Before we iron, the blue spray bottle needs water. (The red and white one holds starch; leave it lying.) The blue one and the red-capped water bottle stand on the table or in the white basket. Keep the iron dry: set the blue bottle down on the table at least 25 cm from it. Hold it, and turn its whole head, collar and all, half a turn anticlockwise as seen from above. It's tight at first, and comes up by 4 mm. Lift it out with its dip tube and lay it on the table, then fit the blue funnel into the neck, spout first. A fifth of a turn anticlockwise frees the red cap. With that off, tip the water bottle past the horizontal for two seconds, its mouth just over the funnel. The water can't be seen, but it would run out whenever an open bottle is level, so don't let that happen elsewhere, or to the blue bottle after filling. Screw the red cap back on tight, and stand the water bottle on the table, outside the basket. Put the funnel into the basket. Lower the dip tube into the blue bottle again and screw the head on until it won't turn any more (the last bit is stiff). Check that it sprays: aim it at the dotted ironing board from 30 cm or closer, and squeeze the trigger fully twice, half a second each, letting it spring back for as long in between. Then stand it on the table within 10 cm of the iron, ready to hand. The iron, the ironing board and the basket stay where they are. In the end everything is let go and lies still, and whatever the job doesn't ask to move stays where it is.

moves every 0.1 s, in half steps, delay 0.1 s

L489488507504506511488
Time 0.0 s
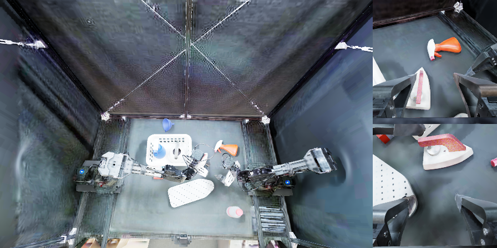C564 R553763301439573531439482423062 L531749319559558557423519560062

L479478514506512521488
R474496487497488503500 L463452524510522532493
R450494473496476505500 L453424529513528538500
R407484456497456513500 L445414527512538543500
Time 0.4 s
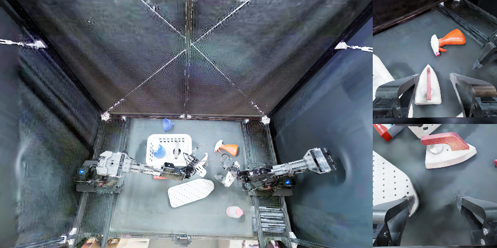C564 R552764299438574528442481421062 L527747320554565554428502570051

R374472446496444520500 L441412522509544543500
R353468440500434531500 L441414516504552539500
R344462438503432538500 L440416513501556540500
R341460438504438549500 L435422514500562538500
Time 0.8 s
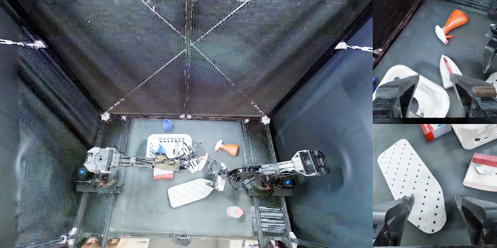C564 R532763290426567502476477406062 L516737323546577544456477587051

R339460439506444556500 L429426515500564538500
R336456445506462562500 L424428518498570534500
R334454451508478566500 L421430518496574533500
R339454454511496566500 L413442525501580534500
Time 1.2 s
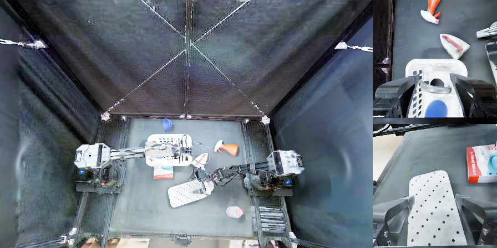C564 R505760280413544478515482403062 L503728326537589526506469595051

R347454451514508565500 L409450529505584535500
R378462460514514553500 L404462530506590533500
R403462470512518543500 L400468527506594533500
R443468487504514527500 L395478528504596534500
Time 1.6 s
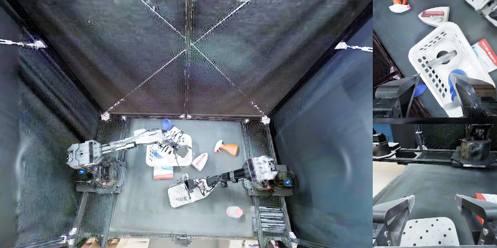C564 R481758272403516483517499402062 L487723331524596513563474574051

R471468497499508517500 L391486523499598536500
R486468501498504512500 L395492515494596533500
R490468502500502510500 L397494509490594531500
R492468504499502507500 L426506502489568520500
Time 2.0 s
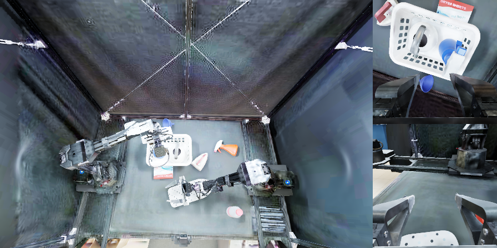C564 R476758271401510487513501401062 L469721335507600504598492521051

R492468504499502507500 L452518499491542511500
R495472503499502507500 L478516495495518503500
R497476500 L491506495496506502500
R497480500 L498500496
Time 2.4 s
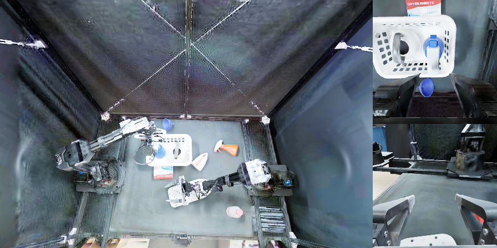C564 R476757271401508488512501401062 L460723336500600500600500496051

R498488499
R500494500 L501500496
L501500496
hold
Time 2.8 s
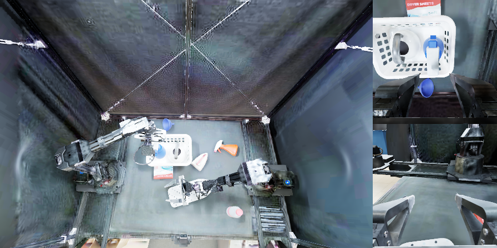C564 R475755271401507488512501401062 L460723335500600500600500496051

hold
hold
hold
hold
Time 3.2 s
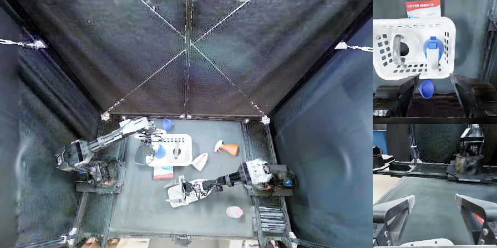C564 R475755271401506488512501401062 L460723335500600499600500496051

L502512501
L505524504
L505554504
L505574504
L503572503
L499562502
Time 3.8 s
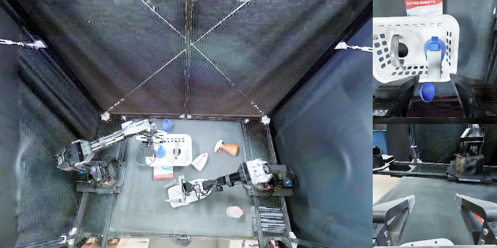C564 R475755271401506488512501401062 L461731336501600499600499496051

L497544500
L498534499
L497522500
L498516499
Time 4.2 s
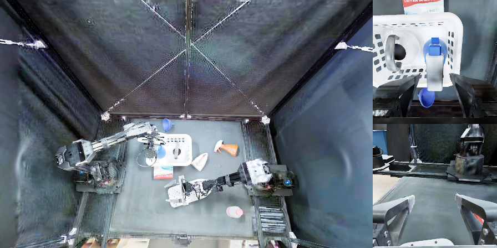C564 R475755271401506488512501401062 L461737336501600499600499496051

L500510500
L498510499
L498510499
L497510500
L499506502
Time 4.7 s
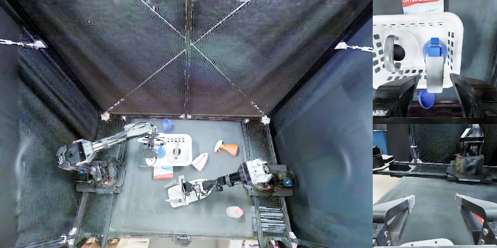C564 R475755271401506488512501401062 L461738336500600499600500496051

L499506502
hold
hold
hold
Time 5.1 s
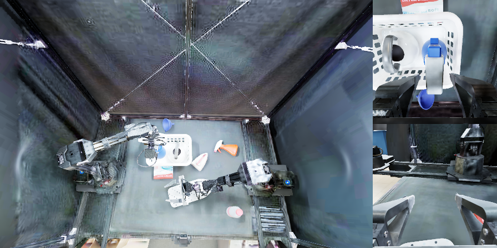C564 R475755271401506488512501401062 L461738336500600499600500496051

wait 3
L498500499500500500460
L500498500500500500460
L501498498500500500463
L500498500500500500477
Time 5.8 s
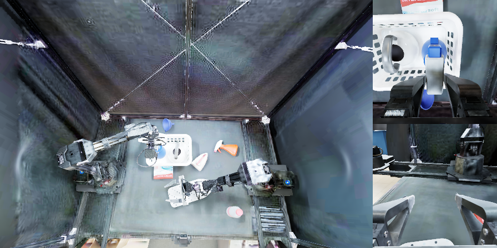C564 R475755271401506488512501401062 L461738336499600499600501496025

L501498498500500500477
L500498500500500500477
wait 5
L503488500
L503476500
L503456500
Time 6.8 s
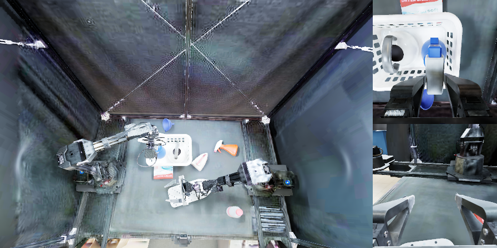C564 R475755271401506488512501401062 L461738336499600499600501496025

L504442501
L504434501
L503430500
L503428500
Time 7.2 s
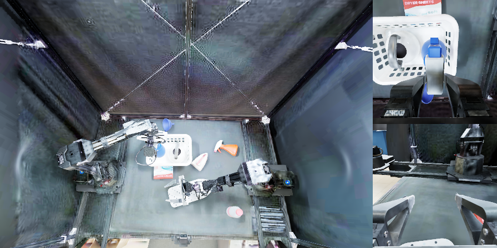C564 R475755271401506488512501401062 L461729336498600498600502496025

L502428501
L500428500
L502430501
L501430496
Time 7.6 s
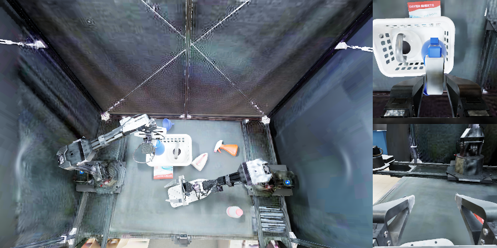C564 R475755271401506488512501401062 L461717336499600499600501496025

L500430490501498498490
L491424454502490501490
L483418419503486503490
L478434374503488503490
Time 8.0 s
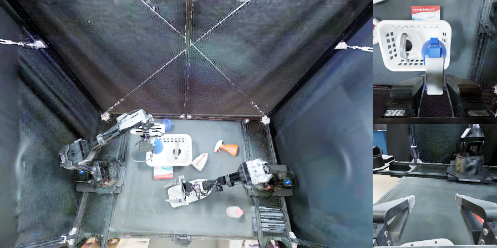C564 R475755271401506488512501401062 L460705332498600499600502501025

L471452348503492500490
L469484338
L467514337501498498490
L469546344500498497490
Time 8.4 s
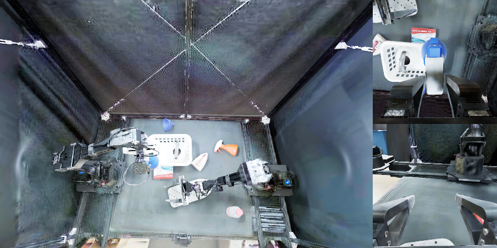C564 R475755271401506488512501401062 L456699307497600500600503508025

L472566351500496497490
L475588366500496497490
L476604377500496497490
L474616392498496496490
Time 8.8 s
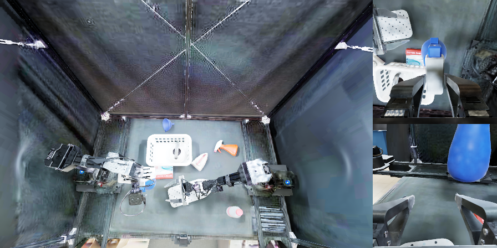C564 R475755271401506488512501401062 L452712282497600500599503512025

L470620404499496494490
L472604433
L480588458
L491560485
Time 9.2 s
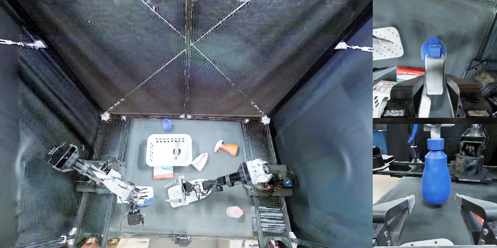C564 R475755271401506488512501401062 L448731267499600500599502514025

L495542493
L497528497
L498520499
L498512499
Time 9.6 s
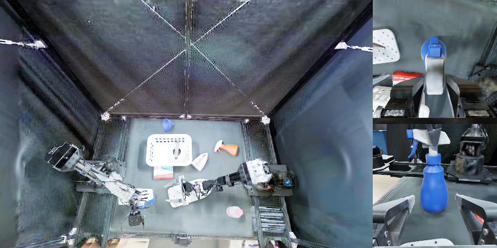C564 R475755271401506488512501401062 L447738266499600499599501514025

L498508499
L500504497
L498504499
hold
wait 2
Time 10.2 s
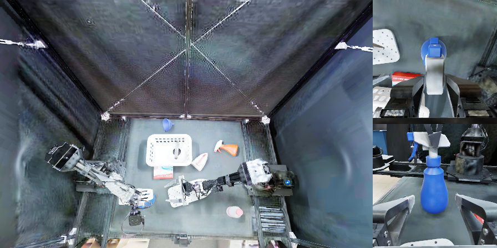C564 R475755271401506488512501401062 L447739266500600499599500514025

hold
hold
hold
R475502495
R452506489
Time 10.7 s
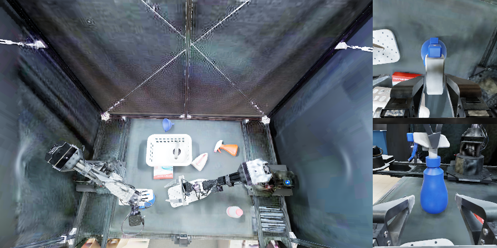C564 R475754271401506488512501401062 L447739265500600499599500514025

R419516486
R399524482501500496500
R413522484
R434518486
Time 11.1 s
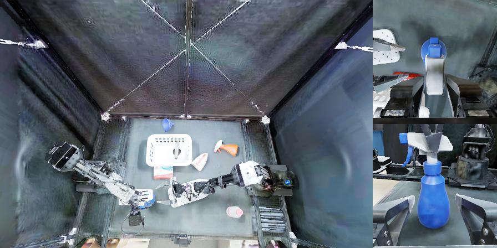C564 R462755269401506488512501401062 L447739265500600499599500514025

R443514485
R440514485
R443514487
R448510488
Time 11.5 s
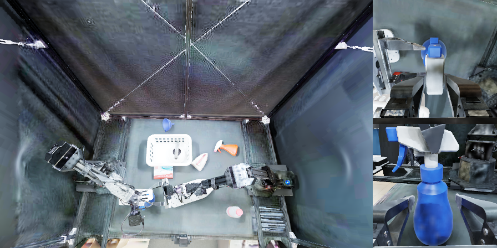C564 R451757268401507488512501401062 L447739265500600499599500514025

R460508489
R472508490
R483504492
R492504494
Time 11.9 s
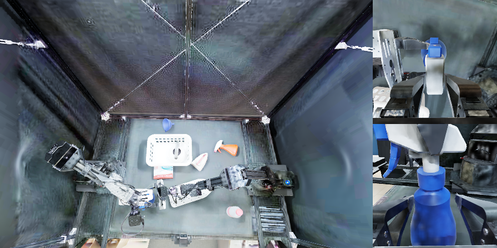C564 R445758267401508488512501401062 L447739265500600499599500514025

R495502496
R497502497
R497504497
R497502497
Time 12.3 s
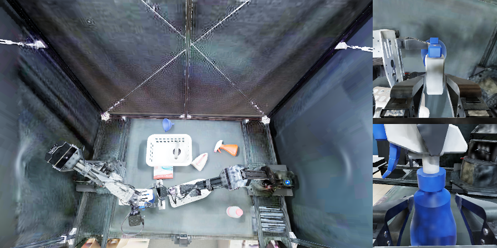C564 R445758266401508488512501401062 L447739265500600499599500514025

hold
hold
hold
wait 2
R500500497500498500460
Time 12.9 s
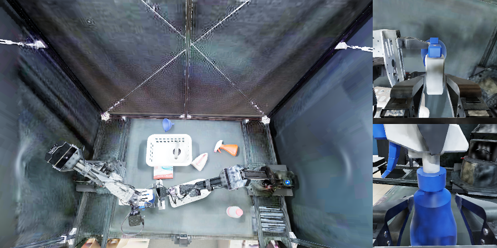C564 R444759266401507488512501401062 L447739265500600499599500514025

R500498500500500500460
R500500503500500500460
R500502503500500500460
R501502506500500500460
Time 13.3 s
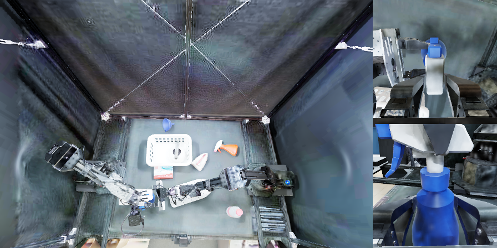C564 R444759265401507487513501401052 L447739265500600499599500514025

hold
hold
hold
hold
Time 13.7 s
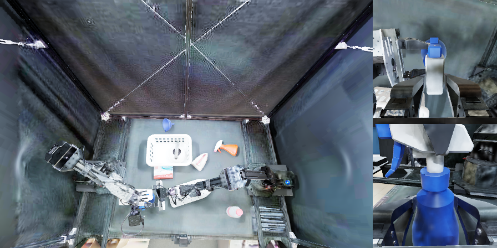C564 R444759265401507487514501401052 L447739265500600499599500514025

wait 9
L500500500500476500490
L498500499500454500490
L501500498500422500490
L501498498500400500490
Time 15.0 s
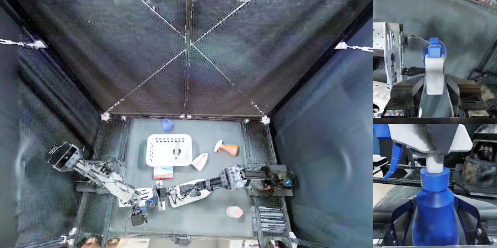C564 R444759265401507487514501401052 L447739265501600499594500533025

L503498497500386500490
L503498497500382500490
L504500498500380500490
L504498498500380500490
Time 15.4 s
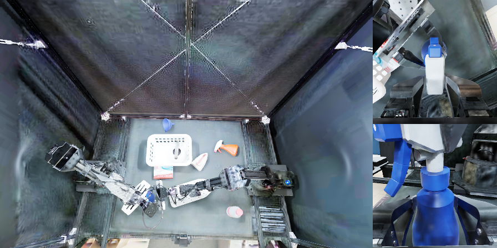C564 R444759265401507487514501401052 L447739266501600500550500587025

L506498499500378500490
L504498501502378501490
L506498502502378501490
L506498505503378500490
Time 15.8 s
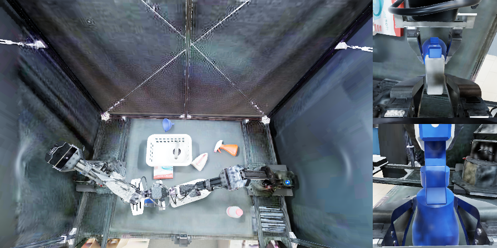C564 R444759265401507487514501401052 L446739265501600500474500597024

L506498505503378500490
L503498505503380500490
L503498505503380500490
L502498507503378500490
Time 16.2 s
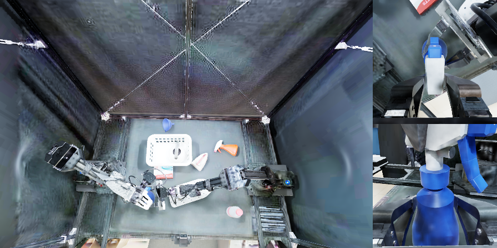C564 R444759265401507487514501401052 L446739265500600500414500550024

L501498508503382500490
L501498508503386500490
L498500509502408501490
L498498509503426500490
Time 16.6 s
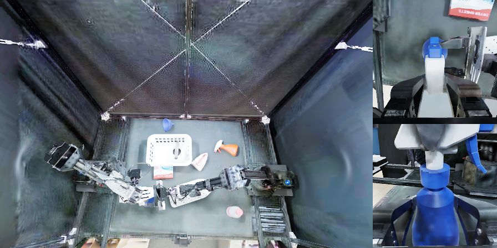C564 R444759265401507487513501401052 L447738265500600500402500479024

L497492507502460501490
L497486507502484501490
L495466506
L496448505
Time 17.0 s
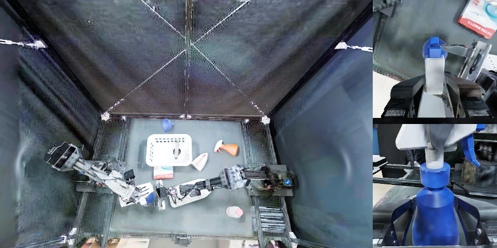C564 R444759266401507487513501401052 L447737265499600501410500457024

L497438503
R500496497 L497434503
L503420503
L503404503
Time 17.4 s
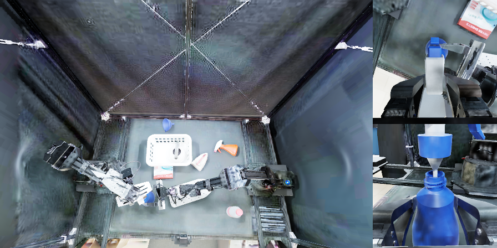C564 R444759266401507487513501401052 L446728265498600501410498456024

R500496497 L503384503
L505370504
L505390504
L503414505
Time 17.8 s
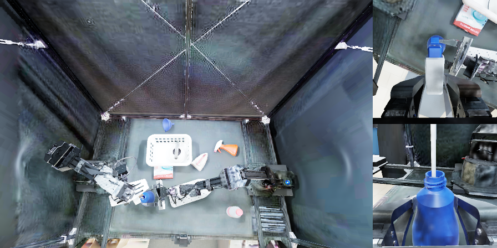C564 R444759266401507487513501401052 L446709265499600500410499457024

L505452504
L505476504
L505492504
L505496504
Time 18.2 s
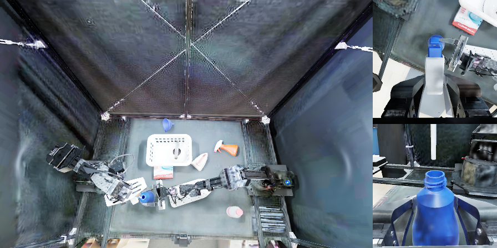C564 R444759266401507487513501401052 L446701265499600500410499457024

L505496504
L505496504
L505498504
L502500504
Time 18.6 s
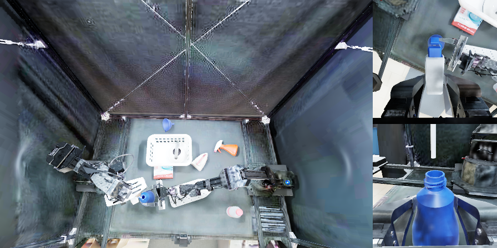C564 R444759266401507487513501401052 L446701265499600500410499457024

L503500503
hold
hold
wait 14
R498500499500500500514
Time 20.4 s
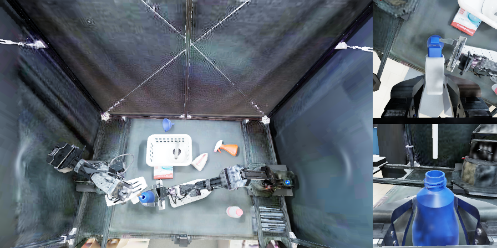C564 R444759266401507487513501401052 L446701265499600501410500456024

R500502500500500500512
R499500502500500500510
hold
hold
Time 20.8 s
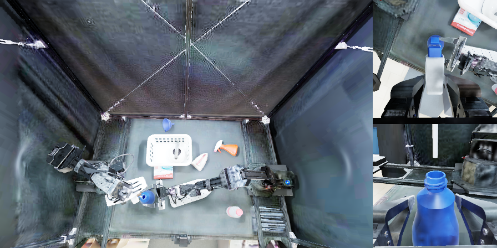C564 R444759266401508487513501401061 L446701265499600501410500456024

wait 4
R500490500
R500484500
R502468501
R502448504
R520446504
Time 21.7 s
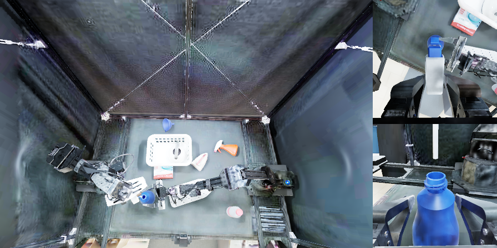C564 R444757266401509487513501401062 L446701265499600501410500456024

R539460506
R545474508
R545480505
R567480513503496503500 L512500494498508496490
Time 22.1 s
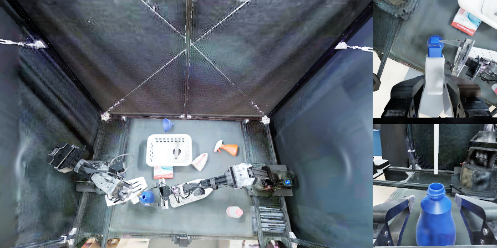C564 R450751267401508487514502401062 L446701265499600501410500456024

R593482519506490505500 L524504486497516495490
R626482522511476509500 L565518465489536481490
R648490527515466510500 L596536449485552475490
R665506525517452508500 L624550439483566463490
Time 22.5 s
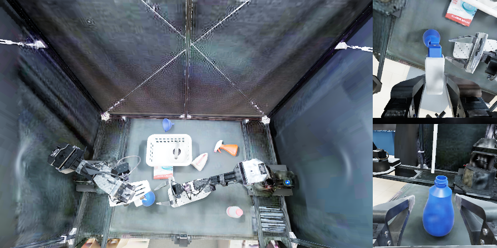C564 R466748268403505477524507403062 L453702261505600497405504470024

R671516520513444506500 L637562436484570456490
R675528519510438503500 L644566439488574449490
R676536521507436501500 L647568442491572444490
R677538520505436497500 L648568450498570436490
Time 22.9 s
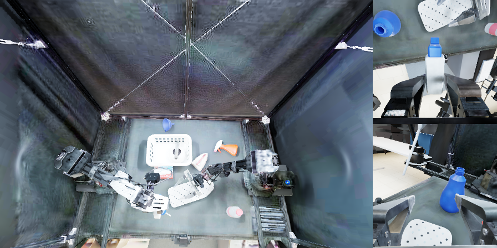C564 R494749272416503446554517417062 L476712250527594481406530514024

R680538520505436494500 L649568456501568432490
R682540516502438491500 L646566466508562427490
R683542512497440487500 L644566475510554424490
R680544497493444484500 L634568480520546421490
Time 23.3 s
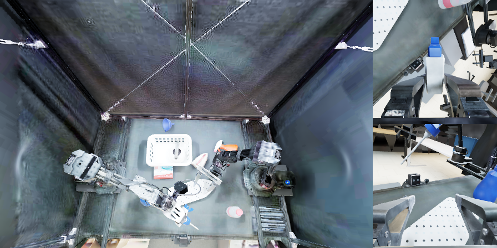C564 R523753275443506418581519445062 L502725241551579465440562551024

R680546481489448481500 L628572482529540420490
R670546452482452481500 L619578483543534419490
R662542433478458480500 L616580484553526419490
R637530420477468481500 L608588482560520420490
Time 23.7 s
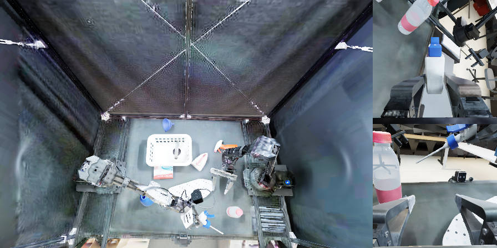C564 R551760271471505404595512472062 L525739238574557463488565575024

R615520418478474482500 L600596475567518420490
R576510425486484486500 L586600482572508424490
R545506438492492488500 L576602492571500429490
R524504460495496491500 L549584496553498445490
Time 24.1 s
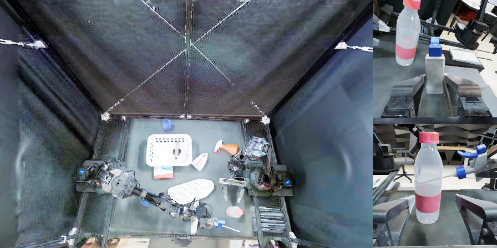C564 R567763259484498401599505484062 L541761235590534474518524595025

R518504478495498491500 L530568501536496459490
R514502489495500491500 L516532503517498475490
R513502493496502492500 L512514502507498485490
R513502493496502492500 L506500499502500491490
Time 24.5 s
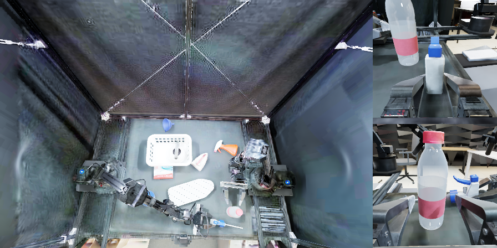C564 R567763256486497401599505486062 L546775235596521481520500598025

R513502493496500492500 L503502500
R509502495498500493500
R507502498
R504500498
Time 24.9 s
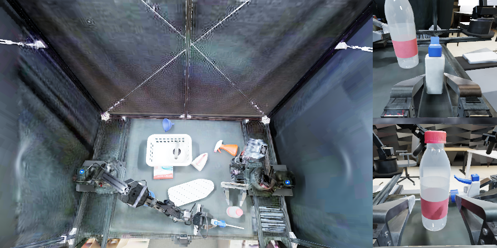C564 R569763255485497401599502485062 L547775235597518481520499598025

L496502502
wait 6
R498500483 L499500502502500501527
R495498468 L500502500502500501527
R498500449 L500498500500500500522
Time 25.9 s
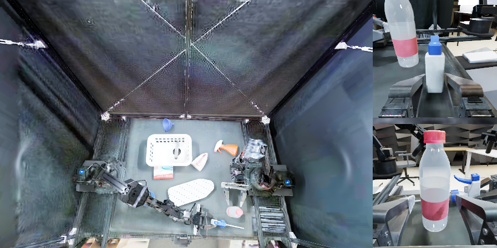C564 R569763254484497401599500484062 L546777235596519481520499598037

R495498442 L506486499498500496505
R495500452 L506474499
R496500466 L506466499
R497500485 L507436498
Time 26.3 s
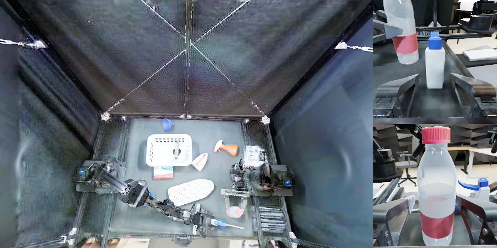C564 R568764245486497401599499486062 L546778235596520480520499598051

R498500493 L505412497
L507404498
L506414499
L503418503
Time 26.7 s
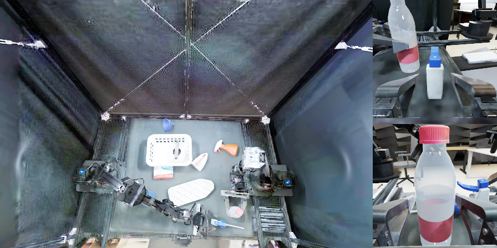C564 R568764244485497401599500485062 L546769235596520481520499598051

L503414505500500497500
L498404519503500497500
L492392532504502498500
L479368555507504498500
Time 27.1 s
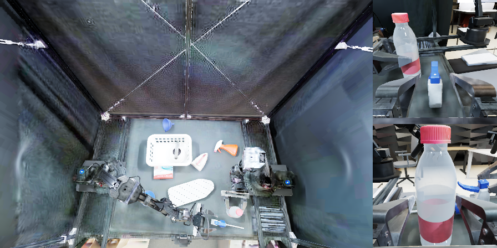C564 R568764244485497401599500485062 L545759236596521480521497598051

L469348573510504498500
L454346592514504499500
L442356597517506501500
L431380611522504505500
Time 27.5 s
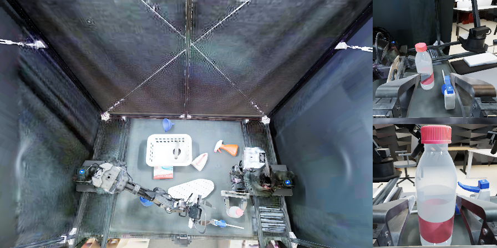C564 R568764244485497401599501485062 L538737247595524478525490596051

L426396623528504507500
L426428636532502511500
L427448644534502512500
L432476654537500517500
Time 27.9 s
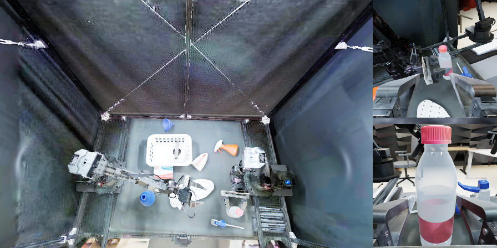C564 R568764244485497401599501485062 L525722268592533481528474592051

L437492657539500519500
L441506658538500520500
L440514657535500523500
L437516655532500524500
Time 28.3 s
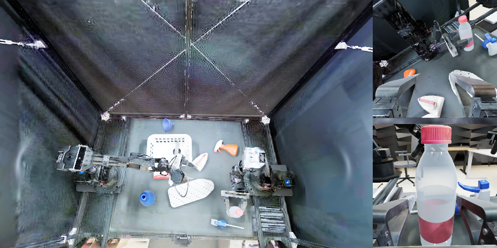C564 R568764244485497401599501485062 L514721296588547490534454582051

L433512652529500521500
L429508651526498519500
L426506651526498516500
L428510650526496516500
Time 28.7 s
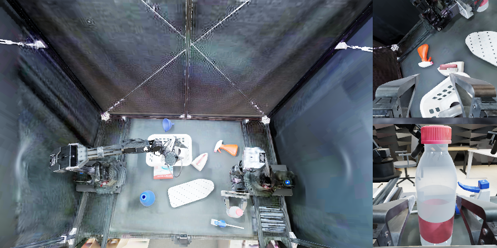C564 R568764244485497401599501485062 L502724322580559501541443571051

L426516649524496515500
L430534647524496515500
L434550642523496516500
L438572637520498519500
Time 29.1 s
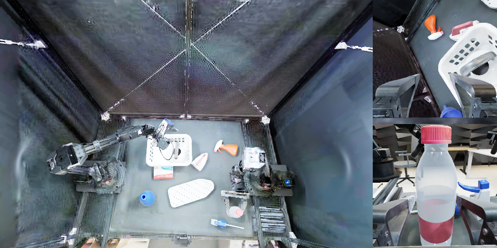C564 R568764244485497401599501485062 L489727348575565513547434559051

L439588633519500521500
L435602628516500521500
L434606619515500520500
L438606605512498517500
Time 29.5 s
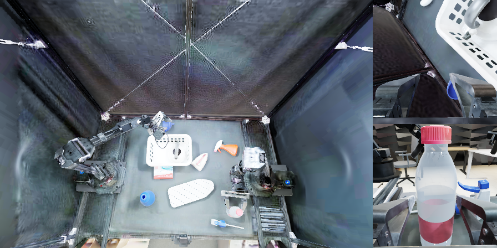C564 R568764244485497401599501485062 L478741371566571523557432546051

L440606593509498518500
L467582563504498511500
L491562539498498506500
L506532515
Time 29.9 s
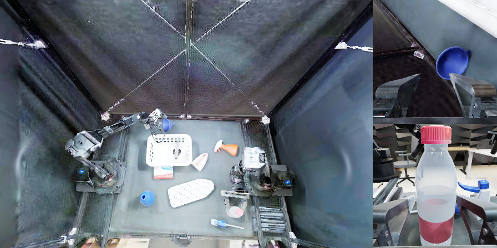C564 R568764244485497401599501485062 L469756385559576527564435541051

L508516509
L505504507
L504502508
L505502507
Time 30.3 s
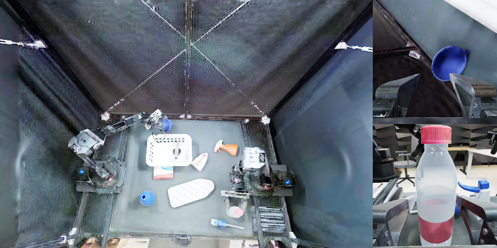C564 R568764244485497401599501485062 L469759386559577527565436541051

L505500507
L503502505
L501500506
hold
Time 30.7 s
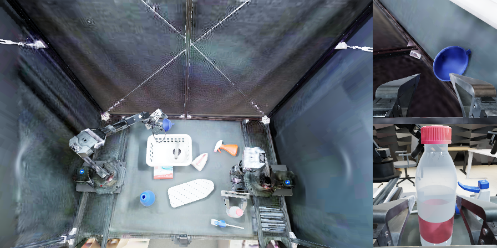C564 R568764244485497401599501485062 L470759386559576527564436542051

hold
hold
hold
L509514505500498500480
L521524509500498500480
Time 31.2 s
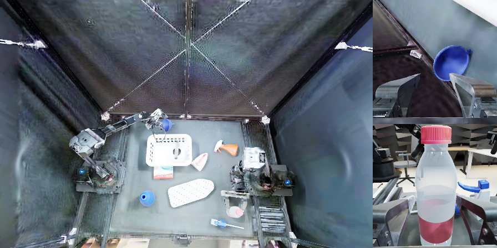C564 R568764244485497401599501485062 L470760387559576527564436542047

L530538511500500500488
L538542510
L535534505
L526522503
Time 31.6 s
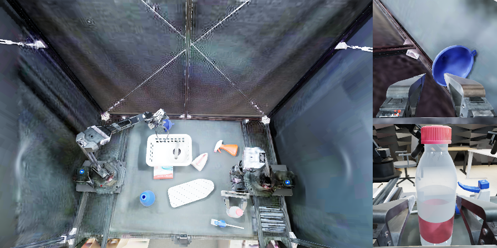C564 R568764244485497401599501485062 L473766390558576527563436544031

L518510497
L512504494
L509498492
L509500492
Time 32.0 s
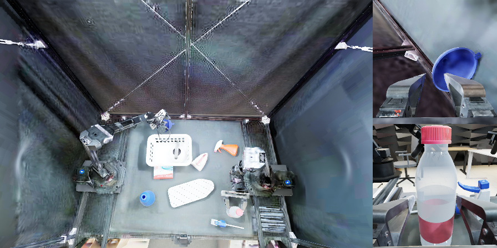C564 R568764244485497401599501485062 L475768391559576527563436544031

L509498492
L506500492
L506500492
L504500495
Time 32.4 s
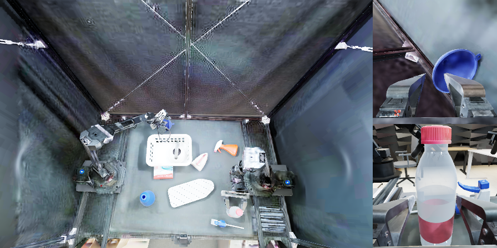C564 R568764244485497401599501485062 L476768390559576527563436543031

hold
hold
hold
R500500500499500502460 L498500499500500500470
R502500501498500499460 L498500499500500500470
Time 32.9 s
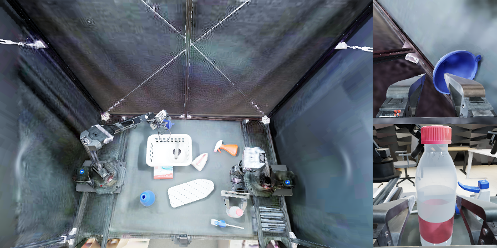C564 R568764244485497401599501485056 L476768390559576527564436543025

R502500501498500499460 L498500499500500500483
R500498500498500499460
R500500500500500500460
R500500500500500500460
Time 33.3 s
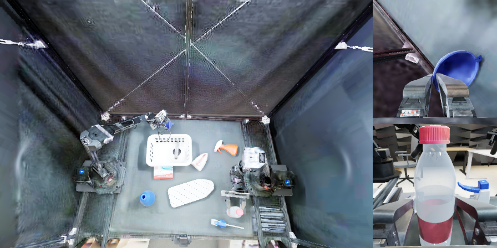C564 R568764244485497401599501485049 L476768390559576527564436543002

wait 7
L498490499
L498480499
L497452497
L495428496
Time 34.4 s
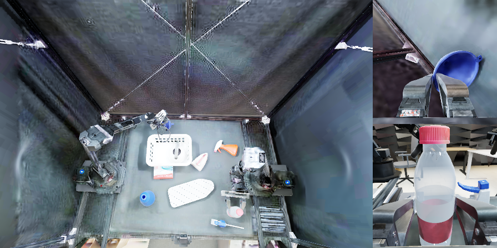C564 R568764244485497401599501485049 L475767389558577527564436543002

L490402490
L486388486
L484394485
L484406487
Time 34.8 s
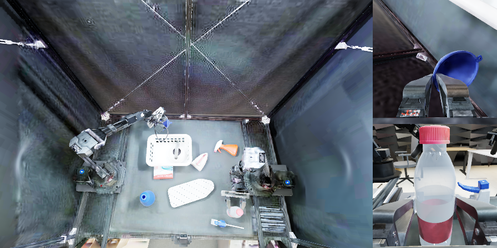C564 R568764244485497401599501485049 L473752386558577526564437543002

L492444494
L499470502
L502484507
L504486508
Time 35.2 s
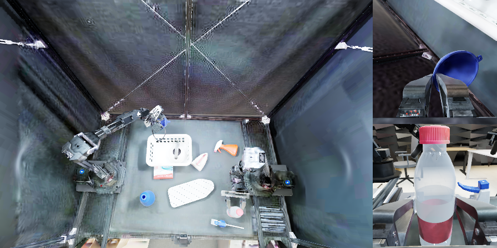C564 R568764244485497401599501485049 L471745383558577526565437542002

L504486508
L505488509
L504490508
L502492504
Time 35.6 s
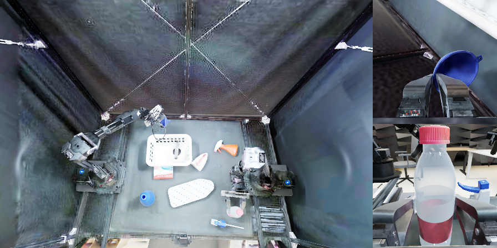C564 R568764244485497401599501485049 L471744384559576526564436542002

hold
hold
hold
L501478486499504504500
L501458467497508510500
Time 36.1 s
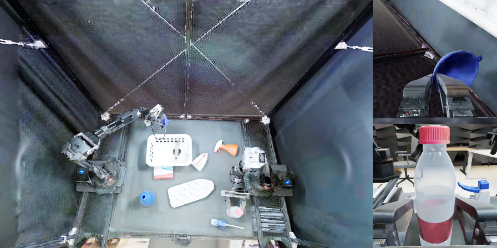C564 R568764244485497401599501485049 L471743384559576527564436543002

L500432433493510518500
L497420408491512524500
L491422374486510533500
L484430358483508540500
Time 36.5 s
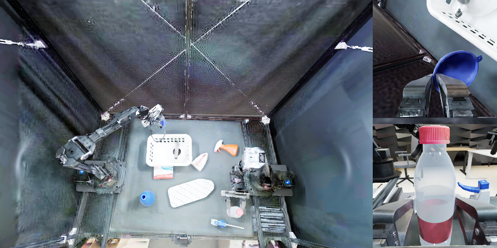C564 R568764244485497401599501485049 L470731373551583521571445545002

L476444342480508543500
L469456338480508543500
L471470335479506542500
L475480333477504541500
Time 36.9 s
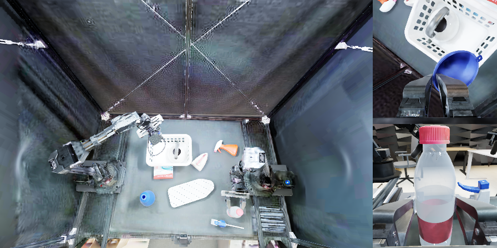C564 R568764244485497401599501485049 L466721346530595508582470549002

L485494331477504538500
L491502330477504535500
L492512329477502535500
L491522330478502536500
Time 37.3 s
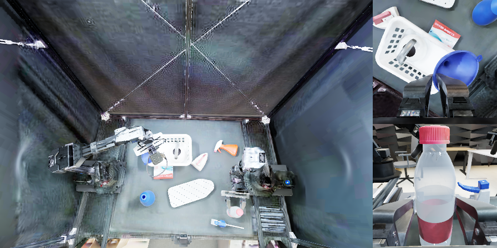C564 R568764244485497401599501485049 L464719317510599494585495553002

L484528330481502539500
L475528331486502540500
L465530343489502540500
L459532356493504538500
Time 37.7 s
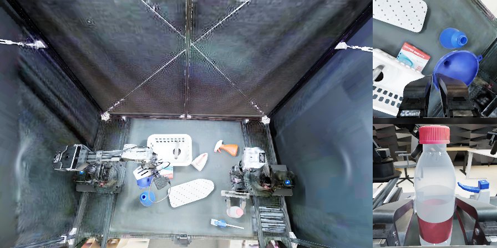C564 R568764244485497401599501485049 L460722288490598483582518554002

L470536404496504527500
L481540444499504517500
L490532477500504510500
L495526491499502507500
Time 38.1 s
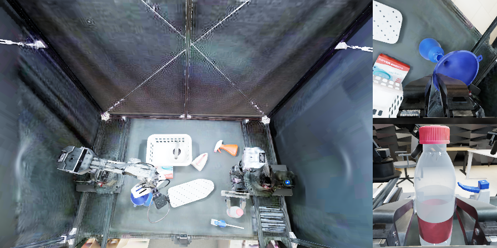C564 R568764244485497401599501485049 L456726272478596481579529554002

L495520496499504507500
L495518496499504507500
L495516496501504506500
L494516495501504506500
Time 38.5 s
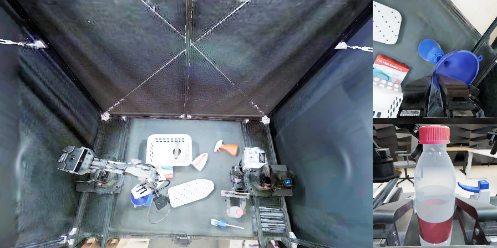C564 R568764244485497401599501485049 L456727272478595480579530554002

L497512497
L497508497
L500504500
hold
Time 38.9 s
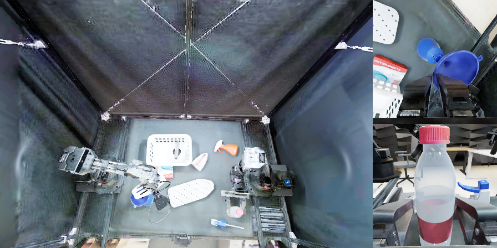C564 R568764244485497401599501485049 L455728271475595481579531553002

hold
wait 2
L499504504506500505500
L498508506512500507500
L497510503511500506500
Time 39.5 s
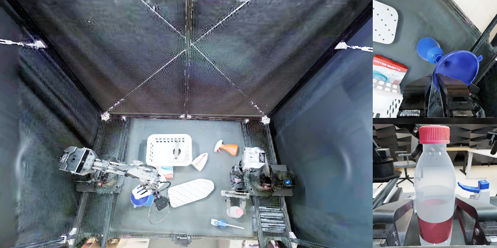C564 R568764244485497401599501485049 L455730271474595482579532553002

L502508501506500502500
L504512501
L503520503
L500528503
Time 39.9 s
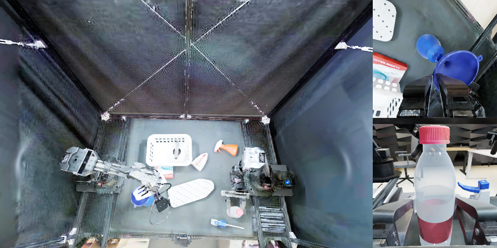C564 R568764244485497401599501485049 L455732272471595486578532553002

L499534502
L500528500
L499522502
L499512502
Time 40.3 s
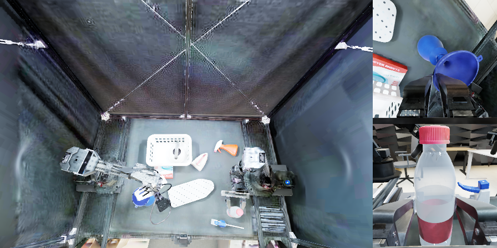C564 R568764244485497401599501485049 L455736272471595486578532554002

L499506502
hold
hold
R500484500 L499500502500498500540
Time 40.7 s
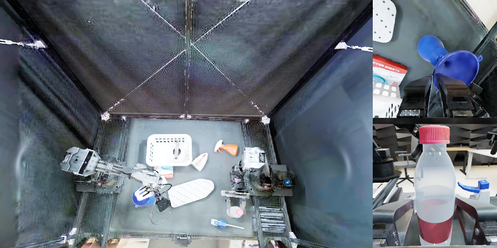C564 R568764244485497401599501485049 L455737272471595486578532554002

R500470500 L500500503501498498540
R484456507498508499490 L503492503500498500539
R466450514498518499490 L506482502500500500519
R422436532496538499490 L511458512503496497506
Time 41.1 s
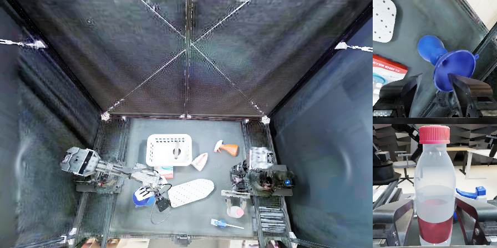C564 R567759244483497401599501483049 L455737272471595486578532554047

R386426552494554501490 L519440521503492493500
R359430566495564503490 L516404547507478485500
R347436572498566506490 L510378570513466477500
R334448574502564507490 L495358586515456471500
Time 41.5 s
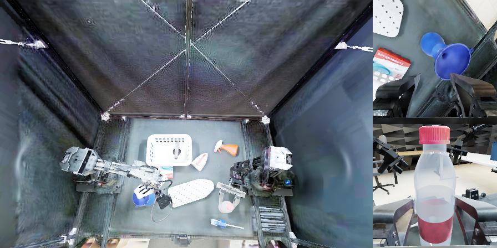C564 R549748252455496411589499455049 L457727276475596488576527559050

R327454576502562507490 L482354589517454470500
R326458575502560507490 L464362589517450473500
R327458571502558507490 L454372589519446474500
R325460569499556504490 L452400575516450480500
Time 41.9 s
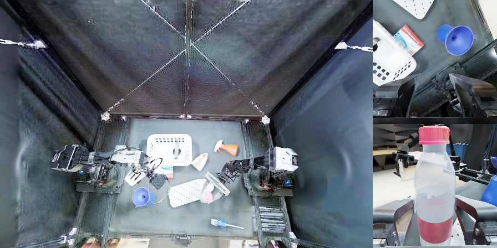C564 R522742265426497433567503426049 L453704291492599493559510580050

R327462568497556503490 L457424563514456486500
R327460571496558502490 L474456538508472491500
R327454571497558503490 L488478521504486495500
R328452572498554506490 L498490509501494496500
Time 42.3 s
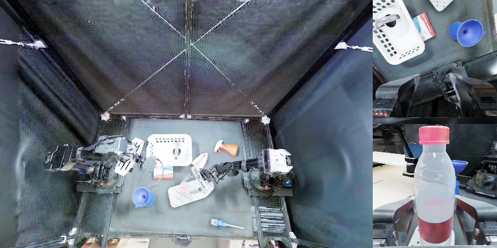C564 R495739277408499461539503408049 L447693300500600499542501591050

R333446573498552506490 L501492506501494496500
R337444577497548507490 L501492506501494496500
R340438576497546507490 L501492506501494496500
R354438572497540507490 L500494503
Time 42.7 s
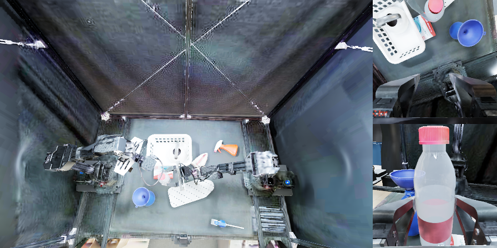C564 R468736290400500491509504401049 L446692300500600499541500591050

R366438564494534508490 L500498503
R395440547492524509490
R420442533492516509490
R452444515495508509490
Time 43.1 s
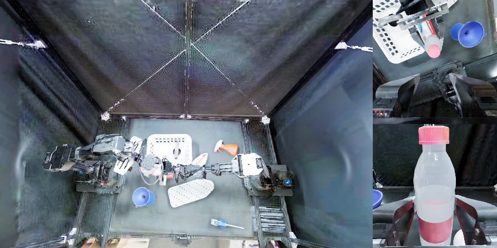C564 R448734300400501510490503401049 L447692300502600500540500592050

R475450505498504509490
R487450500500500510490
R491452498500500510490
R491450498500500513490
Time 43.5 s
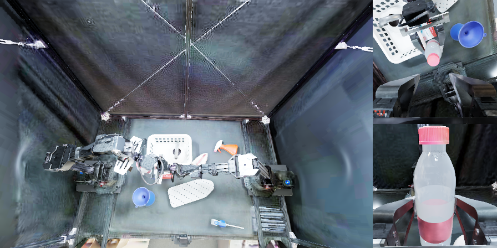C564 R444734302401502513487502401049 L447692300502600500539500592050

R491446498500500513490
R494460498501500508490
R497472497
R500478497
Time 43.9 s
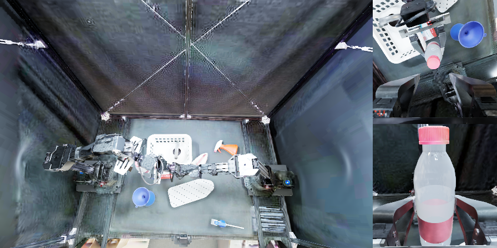C564 R443730302401498513487501401049 L447692300502600500539500592050

R501484496
R501488498
R502484501
R502488501
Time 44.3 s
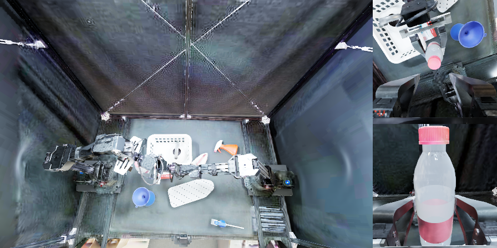C564 R443729301401498512487501401049 L447692300502600500539499592050

R500490500
R500492503
hold
hold
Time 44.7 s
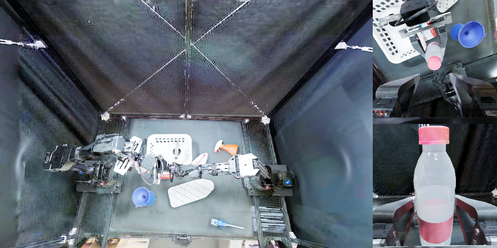C564 R443728301401497512487502401049 L447692300502600500539499592050

hold
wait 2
L500512500
L498524499
L498546499
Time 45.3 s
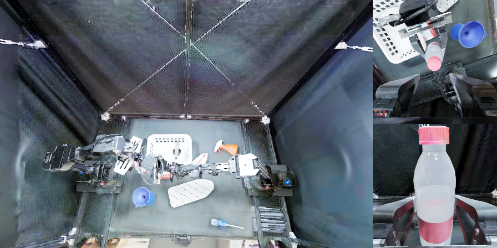C564 R443727301401497512487502401049 L447693300502600500539500592050

R500504500 L498562499
L498558499
L500548500
L501534498
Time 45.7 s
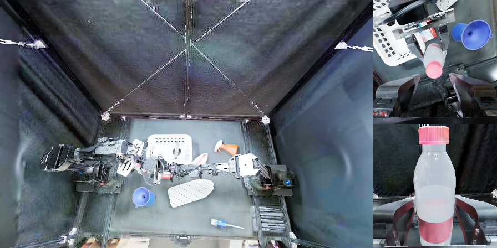C564 R443728301401497512487502401049 L446702301502600500539500592050

L500524497
L498514499
L498506499
hold
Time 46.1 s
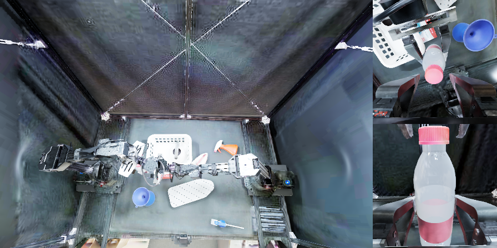C564 R443728301401497512487502401049 L446705301502600500539500592050

hold
hold
L500502497500500503460
L500502500500500503460
L501500498500502500464
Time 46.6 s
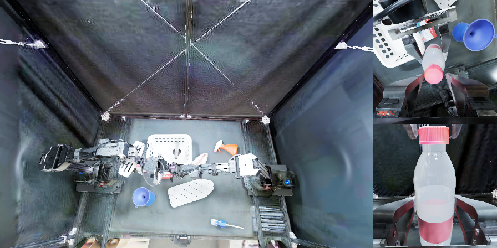C564 R443728301401497512488502401049 L446705301502600500539499592034

L501502498499502502471
L500502500499500502471
L500500500500500500471
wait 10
L500500500500478500490
L500500500500454500490
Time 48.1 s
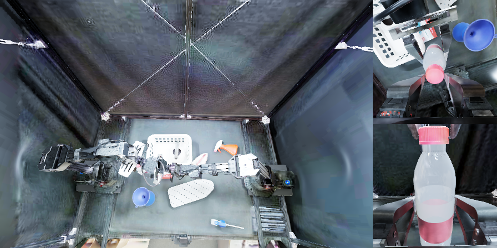C564 R443728301401497512488502401049 L446705301502600500538499593031

L502500501502420501490
L502500501502396501490
L503500503502382501490
L502498504502378501490
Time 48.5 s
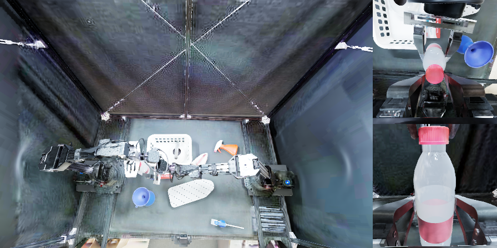C564 R443728301401498512488502401049 L446706300501600501488499599031

L502498504500378500490
L502496507501382498490
L501496506503402500490
L501496506503422500490
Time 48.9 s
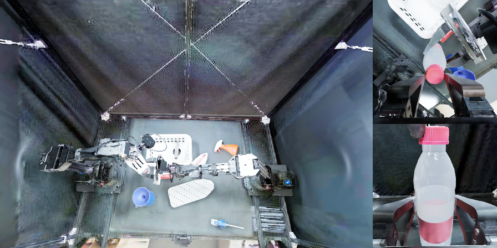C564 R443728301401497512488502401049 L446705300500600501424500565031

R502502504 L499490507500456500490
R502500504 L499488507500480500490
R499498504 L501476508500492500490
R500500503 L499466507
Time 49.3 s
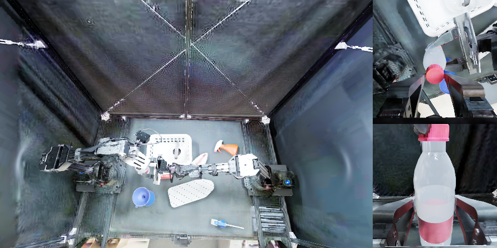C564 R443727301401497512488502401049 L446704300500600501411500545031

R500506503 L499460507
R499504504 L499458507
L502472507
L501484508
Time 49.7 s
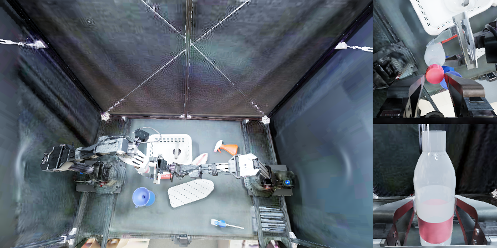C564 R443727301401497512487502401049 L445699299499600500411499545031

R500502497 L502492507
L502496510504494498490
L501496508504494498490
R501500496 L501496508
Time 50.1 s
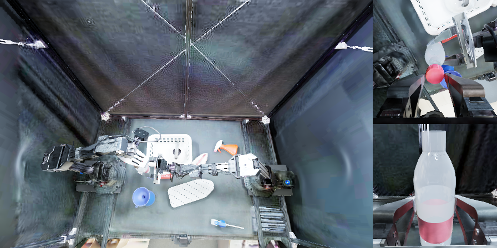C564 R443728301401497512487502401049 L445698300499600501410499544031

L503496505
L502498504
hold
hold
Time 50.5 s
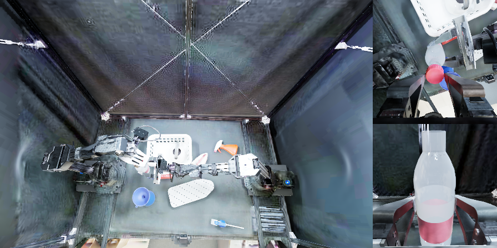C564 R443728301401497512487502401049 L445697300500600502410499543031

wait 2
R500514490513494500490
R501524483527490499490
R501546473544484497490
R502566466558480495490
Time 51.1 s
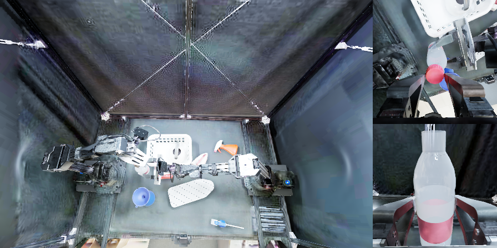C564 R443727299400495508491511401049 L445697301500600502410499543031

R501558473566486494490
R500544484568492493490
R500516490571498495490
R500510490572502497490
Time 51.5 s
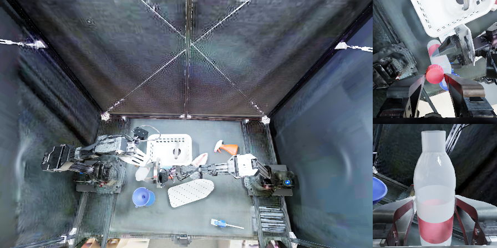C564 R443730295400494497499550414049 L445697301500600502410499543031

R500502487574502498490
R501496483572502500490
R500486477571500501490
R500482477570500503490
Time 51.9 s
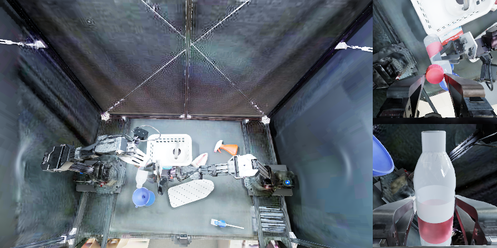C564 R444729295400496496499586448049 L445697301500600502410499543031

R501478480570500503490
R500474484573500502490
R500470484570500503490
R499464486569500504490
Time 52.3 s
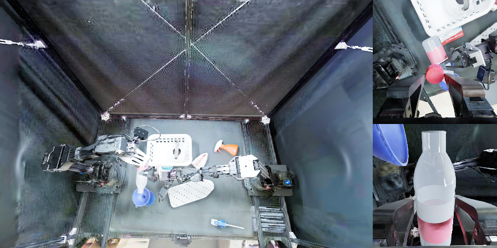C564 R444726292400498494499600494049 L445697301500600502410499543031

R499468486556500504490
R497470487540500504490
R497476487520500504490
R496482492507500503490
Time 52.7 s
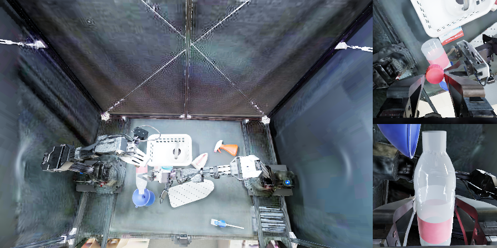C564 R444722290400499493497596528049 L445697301500600502410499543031

R498484493
R498486493
R498486493
R498484493
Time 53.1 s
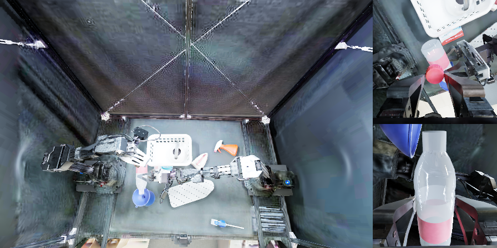C564 R444721290400499493497595530049 L445697301500600502410499543031

R498488493
R498494496
hold
hold
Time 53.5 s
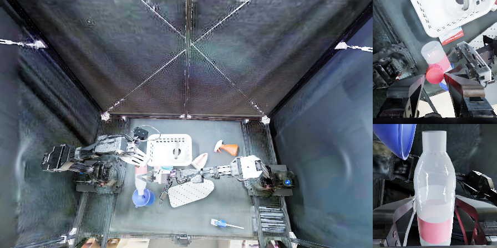C564 R444720289400498493496596529049 L445697301500600502410499543031

hold
hold
hold
hold
R500504500
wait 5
R500506503486500499490
R499508504473500499490
R499518507451500497490
R501524511438498496490
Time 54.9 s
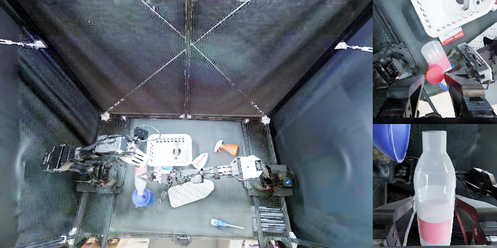C564 R444720289400497493496598518049 L445697301500600502410499543031

R500536516428500496490
R499542517426500496490
R498552524424500492490
R499558527425500491490
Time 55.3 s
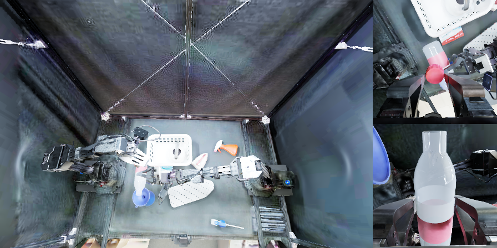C564 R444720289401493493495596473049 L445697301500600502410499543031

R499558533426500489490
R499560533426500489490
R500562531426500489490
R500566531426500489490
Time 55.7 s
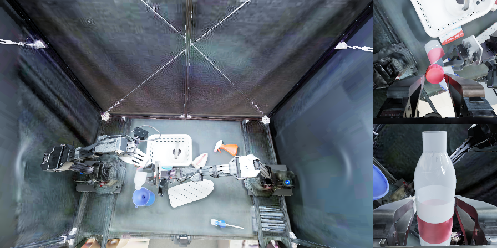C564 R443724292400492495498573431049 L445697301500600502410499543031

R499564530428502490490
R500564528432502489490
R500534538434510493490
R499508546435518494490
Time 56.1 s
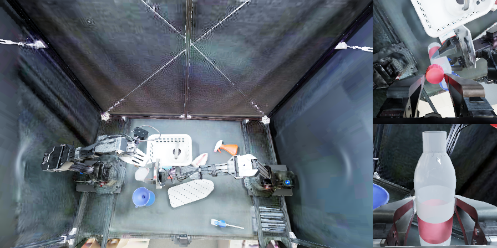C564 R443728294400493498499535406049 L445697301500600502409499543031

R499496548445520494490
R500480541453518498490
R500476528473512501490
R500482513487506503490
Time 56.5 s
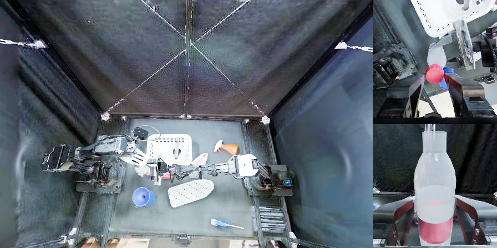C564 R443729300401497510490505401049 L445697301500600502409499543031

R499490507
R499498504
R501496506
R501498506
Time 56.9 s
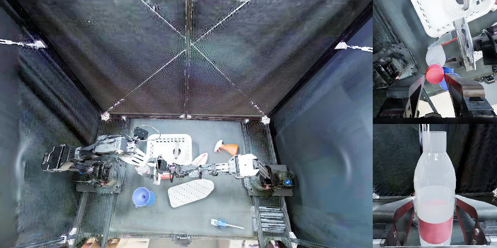C564 R443728301401497512488501401049 L445697301500600502409499543031

R500496503
hold
R500496503
R500498503
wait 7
L500516497497486500490
L501532496499470502490
L500544497500472500490
L498548499500484500490
L498540499
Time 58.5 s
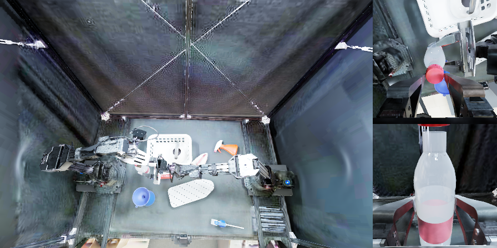C564 R443728301401497512487501401049 L446702300500600502405500530031

L498530499
L498516499500512500490
L498514499500522503490
L500512500500534503490
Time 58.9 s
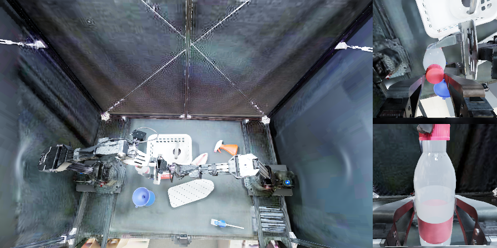C564 R443728301401498512488501401049 L446705300502600502405501532031

R500496503 L500512500499538504490
L498512499501540506490
L500510497500540503490
L500512497501542506490
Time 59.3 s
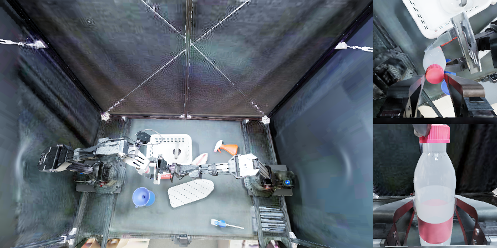C564 R443728301401497512487501401049 L446706300502600501415501552031

L498510499501544506490
L498510496501560506490
L500508497500574503490
L501510498500586503490
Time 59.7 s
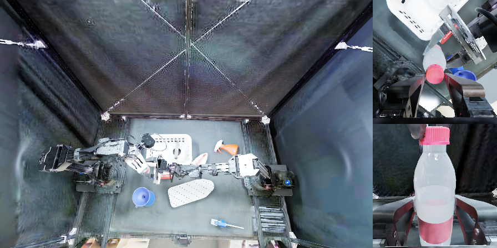C564 R443728301401497513487501401049 L446706301502600501435501576031

L500510497500590503490
L501508496500588503490
L501508496500586503490
L501508496500572503490
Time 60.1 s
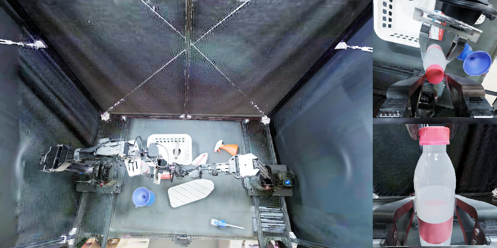C564 R443728301401497513487501401049 L446706301503600501485500599031

L501508496500556503490
L501508493500532503490
L501508493500516503490
L501508493500508503490
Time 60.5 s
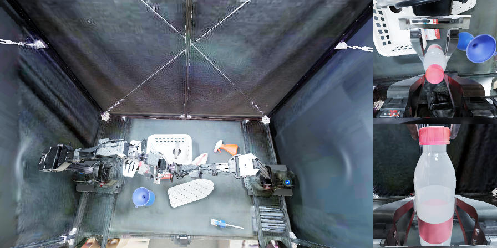C564 R443728301401497513487501401049 L446706301503600501513499599031

L499506494500506503490
L501508493499506504490
L501508493497506503490
L501508493
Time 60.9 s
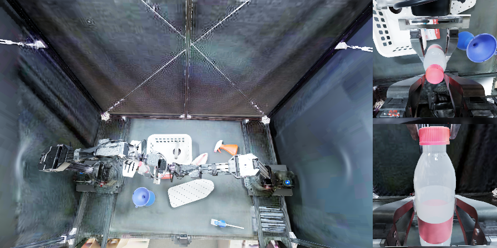C564 R443728301401497513487501401049 L446706301503600501514499599031

L501506496
L500506497
L500506497
L503506497
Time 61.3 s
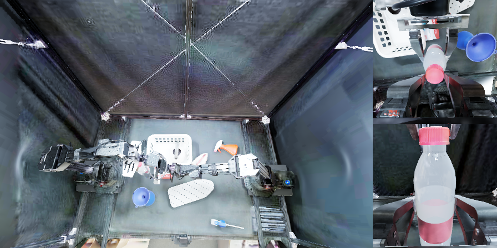C564 R443728301401497512488501401049 L446706301503600501515499599031

L501506496
L503506497
L500506497
L501506496
L501506498
L501506498
L500506497
L503506497
L501506498
L500506497
L503506497
L501506498
L503506497
L500506497
L501506498
L500504497500510503490
L501504498500520503490
L500504497500536503490
L501504498500546500490
L501504498499552502490
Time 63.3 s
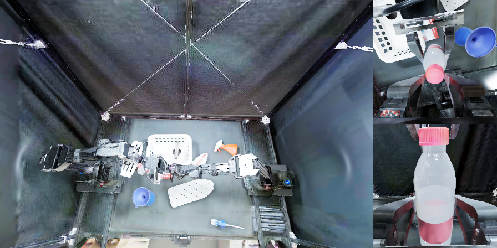C564 R443728301401497512488501401049 L446706301503600501530499595031

L501502498499552502490
L500500497499544502490
L500500497499538502490
R500502497 L498500496499524502490
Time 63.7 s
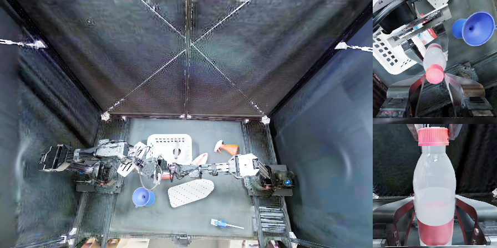C564 R443728301401497513487501401048 L447706301503600500555498583031

L498500496499512502490
L497502495500506503490
L497500495
L498500496
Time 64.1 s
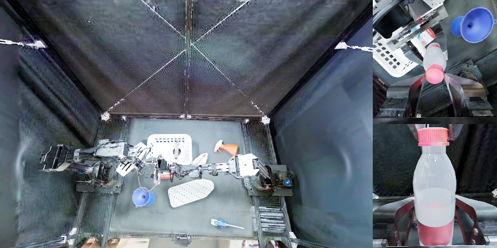C564 R443728301401497513487501401047 L447706301503600500560498580031

L497500495
L497500495
L497500495
hold
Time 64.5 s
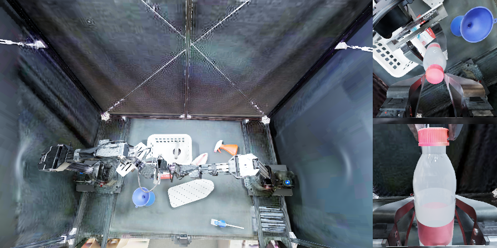C564 R443728301401497512488501401047 L447706301503600501561498579031

hold
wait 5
L498500499499500502515
L500500500499500502515
L500500500497498500513
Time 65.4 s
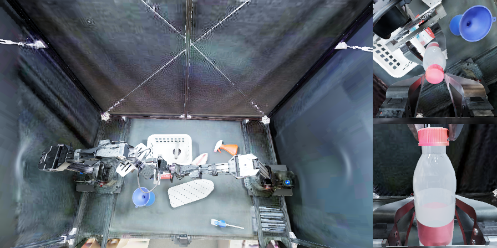C564 R443728301401497512488501401047 L446706300501600500563499578038

R500504503 L506498505500494497500
L506498505501494496500
R500504503 L506498505501494496500
L505498507500494497500
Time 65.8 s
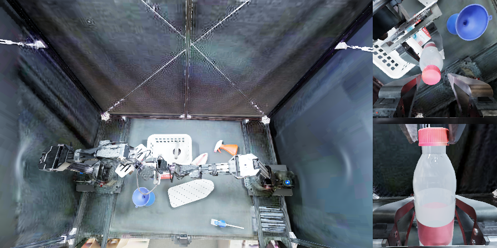C564 R443727301401497512488501401047 L446706299500600500564500577045

L502484507
R500504497 L501468506
R507504526503502500490 L506458489496510502500
R516500557506506505490 L512454476492522504500
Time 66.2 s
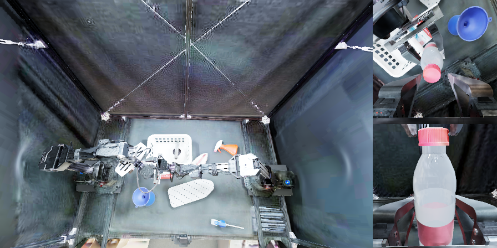C564 R443727302401496512487501401047 L447703300501600499562500578045

R525502580508510506490 L528488446483534512500
R531512592506512505490 L537524419475542518500
R542512604508512506490 L545572403472538521500
R553508610509510508490 L545602400475530521500
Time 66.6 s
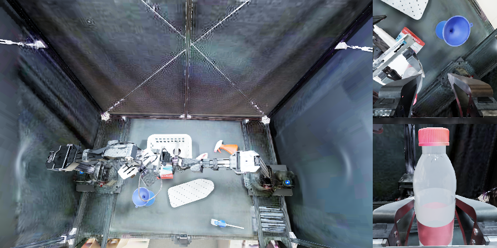C564 R447725315402490518482505402047 L452704290492599489575513565045

R572510620511510509490 L535620410482520519500
R588508630512510510490 L522626422487516516500
R602510619510506510490 L504596447492510509500
R610512602508504509490 L495566468496508505500
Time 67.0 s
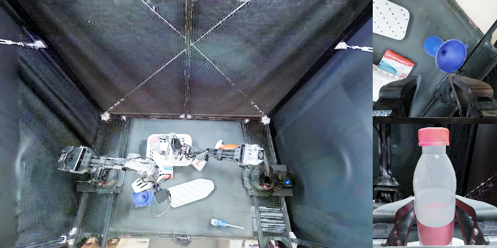C564 R459723337405481523475510404047 L458723276480596480579527555045

R618514570505500509490 L491532485
R622516547501496508490 L493514492
R620510502495492509490 L494504495
R618508475491492508490 L494502495
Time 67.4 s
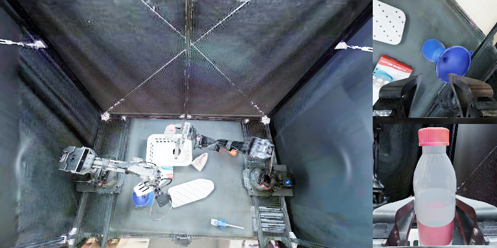C564 R479720351407471523473511404047 L458729274479596480579529554045

R594506425487494507490 L494502495
R571510390482496503490 L494502495
R536518357480494496490 L495500496
R513532338478494490490
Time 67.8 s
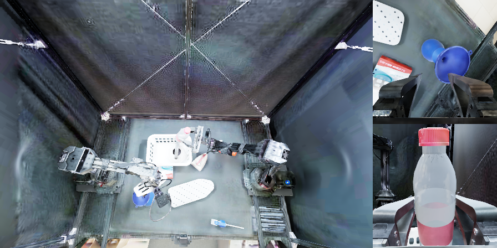C564 R495715340409465523474503403047 L458730273479596480580529553045

R498552331480492481490
R494566333480490474490
R489582336485484467490
R484590338491480467490
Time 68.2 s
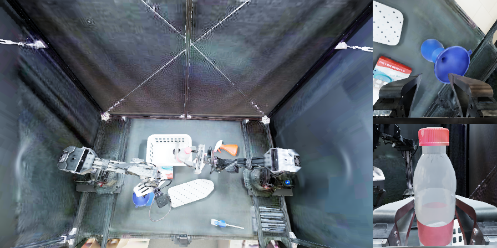C564 R495716312406472521480495402047 L457730273478595480580529552045

R472600341498476468490
R464602342504472470490
R443610348510470472490
R432606349513470477490
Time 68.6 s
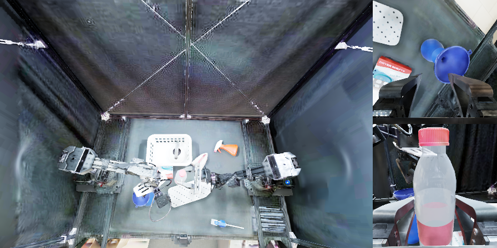C564 R491726285402484508492495400047 L457730273478595480580529552045

R420606358512472482490
R413606360511472483490
R406608365507474488490
R405606369505476491490
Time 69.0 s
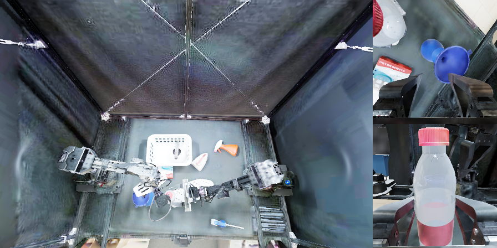C564 R476737263401490493507500400047 L457729273478596480580529552045

R407610376501478493490
R411610381498480493490
R436604407498486493490
R462596433498490493490
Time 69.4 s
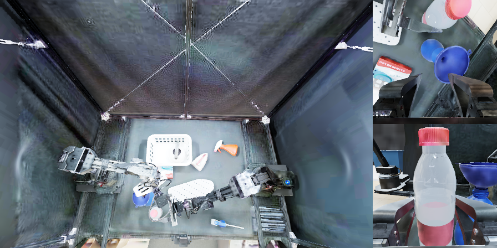C564 R459750245402490482518500402047 L457729273478596480580529552045

R486584457499494494490
R499574476499496494490
R505562484501496493490
R508552483502496494490
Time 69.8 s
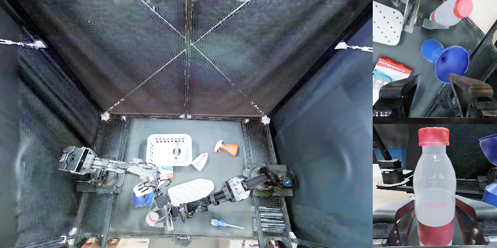C564 R455758240402490480520499402047 L457729273478596480580529552045

R508546483502496494490
R507540485502498494490
R507536485501498496490
R507534488501498496490
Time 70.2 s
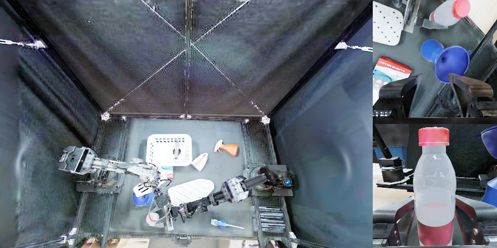C564 R455760240403490480520499402047 L457729273478596480580529552045

R510536485502496494490
R510536485502496494490
R507530488502498494490
R506518489
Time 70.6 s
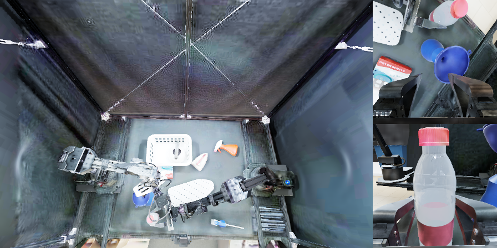C564 R455762240403491479521499402047 L457729273478596480580529552045

R505514494
R503506497
R502508501
R502506501
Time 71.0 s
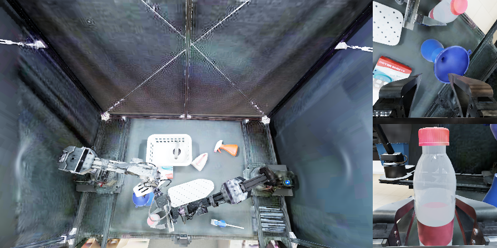C564 R456763238403492479521499402047 L457729273478596480580529552045

R500504503
R502506501
R502508501
R500506503
R500504503
R502506501
R502504501
hold
R502502501500500500517 L497514497500500500482
R502504501500500500517 L494526495499500502482
R500496503501500498515 L489538491500500500489
R499484502 L488542490
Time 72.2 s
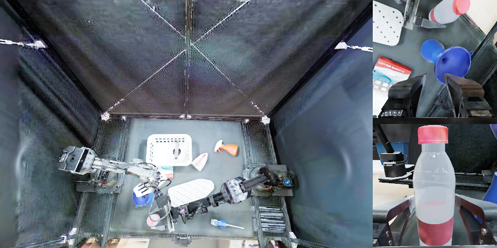C564 R456764238403493479521499402061 L457732273479596480580529553028

R500460500 L490534490
R500434500 L492526494
R499418502 L493516497
R499418502 L497508497
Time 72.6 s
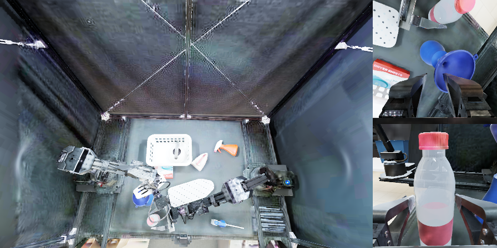C564 R456761238402495478522499402062 L456737272479596480580529552027

R504430501 L498504499
R512440502 L496504499
R531448507 L496504499
R548454513
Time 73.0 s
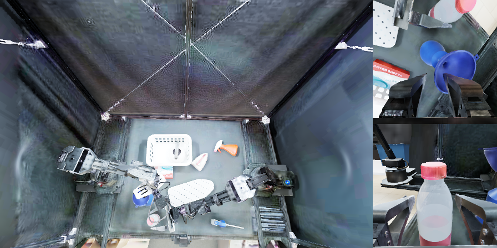C564 R458754239402495479521499402062 L456737271479596480580529553027

R557458513
R558456508498498506500
R537466502496498505500
R517474498
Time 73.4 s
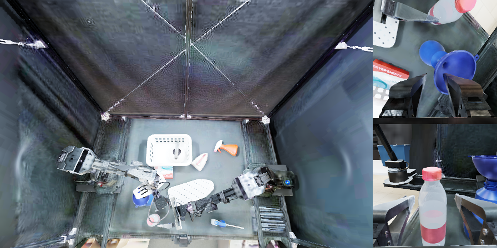C564 R467750242402495479521500402062 L455738271479596480580529552027

R505480494
R501480496
R503480497
R502478494
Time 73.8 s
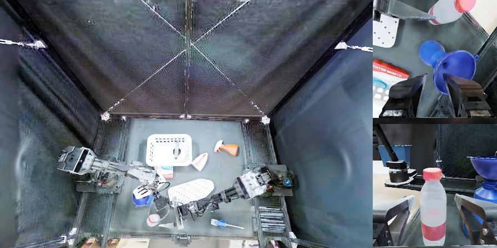C564 R468749242402494479521499402062 L455738271479596480580529552027

R501484496
R500494497
R500494500
R498496499
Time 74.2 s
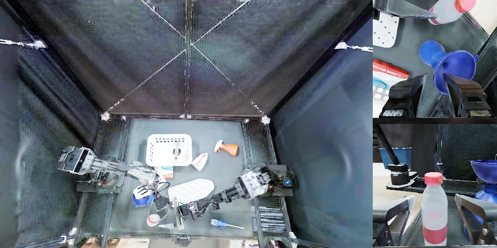C564 R468747242403493479522499402062 L455738271479596480580529552027

R498496499
hold
hold
hold
hold
R498496499
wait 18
L500498500500500500474
L502500501499500502474
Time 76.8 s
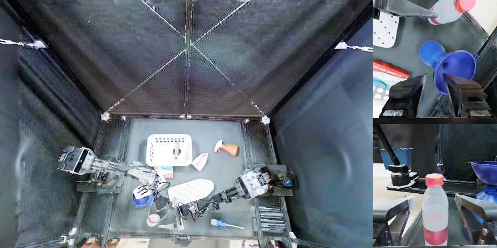C564 R468747241403493478522499402062 L455738271479596480580529552021

L500500500500500500486
hold
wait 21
R509502515503500500500 L500490500
R519504528503500497500 L500480500
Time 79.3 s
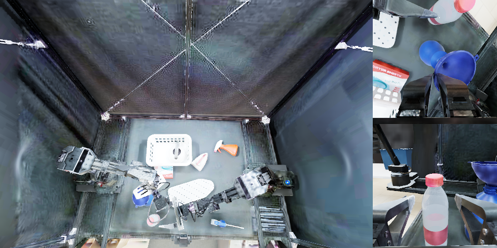C564 R468747241403493478522499402062 L455738271479596480580529552002

R529512560506502492500 L500456500
R533520589508504491500 L500438500
R507534619507510485500 L504420524501500493499
R480544633507514482500 L506410546501500486499
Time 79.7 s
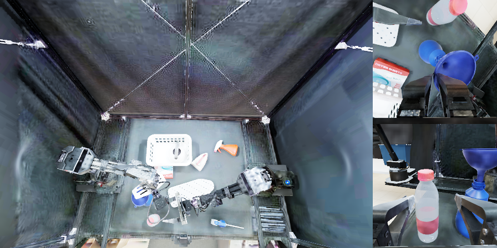C564 R472748250403497478522502402062 L456730271479596480580529552002

R438550612504514483500 L515420599509498474499
R408548585500514487500 L519434639515498466499
R414542543499508492500 L521466664523496465499
R435532517498504493500 L521492671528494466499
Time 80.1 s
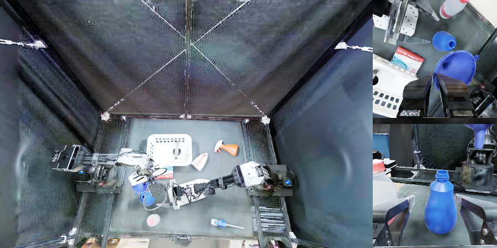C564 R462753267401504486514502401062 L458717288494599485584513552002

R465522505 L521524671530492470499
R483516505 L519544670530490473499
R495516506 L524570658529492474499
R497512507 L528588649527494476499
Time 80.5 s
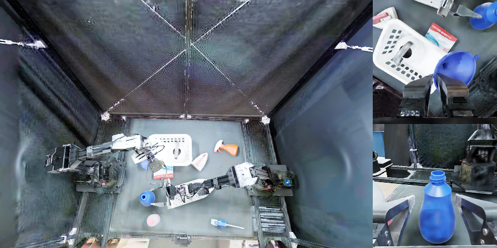C564 R456755267401505486514502401062 L463720317514599503582487555002

R497514507 L530602625526496477499
R499516507 L531608605522496479499
R499512507 L523606567513498487499
R499506507 L511598540508500493499
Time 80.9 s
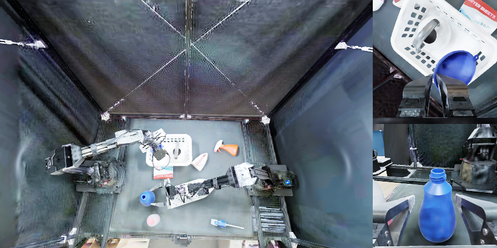C564 R456756267401506486514501401062 L469735337529594517577466553002

R501504506 L498592519
R499504504 L494588508
L492584504
L489586504
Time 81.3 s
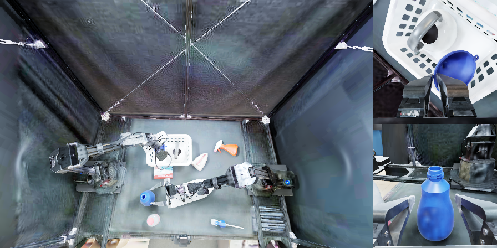C564 R455757268401507487513501401062 L471748340532593520577462551002

L491580505499496504499
L491576505499496504499
L490562502
L489550501
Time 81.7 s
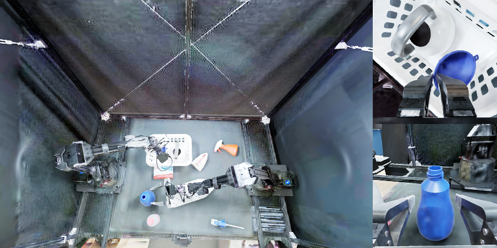C564 R455757268401507487513501401062 L471759341532593520577462551002

R500496497 L489534501
L489524501
L490516502
L489516501
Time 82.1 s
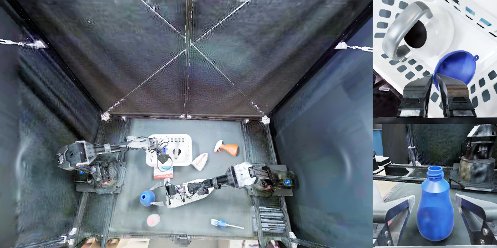C564 R455757268401507487513501401062 L471762341532592520577462551002

L489518501496498505499
L489514501
L492510501
L493508499
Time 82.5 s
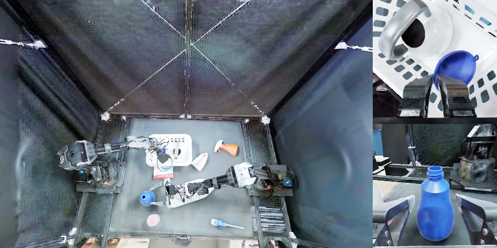C564 R455757268401506487513501401062 L470763341531593520577463552002

L496504499
hold
hold
hold
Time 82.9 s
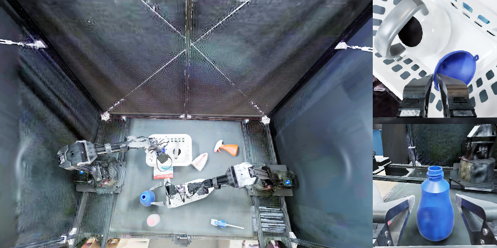C564 R455757268401506487513501401062 L469764341530593519577464553002

hold
L500502500500500500535
L500500500500500500535
L500500500500500500526
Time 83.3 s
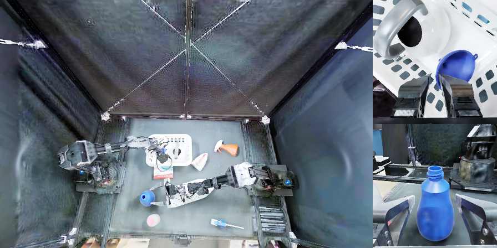C564 R455757268401506487513501401062 L469764341530593519577464552021

L502500501500498500507
hold
hold
hold
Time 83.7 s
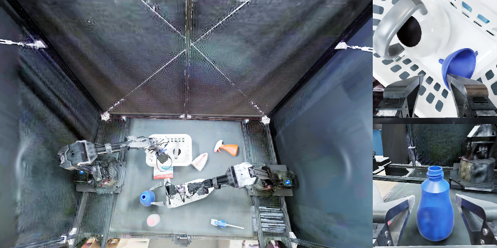C564 R455757268401506487513501401062 L469765341530593519577464552037

hold
hold
R515494507 L503484500
R531486515502502501500 L503474500
R541476536503506500500 L503452500
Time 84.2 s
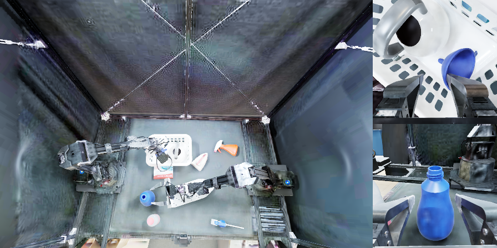C564 R456756268401506487513501401062 L469764341529594519577465553037

R541468554501510498500 L504434501
R525470574501514498500 L509414495501500493500
R509478587501518498500 L513402490499498489500
R498490586500518497500 L527382473492492475500
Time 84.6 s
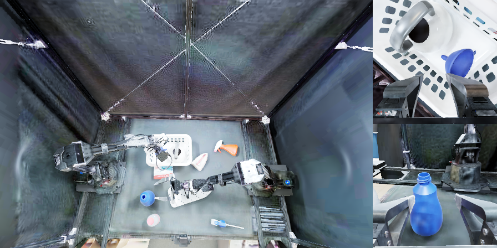C564 R461750276400506492508501400062 L469755341529594519576465555037

R490494579498518499500 L539366455483486463500
R494500549500510500500 L557358430472480452500
R495498525 L566358415463480444500
R500502510 L576368400457482442500
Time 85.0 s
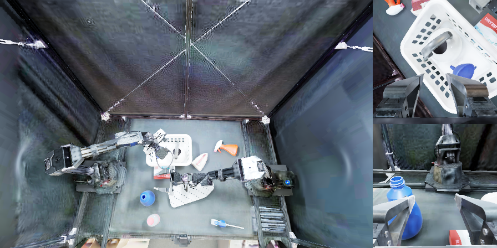C564 R460749287400506500500501400062 L476734334547587513561458567037

R499500507 L584376390453482441500
R499504504 L587386380453486441500
R498502506 L586392374455490441500
R501502506 L581402365461494440500
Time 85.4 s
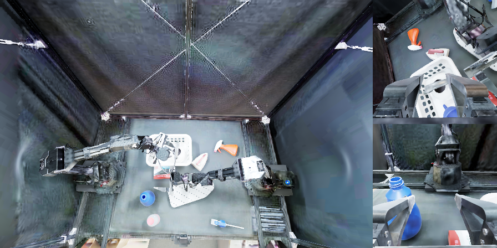C564 R460749287400506500500501400062 L489715316573569498538462584037

R501504506 L575410360465496441500
L574434351468502448500
L576452353468504454500
L586488359471506463500
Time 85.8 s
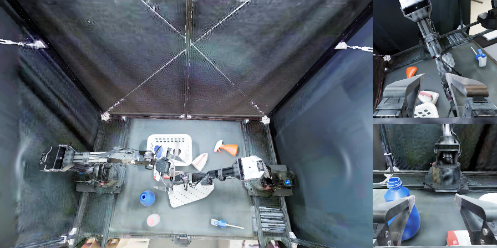C564 R460749288400506501499501400062 L504701292591539488525472593037

L594514365474506471500
L598540376477504481500
L599552384479502485500
L595572392480502489500
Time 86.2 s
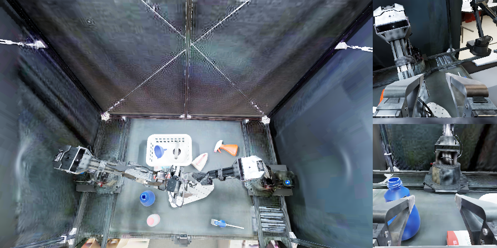C564 R460749288400506501499501400062 L520706270595523480524484596037

L590582395483500492500
L578594404488500493500
L569604409488498496500
L560614417490498497500
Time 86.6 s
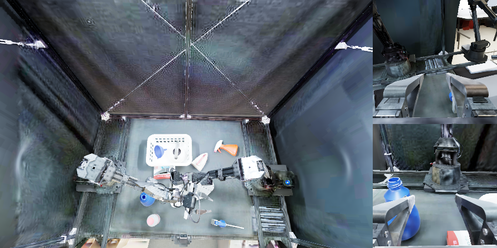C564 R460749288400506501499501400062 L535724253596519479523493597037

L553618422491496498500
L540612432494496498500
L528600440495496496500
R501504498 L519580454497498495500
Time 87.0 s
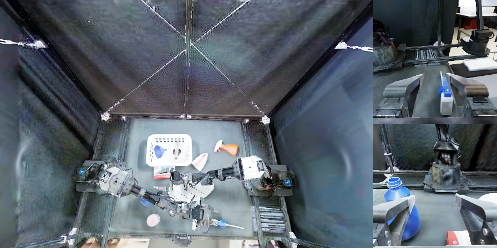C564 R460749288400506501499501400062 L544749242596520481520498598037

L511572460495498496500
L508544471
L505532478
L504504485
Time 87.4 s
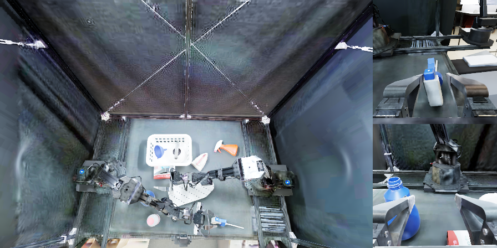C564 R460749288400506501499501400062 L546764237596520482518500598037

L503488490501502493500
L502476488501502493500
L502476488
L502474488
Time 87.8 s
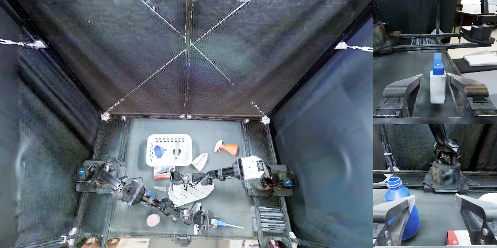C564 R460749288400506501499501400062 L546767237596520482518500598037

L500476490
L502478491
L501480493
L501480493
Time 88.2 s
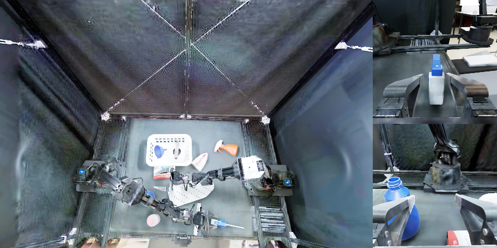C564 R460749288400506501499501400062 L546766236596519482519500598037

L501484498
L503484500
L503484500
L502488501
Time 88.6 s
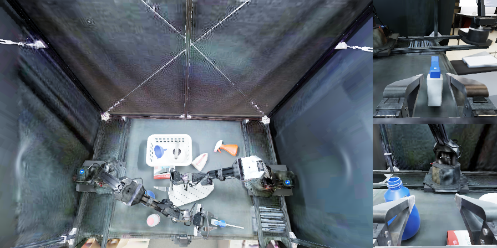C564 R460749288400506501499501400062 L546765235597518481519500598037

L502494504
hold
L497504500
L499504502
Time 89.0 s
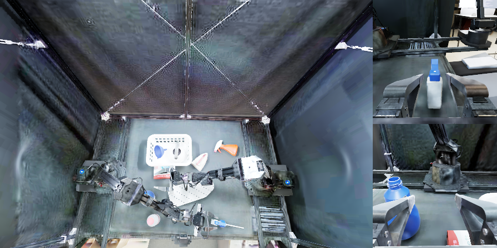C564 R460749288400506501499501400062 L546763235597517481519500598037

hold
hold
L498504499
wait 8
L500518500502500501514
L499536502500500503514
L500556503500500503508
L499574502
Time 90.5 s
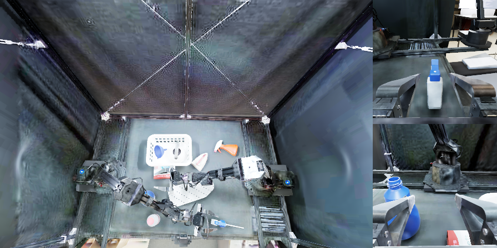C564 R460749288400506501499501400062 L546764235597517481519500598050

L500566500
L501552498
L503534500
L502524501
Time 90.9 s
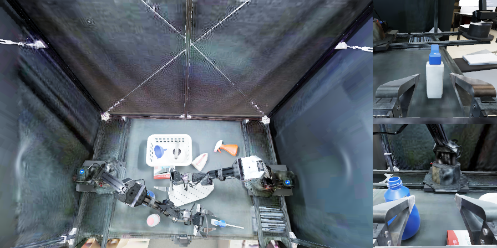C564 R460749288400506501499501400062 L546772235597518481519499598050

L502520501
L500520500
L500518500
L502520501
L500514500
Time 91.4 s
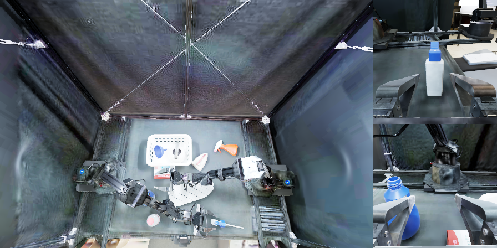C564 R460749288400506501499501400062 L546773235597518481519499598050

L500508500
hold
hold
hold
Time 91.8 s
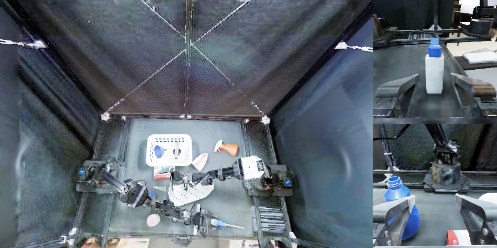C564 R460749288400506501499501400062 L546775235596518481519500598050

hold
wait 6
L500500500500500500460
L500498500500500500460
L500500500500500500464
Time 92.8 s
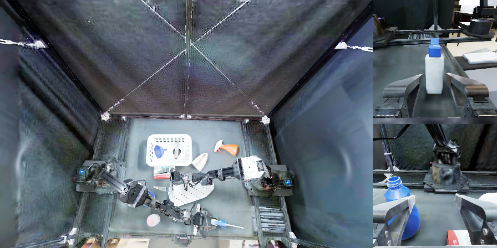C564 R460749288400506501499501400062 L546775235596518481519500598032

L499500502500500500476
L500500497500500500476
L500500500500500500476
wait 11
L500488500
L500474500
L500448500496500502490
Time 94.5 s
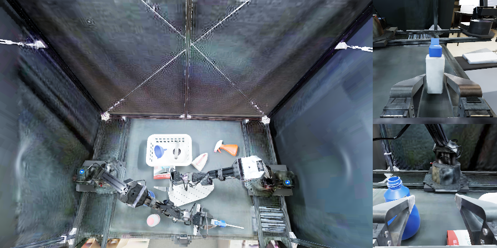C564 R460749288400506501499501400062 L546775235596518481519500598026

L499420502492500504490
L484382500465502524490
L470360502442502543490
L447348514428498557490
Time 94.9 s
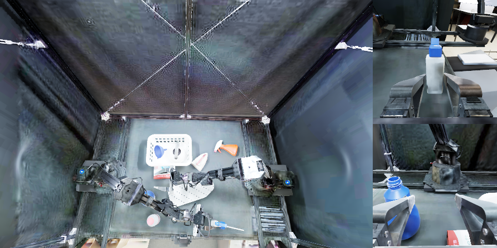C564 R460749288400506501499501400062 L544764233594526477520514597026

L427354523426494566490
L405366526428488573490
L388378527430482580490
L380390534443472580490
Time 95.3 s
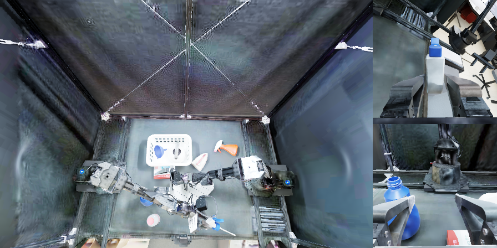C564 R460749288400506501499501400062 L532742236580549464497562578026

L376396539451466579490
L369404544470456576490
L365402543480448572490
L357408549489438571490
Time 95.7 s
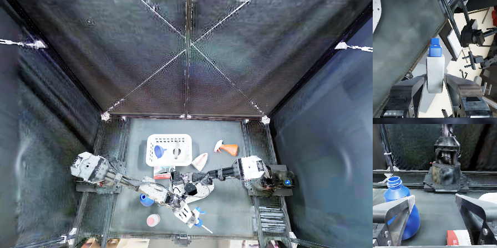C564 R460749288400506501499501400062 L509727242558573463445568549026

L346420547492432573490
L340426551496426569490
L341430556501422565490
R505502478501496498500 L346436560506424559490
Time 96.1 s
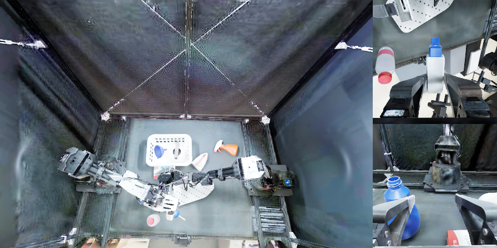C564 R460749288400506501499501400062 L483714251534592479407537509026

R511504458501492498500 L354442562510426554490
R510514436501486498500 L363448561515428545490
R507518415500482500500 L368454561517432542490
R497524415500482500500 L399468545514450530490
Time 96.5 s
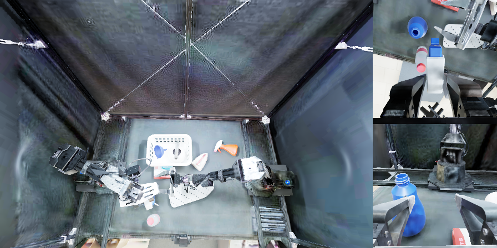C564 R461750282400506497503502400062 L458704261511599494407508463026

R489534419498484499500 L429486530512468523490
R474528440497488500500 L463498514507484513490
R464520453499492502500 L479504506505494509490
R456510472 L492506501503498505490
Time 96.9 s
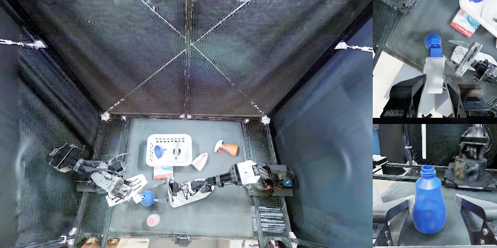C564 R459756271401507489512502401062 L448700266502600499416501446026

R455508479 L493510499502500507490
R454504483 L493510499502500507490
R456502485 L494510501503500505490
R460500483 L496508499
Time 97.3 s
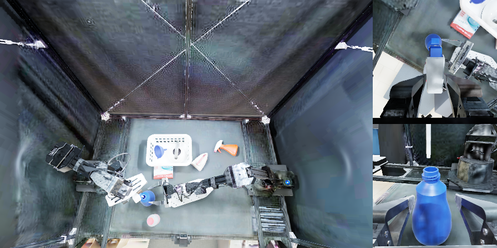C564 R451757269401507488512502401062 L447700266501600500416501446026

R463502483 L497506497
R470498483 L498504499
R476498488
R485496493 L502504501
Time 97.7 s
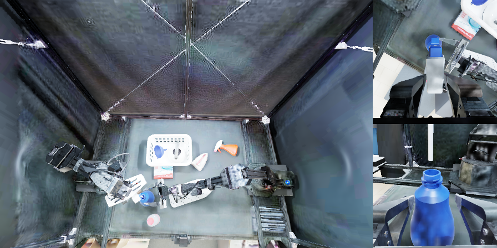C564 R446758268401507488513502401062 L447700266500600500416501446026

R492494494
R496496492
R496496492
R495494493
R498496493
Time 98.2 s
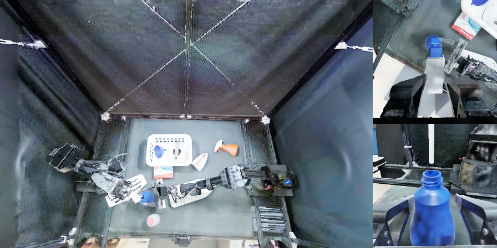C564 R445758267401507488513502401062 L447701266500600501416500446026

R498494493
R499496494
R499496494
R500498497
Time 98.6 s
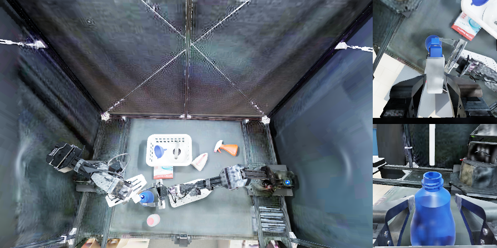C564 R444758267401506487513502401062 L447701266500600501416500446026

hold
hold
hold
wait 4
R499500502500500500460
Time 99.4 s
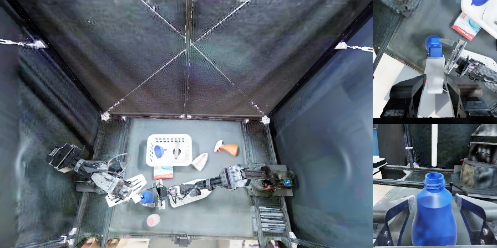C564 R444758267401506487513502401062 L447701266500600501416500446026

R499500502500500500460
R500500503500500500460
R500500503498500499460
R499498502499500502460
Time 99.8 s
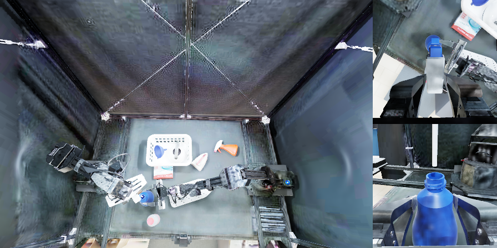C564 R444758266401506487513502401053 L447701266500600501416500446026

hold
hold
hold
hold
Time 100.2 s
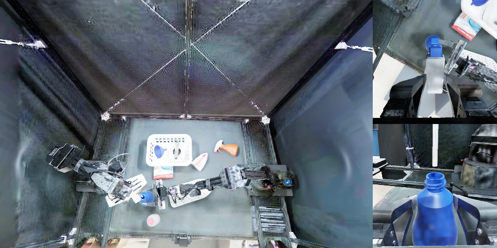C564 R444758266401506487513502401053 L447701266500600501416500446026

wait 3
L498508499500498500490
L497512500502494501490
L494524501502494501490
L493532502502494501490
L493532502
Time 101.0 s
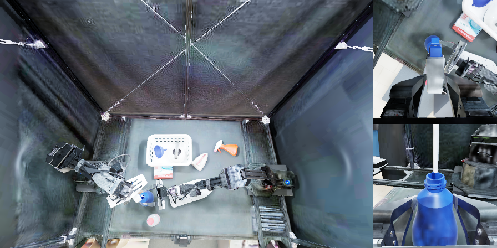C564 R444758266401506487513502401053 L447703266499600501418500443026

L493528502
L493534499
L494540501
L493564499
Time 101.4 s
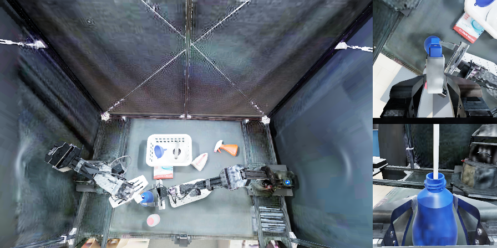C564 R444758266401506487513502401053 L447709266499600502418500443026

L494586501
L494604501
L493612502
L494594501
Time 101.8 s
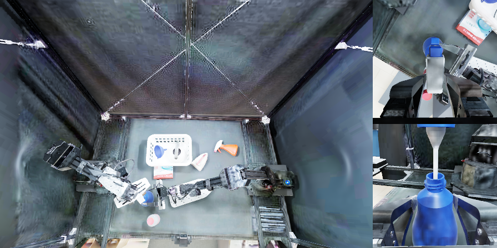C564 R444758266401506487513502401053 L447724266499600502418500443026

L494574501
L494550501
L497536503
L499526504
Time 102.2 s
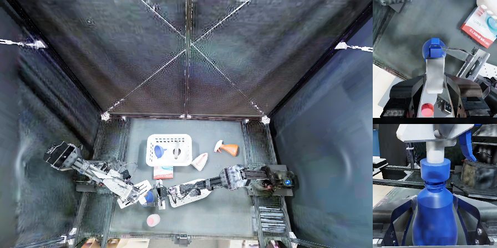C564 R444758266401506487513502401053 L446735266499600501418500443026

L499518504
L499514504
L499510504
L499508504
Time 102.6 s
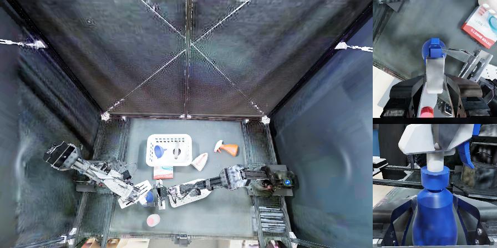C564 R444758266401506487513502401053 L446737266499600501418500443026

L499508504
L499508504
L500508503
L499508502
L499508504
L500508503
L500508503
L500506503
L499508504
L499508504
L500506503
L500508503
L500508503
L499508504
L500506503
L500508503
L500508503
L500508503502522501490
L500506503502544501490
L500508503502580501490
L497510503502602501490
L499510502502616501490
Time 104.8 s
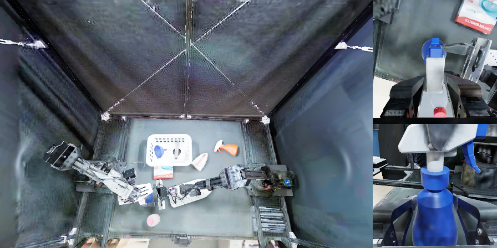C564 R444758266401506487513502401053 L446737266500600501403501475026

L499510502503620500490
L499510502503622500490
L499508502503624500490
L500510503502624501490
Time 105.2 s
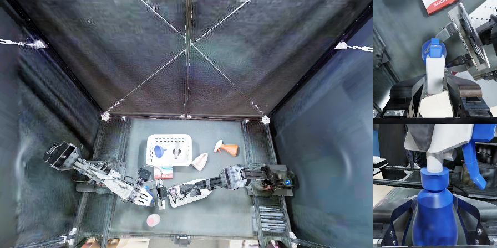C564 R444758266401506487513502401053 L446738266502600501413501550026

L499508502502624501490
L499510502502624501490
L496510502502624501490
L499510502502624501490
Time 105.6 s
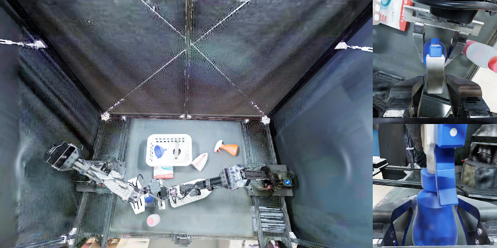C564 R444758266401506487513502401053 L446738266503600500475501597026

L497510503502624501490
L497508503502622501490
L497508503500618500490
L499508502500596500490
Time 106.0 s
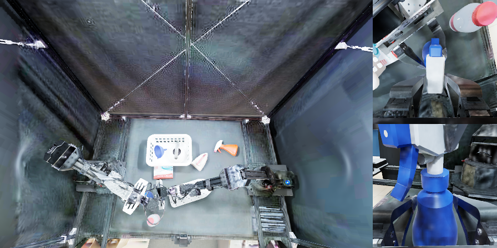C564 R444758266401506487513502401053 L447738266503600498552500586026

L497508500500576500490
L499506502500542500490
L496506502502518501490
L497506500
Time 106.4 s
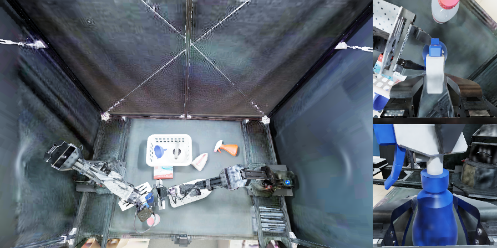C564 R444758266401506487514502401053 L447738266502600497582500558026

L497506500
L497506500
L496506502
L496506502
L497506500
L497504500
L497506503
L497506503
L497506500
L497504500
L497506500
L499506502
L499506502
L497506500
L497506500
L499506502
L497506500
L499506502499516502490
L499504502499530502490
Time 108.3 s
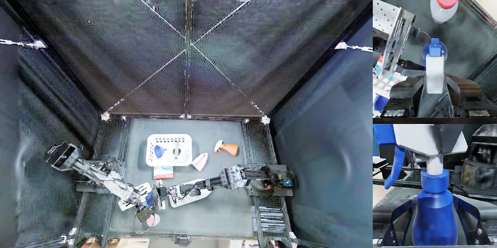C564 R444758266401506487514502401053 L447738266502600498583500555026

L499504502499552502490
L499506502502566501490
L499506502500572500490
L499506502500576500490
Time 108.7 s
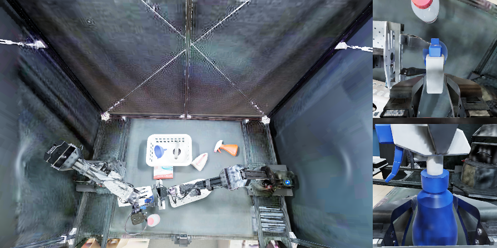C564 R444758266401506487513502401053 L447739266501600497597499524026

L499506502500562500490
L499506502500550503490
L497506500500528503490
L498506499500514503490
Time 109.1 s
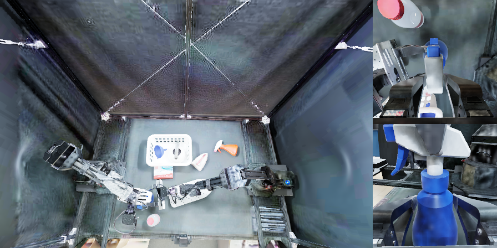C564 R444758266401506487513501401053 L447739266501600497599499489026

L498506499
L497504500
L498504499
L497506500
L498504499
L497506500
L498504499
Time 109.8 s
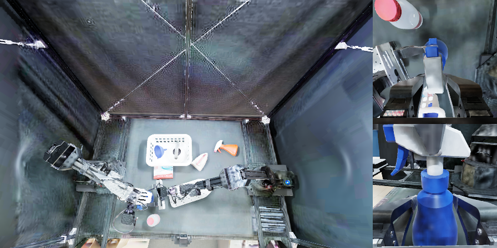C564 R444758266401506487513501401053 L447739266501600497599499486026

L498504499
L497506500
L498504499
L498506499
L497506500
L497504497
L497504497
L497504500
L498504499500524503490
L498506499500544503490
L498504499499536502490
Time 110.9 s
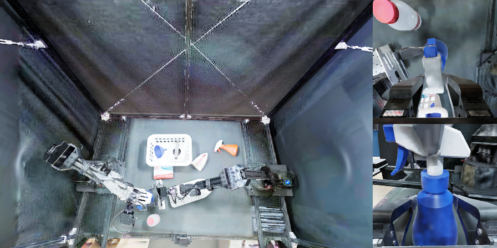C564 R444758266401506487513501401053 L447739266501600497598499479027

L498504499499518502490
L497504500500508503490
L496504499
L496504499
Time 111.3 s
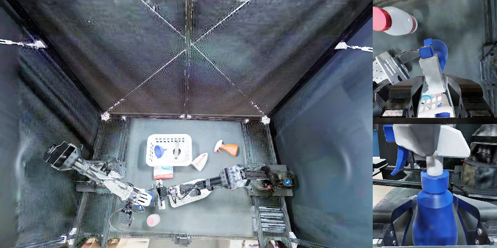C564 R444758266401506487513501401053 L447739266500600497595499469027

hold
L498504499
hold
L497502497
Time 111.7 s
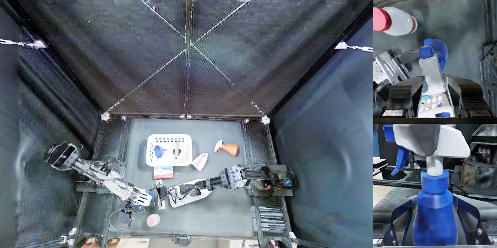C564 R444758266401506487513501401053 L447739266500600497595499468027

L497502497
hold
L498504499
L498504499
hold
L498504499
L498502499
L498502499
L497504500500502500515
L497504500500502500515
L497504497500502503512
L500496497
L501494496
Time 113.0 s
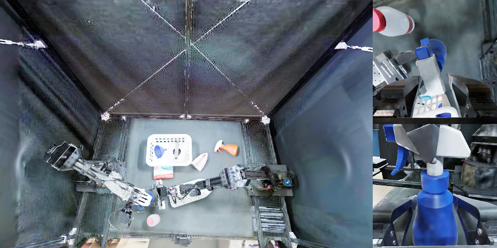C564 R444758266401506487513502401053 L446740266498600499594501466040

L501494496
L503494497
L503478497
L504466498
L501432498
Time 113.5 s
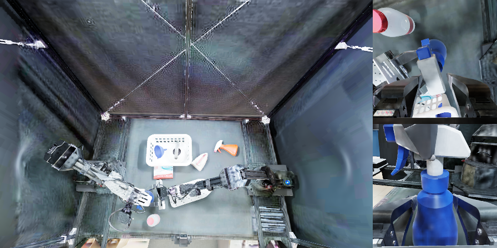C564 R444758266401506487513502401053 L446739266498600498594501466040

L500404500
R503486503 L500396500
R506474505 L499404502
R539440519512500504490 L507420503496492492500
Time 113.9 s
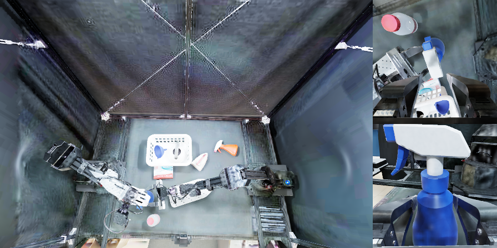C564 R444758266401506487513502401053 L447724266498600498594501466040

R571412529521500509490 L519432505493486487500
R603388545527502514490 L530442511489478481500
R621382557529504518490 L539444516486472476500
R634392567529508518490 L556456520482466468500
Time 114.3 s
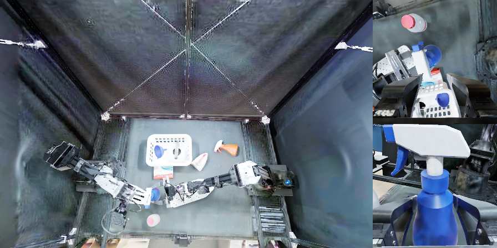C564 R457747270401506487514514402053 L450713266506600494596493474040

R639400569527510517490 L573468521480462461500
R636406577521514512490 L585478528477462456500
R630412585518518509490 L589488533477462456500
R620422603518524507490 L591502537478464457500
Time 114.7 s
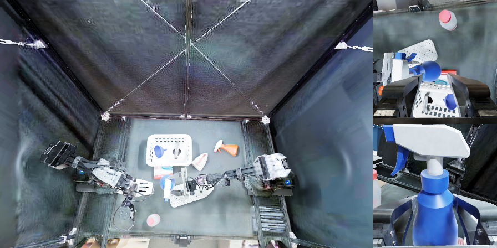C564 R480730281400499492507531405053 L463708269530594486595469496040

R616434617522530502490 L591514537480468455500
R611462621528532497490 L591526540481470454500
R609482619536534493490 L592532546481470454500
R601514610543532488490 L588538551481472454500
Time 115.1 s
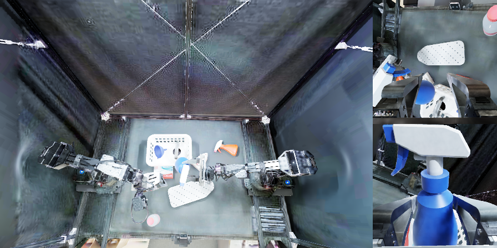C564 R500718300400497508491547412053 L479710275557581483582446517040

R596530604545530485490 L582540551482472452500
R590550599546528478490 L574544552482472455500
R588560595546528475490 L571548549484474456500
R572558576536522478490 L565548553483476458500
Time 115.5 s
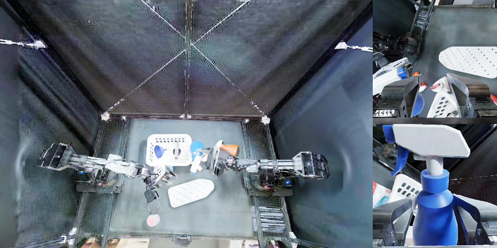C564 R517721318403501525484572433053 L493717282579560486560428535040

R556552558526518480490 L561550552484478459500
R530530532514510489490 L556546555484478459500
R514518514504504495490 L550546556484478459500
R505512507 L541542554483480458500
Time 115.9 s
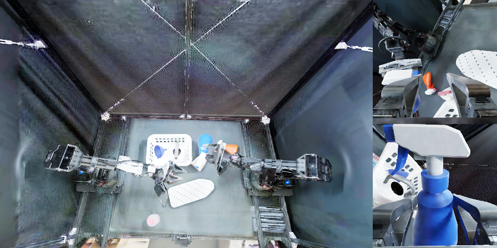C564 R526726326406505533486584447053 L504724290593537492536420548040

R502512504 L536542555483480458500
R502512507 L524542553485482462500
R502510507 L517538552485482462500
R501510506 L506530543487486469500
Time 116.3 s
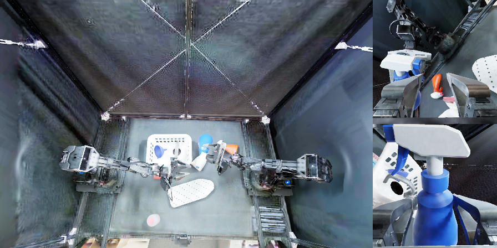C564 R526726326406505533486584447053 L510731298599513499511419558040

R500508503 L500524538490490474500
R499506502 L495516525494494485500
R500504500 L493510515497496495500
L492506507
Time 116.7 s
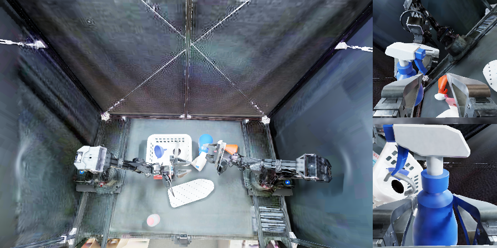C564 R527727327406506534486583447053 L511734303600499504497421562040

L493504505
L493502505
L495502503
L495502506
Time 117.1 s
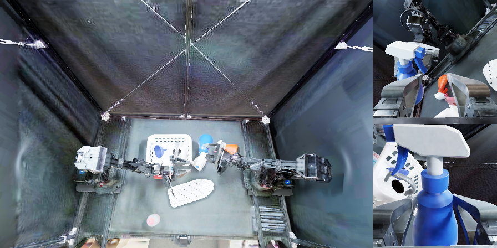C564 R527727327406506534486583446053 L511735304600500505497422562040

L496500505
L499496502
L499496502
L500496500
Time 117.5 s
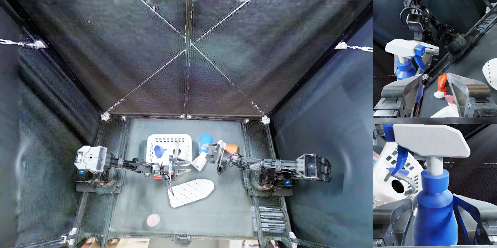C564 R527727327406506534486583446053 L510736304600500505497422562040

L500496500
L500496500
L500496500
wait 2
L500498500498500499460
L500498500500500500460
L500500500500500500474
L500500500500500500495
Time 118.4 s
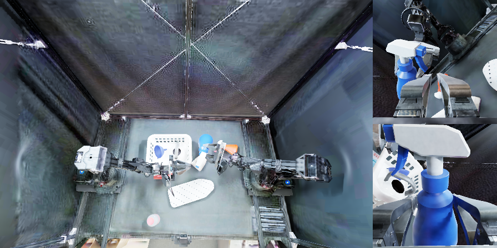C564 R527727327406506534486583446053 L510735304600500505497422563003

hold
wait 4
L524502502500500497500
L547502502
L565504506
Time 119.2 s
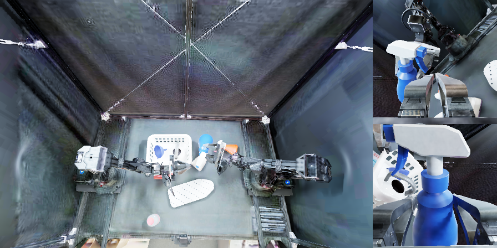C564 R527727327406506534486583446053 L512735304600498505496422563000

L570506505498500499500
L549508503
L526506503
L517494514
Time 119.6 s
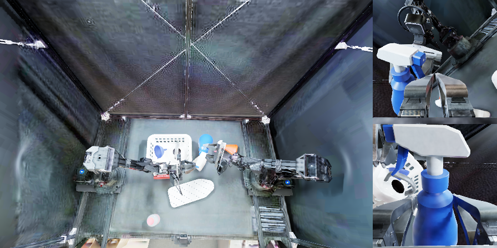C564 R527727327406506534486583446053 L521734305600497505495423563000

L519480528
L520468539
L520454542
L515458533
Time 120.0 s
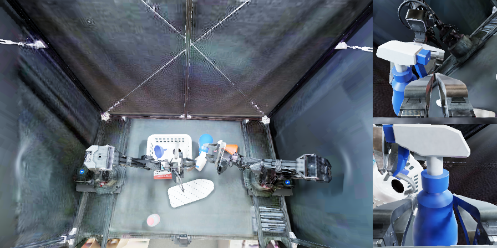C564 R527727327406506534485583446053 L523733308600499504497423563000

R498500496 L510468526501496496500
R496502492 L506476518499496494500
R497500495 L505476517499496494500
R497502495 L505476517499496494500
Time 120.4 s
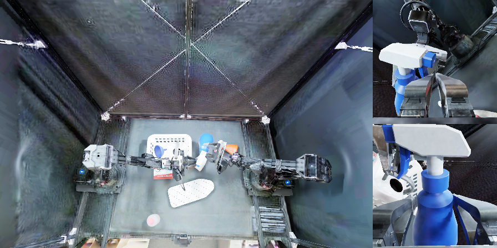C564 R527727328407506535485583446053 L524732309600500503498423563000

R497502495 L505476517499496494500
R498502496 L503480515499496494500
R498504496 L503484513
R498502496 L494504498
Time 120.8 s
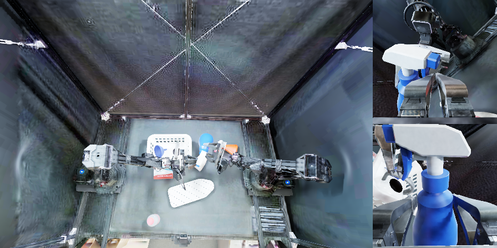C564 R527727328406505535485583446053 L525730310600499504497423563000

R498504496 L485520483
R498504496 L478536470
R498502496 L476550457
L488546464
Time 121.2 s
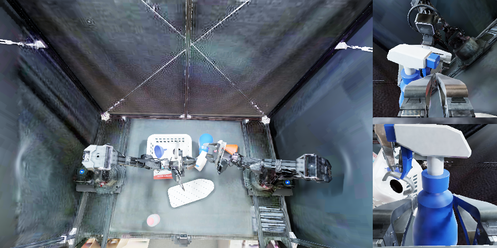C564 R527727327406505534485583446053 L523730309600495506492423564000

L499542473502502507500
R502498504 L501538480502502507500
R502496504 L499534482501504508500
R502498504 L499534482501504508500
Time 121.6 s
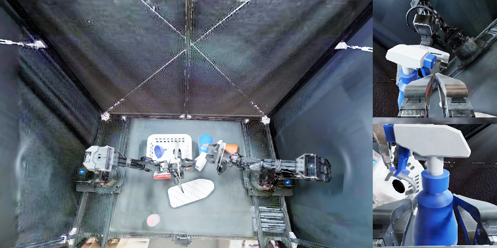C564 R526728326406506534486583446053 L522731307600494507491423563000

R502494504 L499532482501504508500
R502496504 L507520495502504507500
R502496504 L511502512502504507500
R502498504 L515480525
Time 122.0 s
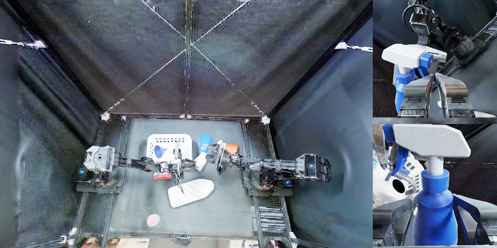C564 R526728326406506533487583446053 L522733306600496506493423563000

R502498504 L515468538
R500496503 L509468530
L504476524
R498502496 L501482514
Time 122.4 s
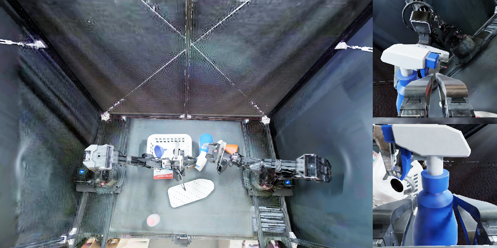C564 R527727327406506535485583446053 L525731309600499504497422563000

R498502496 L500482516
L499482514
R498500496 L499484514
R498504496 L500486513
R500502497 L500488513
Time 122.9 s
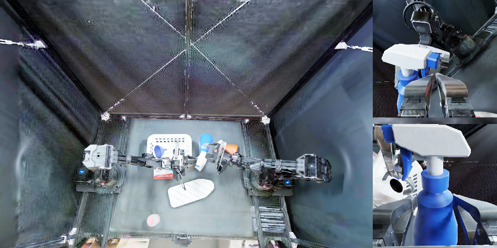C564 R527727327406505535485583446053 L525730310600499504497422563000

R498504496 L493504497
R498502496 L485520483
L478534470
R498504496 L476548457
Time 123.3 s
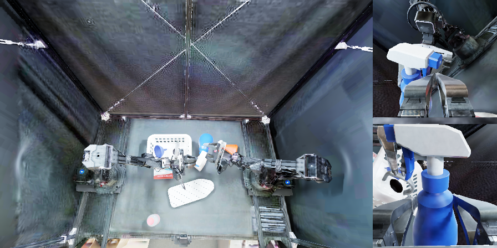C564 R527727327406505535485583446053 L524729310600496506494423563000

L483544461
L491540470501502506500
L495538475501504508500
R502498504 L496536476501504508500
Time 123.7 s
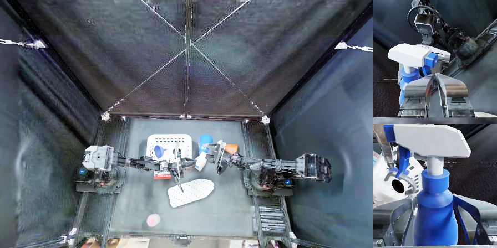C564 R527728327406506534486583446053 L522731308600494507491423563000

R502500504 L496538479501504508500
L496538476501504508500
R502496504 L497532482502504507500
L497518487
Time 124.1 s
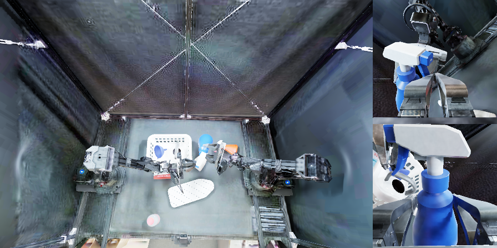C564 R526728326406506534486583446053 L521733307600496507492423563000

R502498504 L499512486
R502496504 L500504487
R502498504 L502500488
R503498505 L500502490
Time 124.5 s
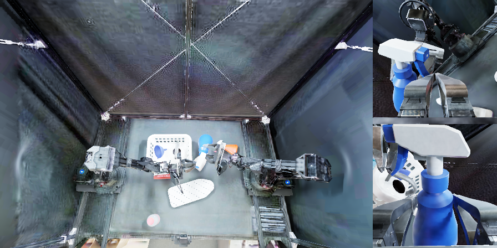C564 R526728326406506533487583446053 L521735307600497506494423563000

R501498506 L499502494
hold
hold
hold
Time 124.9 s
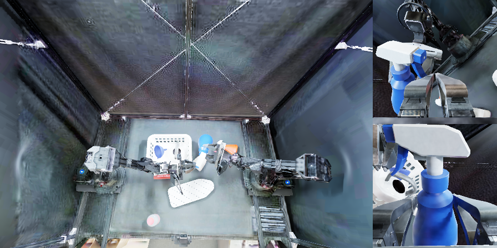C564 R526728326406506533486583446053 L521735305600497505494422563000

L484498500
R502496504 L469500500
L458484502498498496500
L452466505499498492500
R508498491488506508490 L451420522499494479500
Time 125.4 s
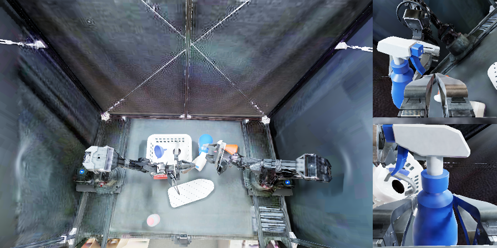C564 R526727326406506534486583446053 L516736305600498506495422563000

R512496482478510518490 L451388535498488468500
R526494465463514529490 L442354553498484458500
R535496456453520536490 L431342563498480452500
R545502457447524540490 L422338568499478450500
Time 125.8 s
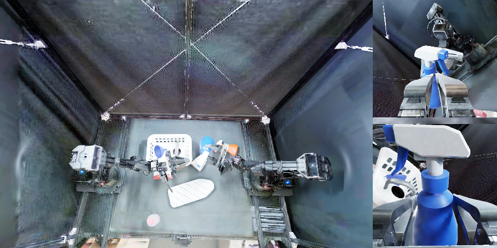C564 R530726324409499541471571436053 L507718310597480511477425563000

R550510458449524538490 L416340566500478449500
R552522465452526531490 L410346563502478450500
R554534469453528523490 L406352563502478450500
R552554470452532521490 L404352561500476449500
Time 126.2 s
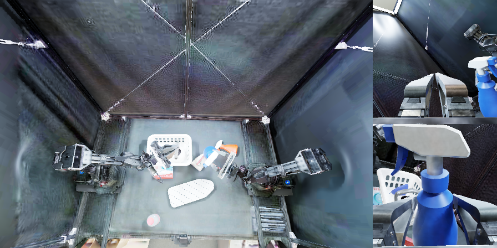C564 R538727317418494556446539425053 L493691319585452521449436558000

R552572470452534518490 L406354563500476449500
R542592477460532514490 L412350565500476449500
R528596481466530516490 L415344567502476447500
R513592490480520509490 L416346566502476450500
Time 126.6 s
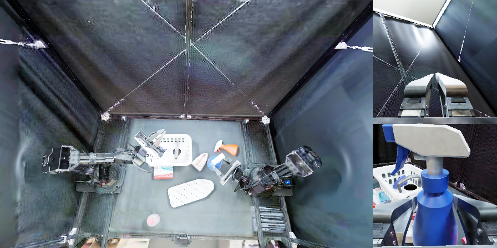C564 R546741312431503572428509431053 L477666329563429531426455550000

R506586492492510504490 L418350563502478453500
R501564493 L428376550502482460500
R499548492 L439398541501486467500
R498530493 L463440524501492480500
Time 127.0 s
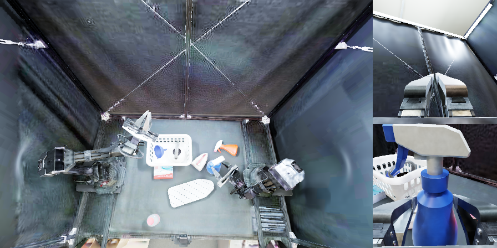C564 R548754312438506578422500438053 L464644338539415536411476539000

R496520492 L481470513500496490500
R496510492 L494486508
R498504493 L496490505
R499502494 L497490507
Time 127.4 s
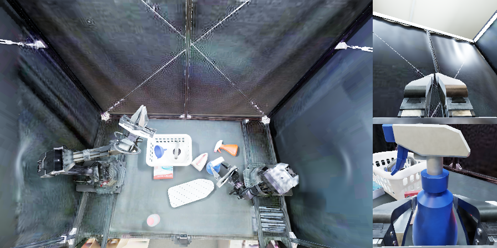C564 R547757311438506578422501437053 L461639340533413536409481537000

R499502494 L498490506
R498502493 L501496506
R498502493
R499500494
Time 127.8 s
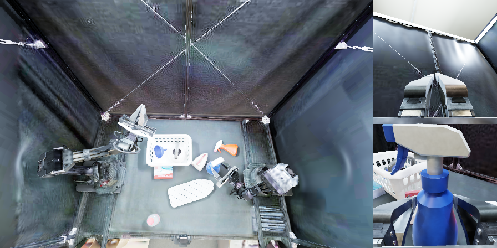C564 R547757311437506578422501437053 L460638340532413536409482537000

R500500497
hold
hold
hold
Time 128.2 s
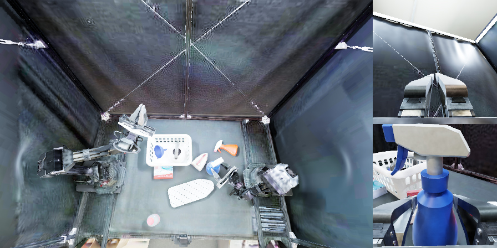C564 R547757310436506577423501436053 L460638340532413537409482537000

R503500503
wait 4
R502502501500500500514 L502502501500500503540
R502500501499500502511 L500500500500500500540
R502502501500500500509 L500502500500500500540
L498498496500500500532
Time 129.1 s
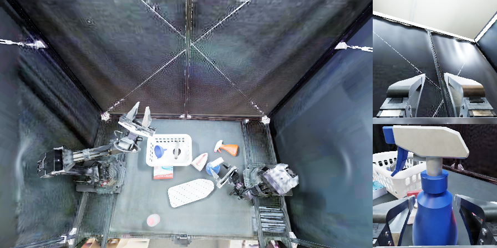C564 R547757311436505577423501436061 L461638341532413537409481536037

L500502497500500500519
L500500497500500500508
hold
hold
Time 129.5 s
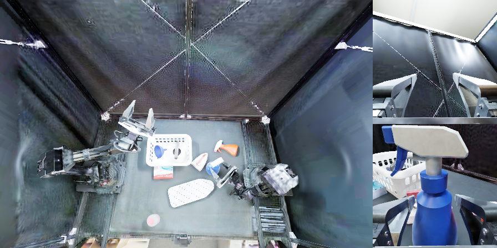C564 R547757311436505577423501436061 L460638340532413537409482537062

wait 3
R498492499
R502486501
R507478495
R512472489
R528474469
R542480452
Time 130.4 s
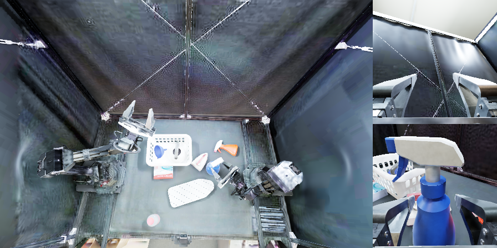C564 R549754310437506577423501436061 L460638340532413537409482537062

R541480446
R538476453
R532468467
R524458470
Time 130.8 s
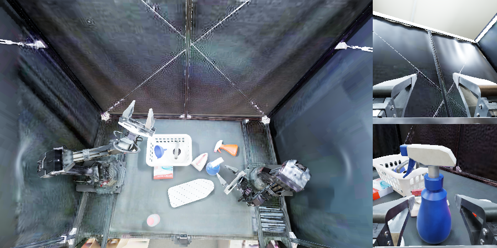C564 R556750302436505576424502436061 L460638340532413537409482537062

R511470480
R503484487
R498496493
R497496495
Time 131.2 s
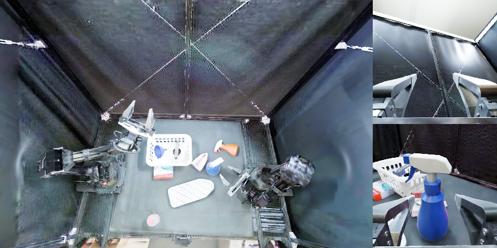C564 R558746299436505577423502436061 L460638340532413537409482537062

R495496493
R495498493
R497498495
R498498496
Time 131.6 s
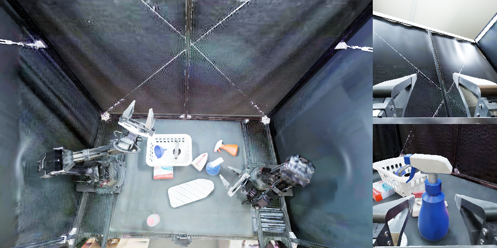C564 R558746299436505577423501436061 L460638340532413537409482537062

hold
hold
hold
hold
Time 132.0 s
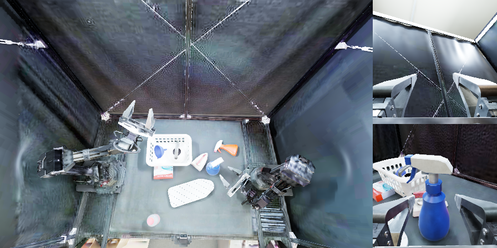C564 R558746299436505577423501436061 L460638340532413537409482537062

hold
hold
hold
hold
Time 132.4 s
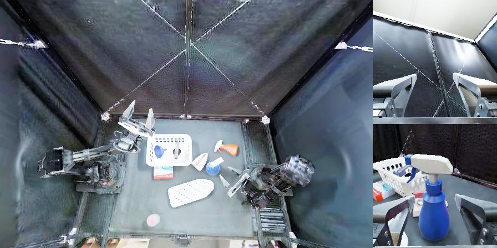C564 R558746299436505577423501436061 L460638340532413537409482537062

hold
hold
hold
hold
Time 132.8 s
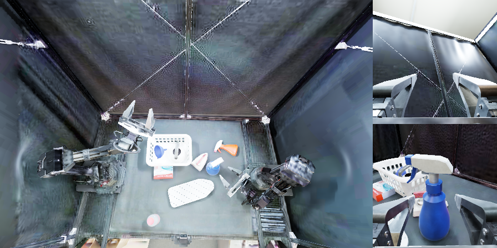C564 R558746299436505577423501436061 L460638340532413537409482537062

hold
hold
hold
hold
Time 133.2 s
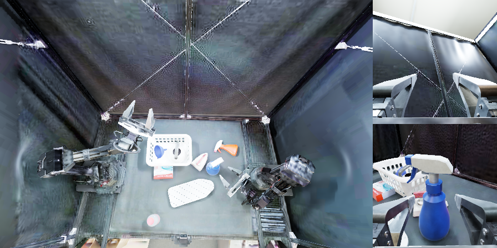C564 R558746299436505577423501436061 L460638340532413537409482537062

done
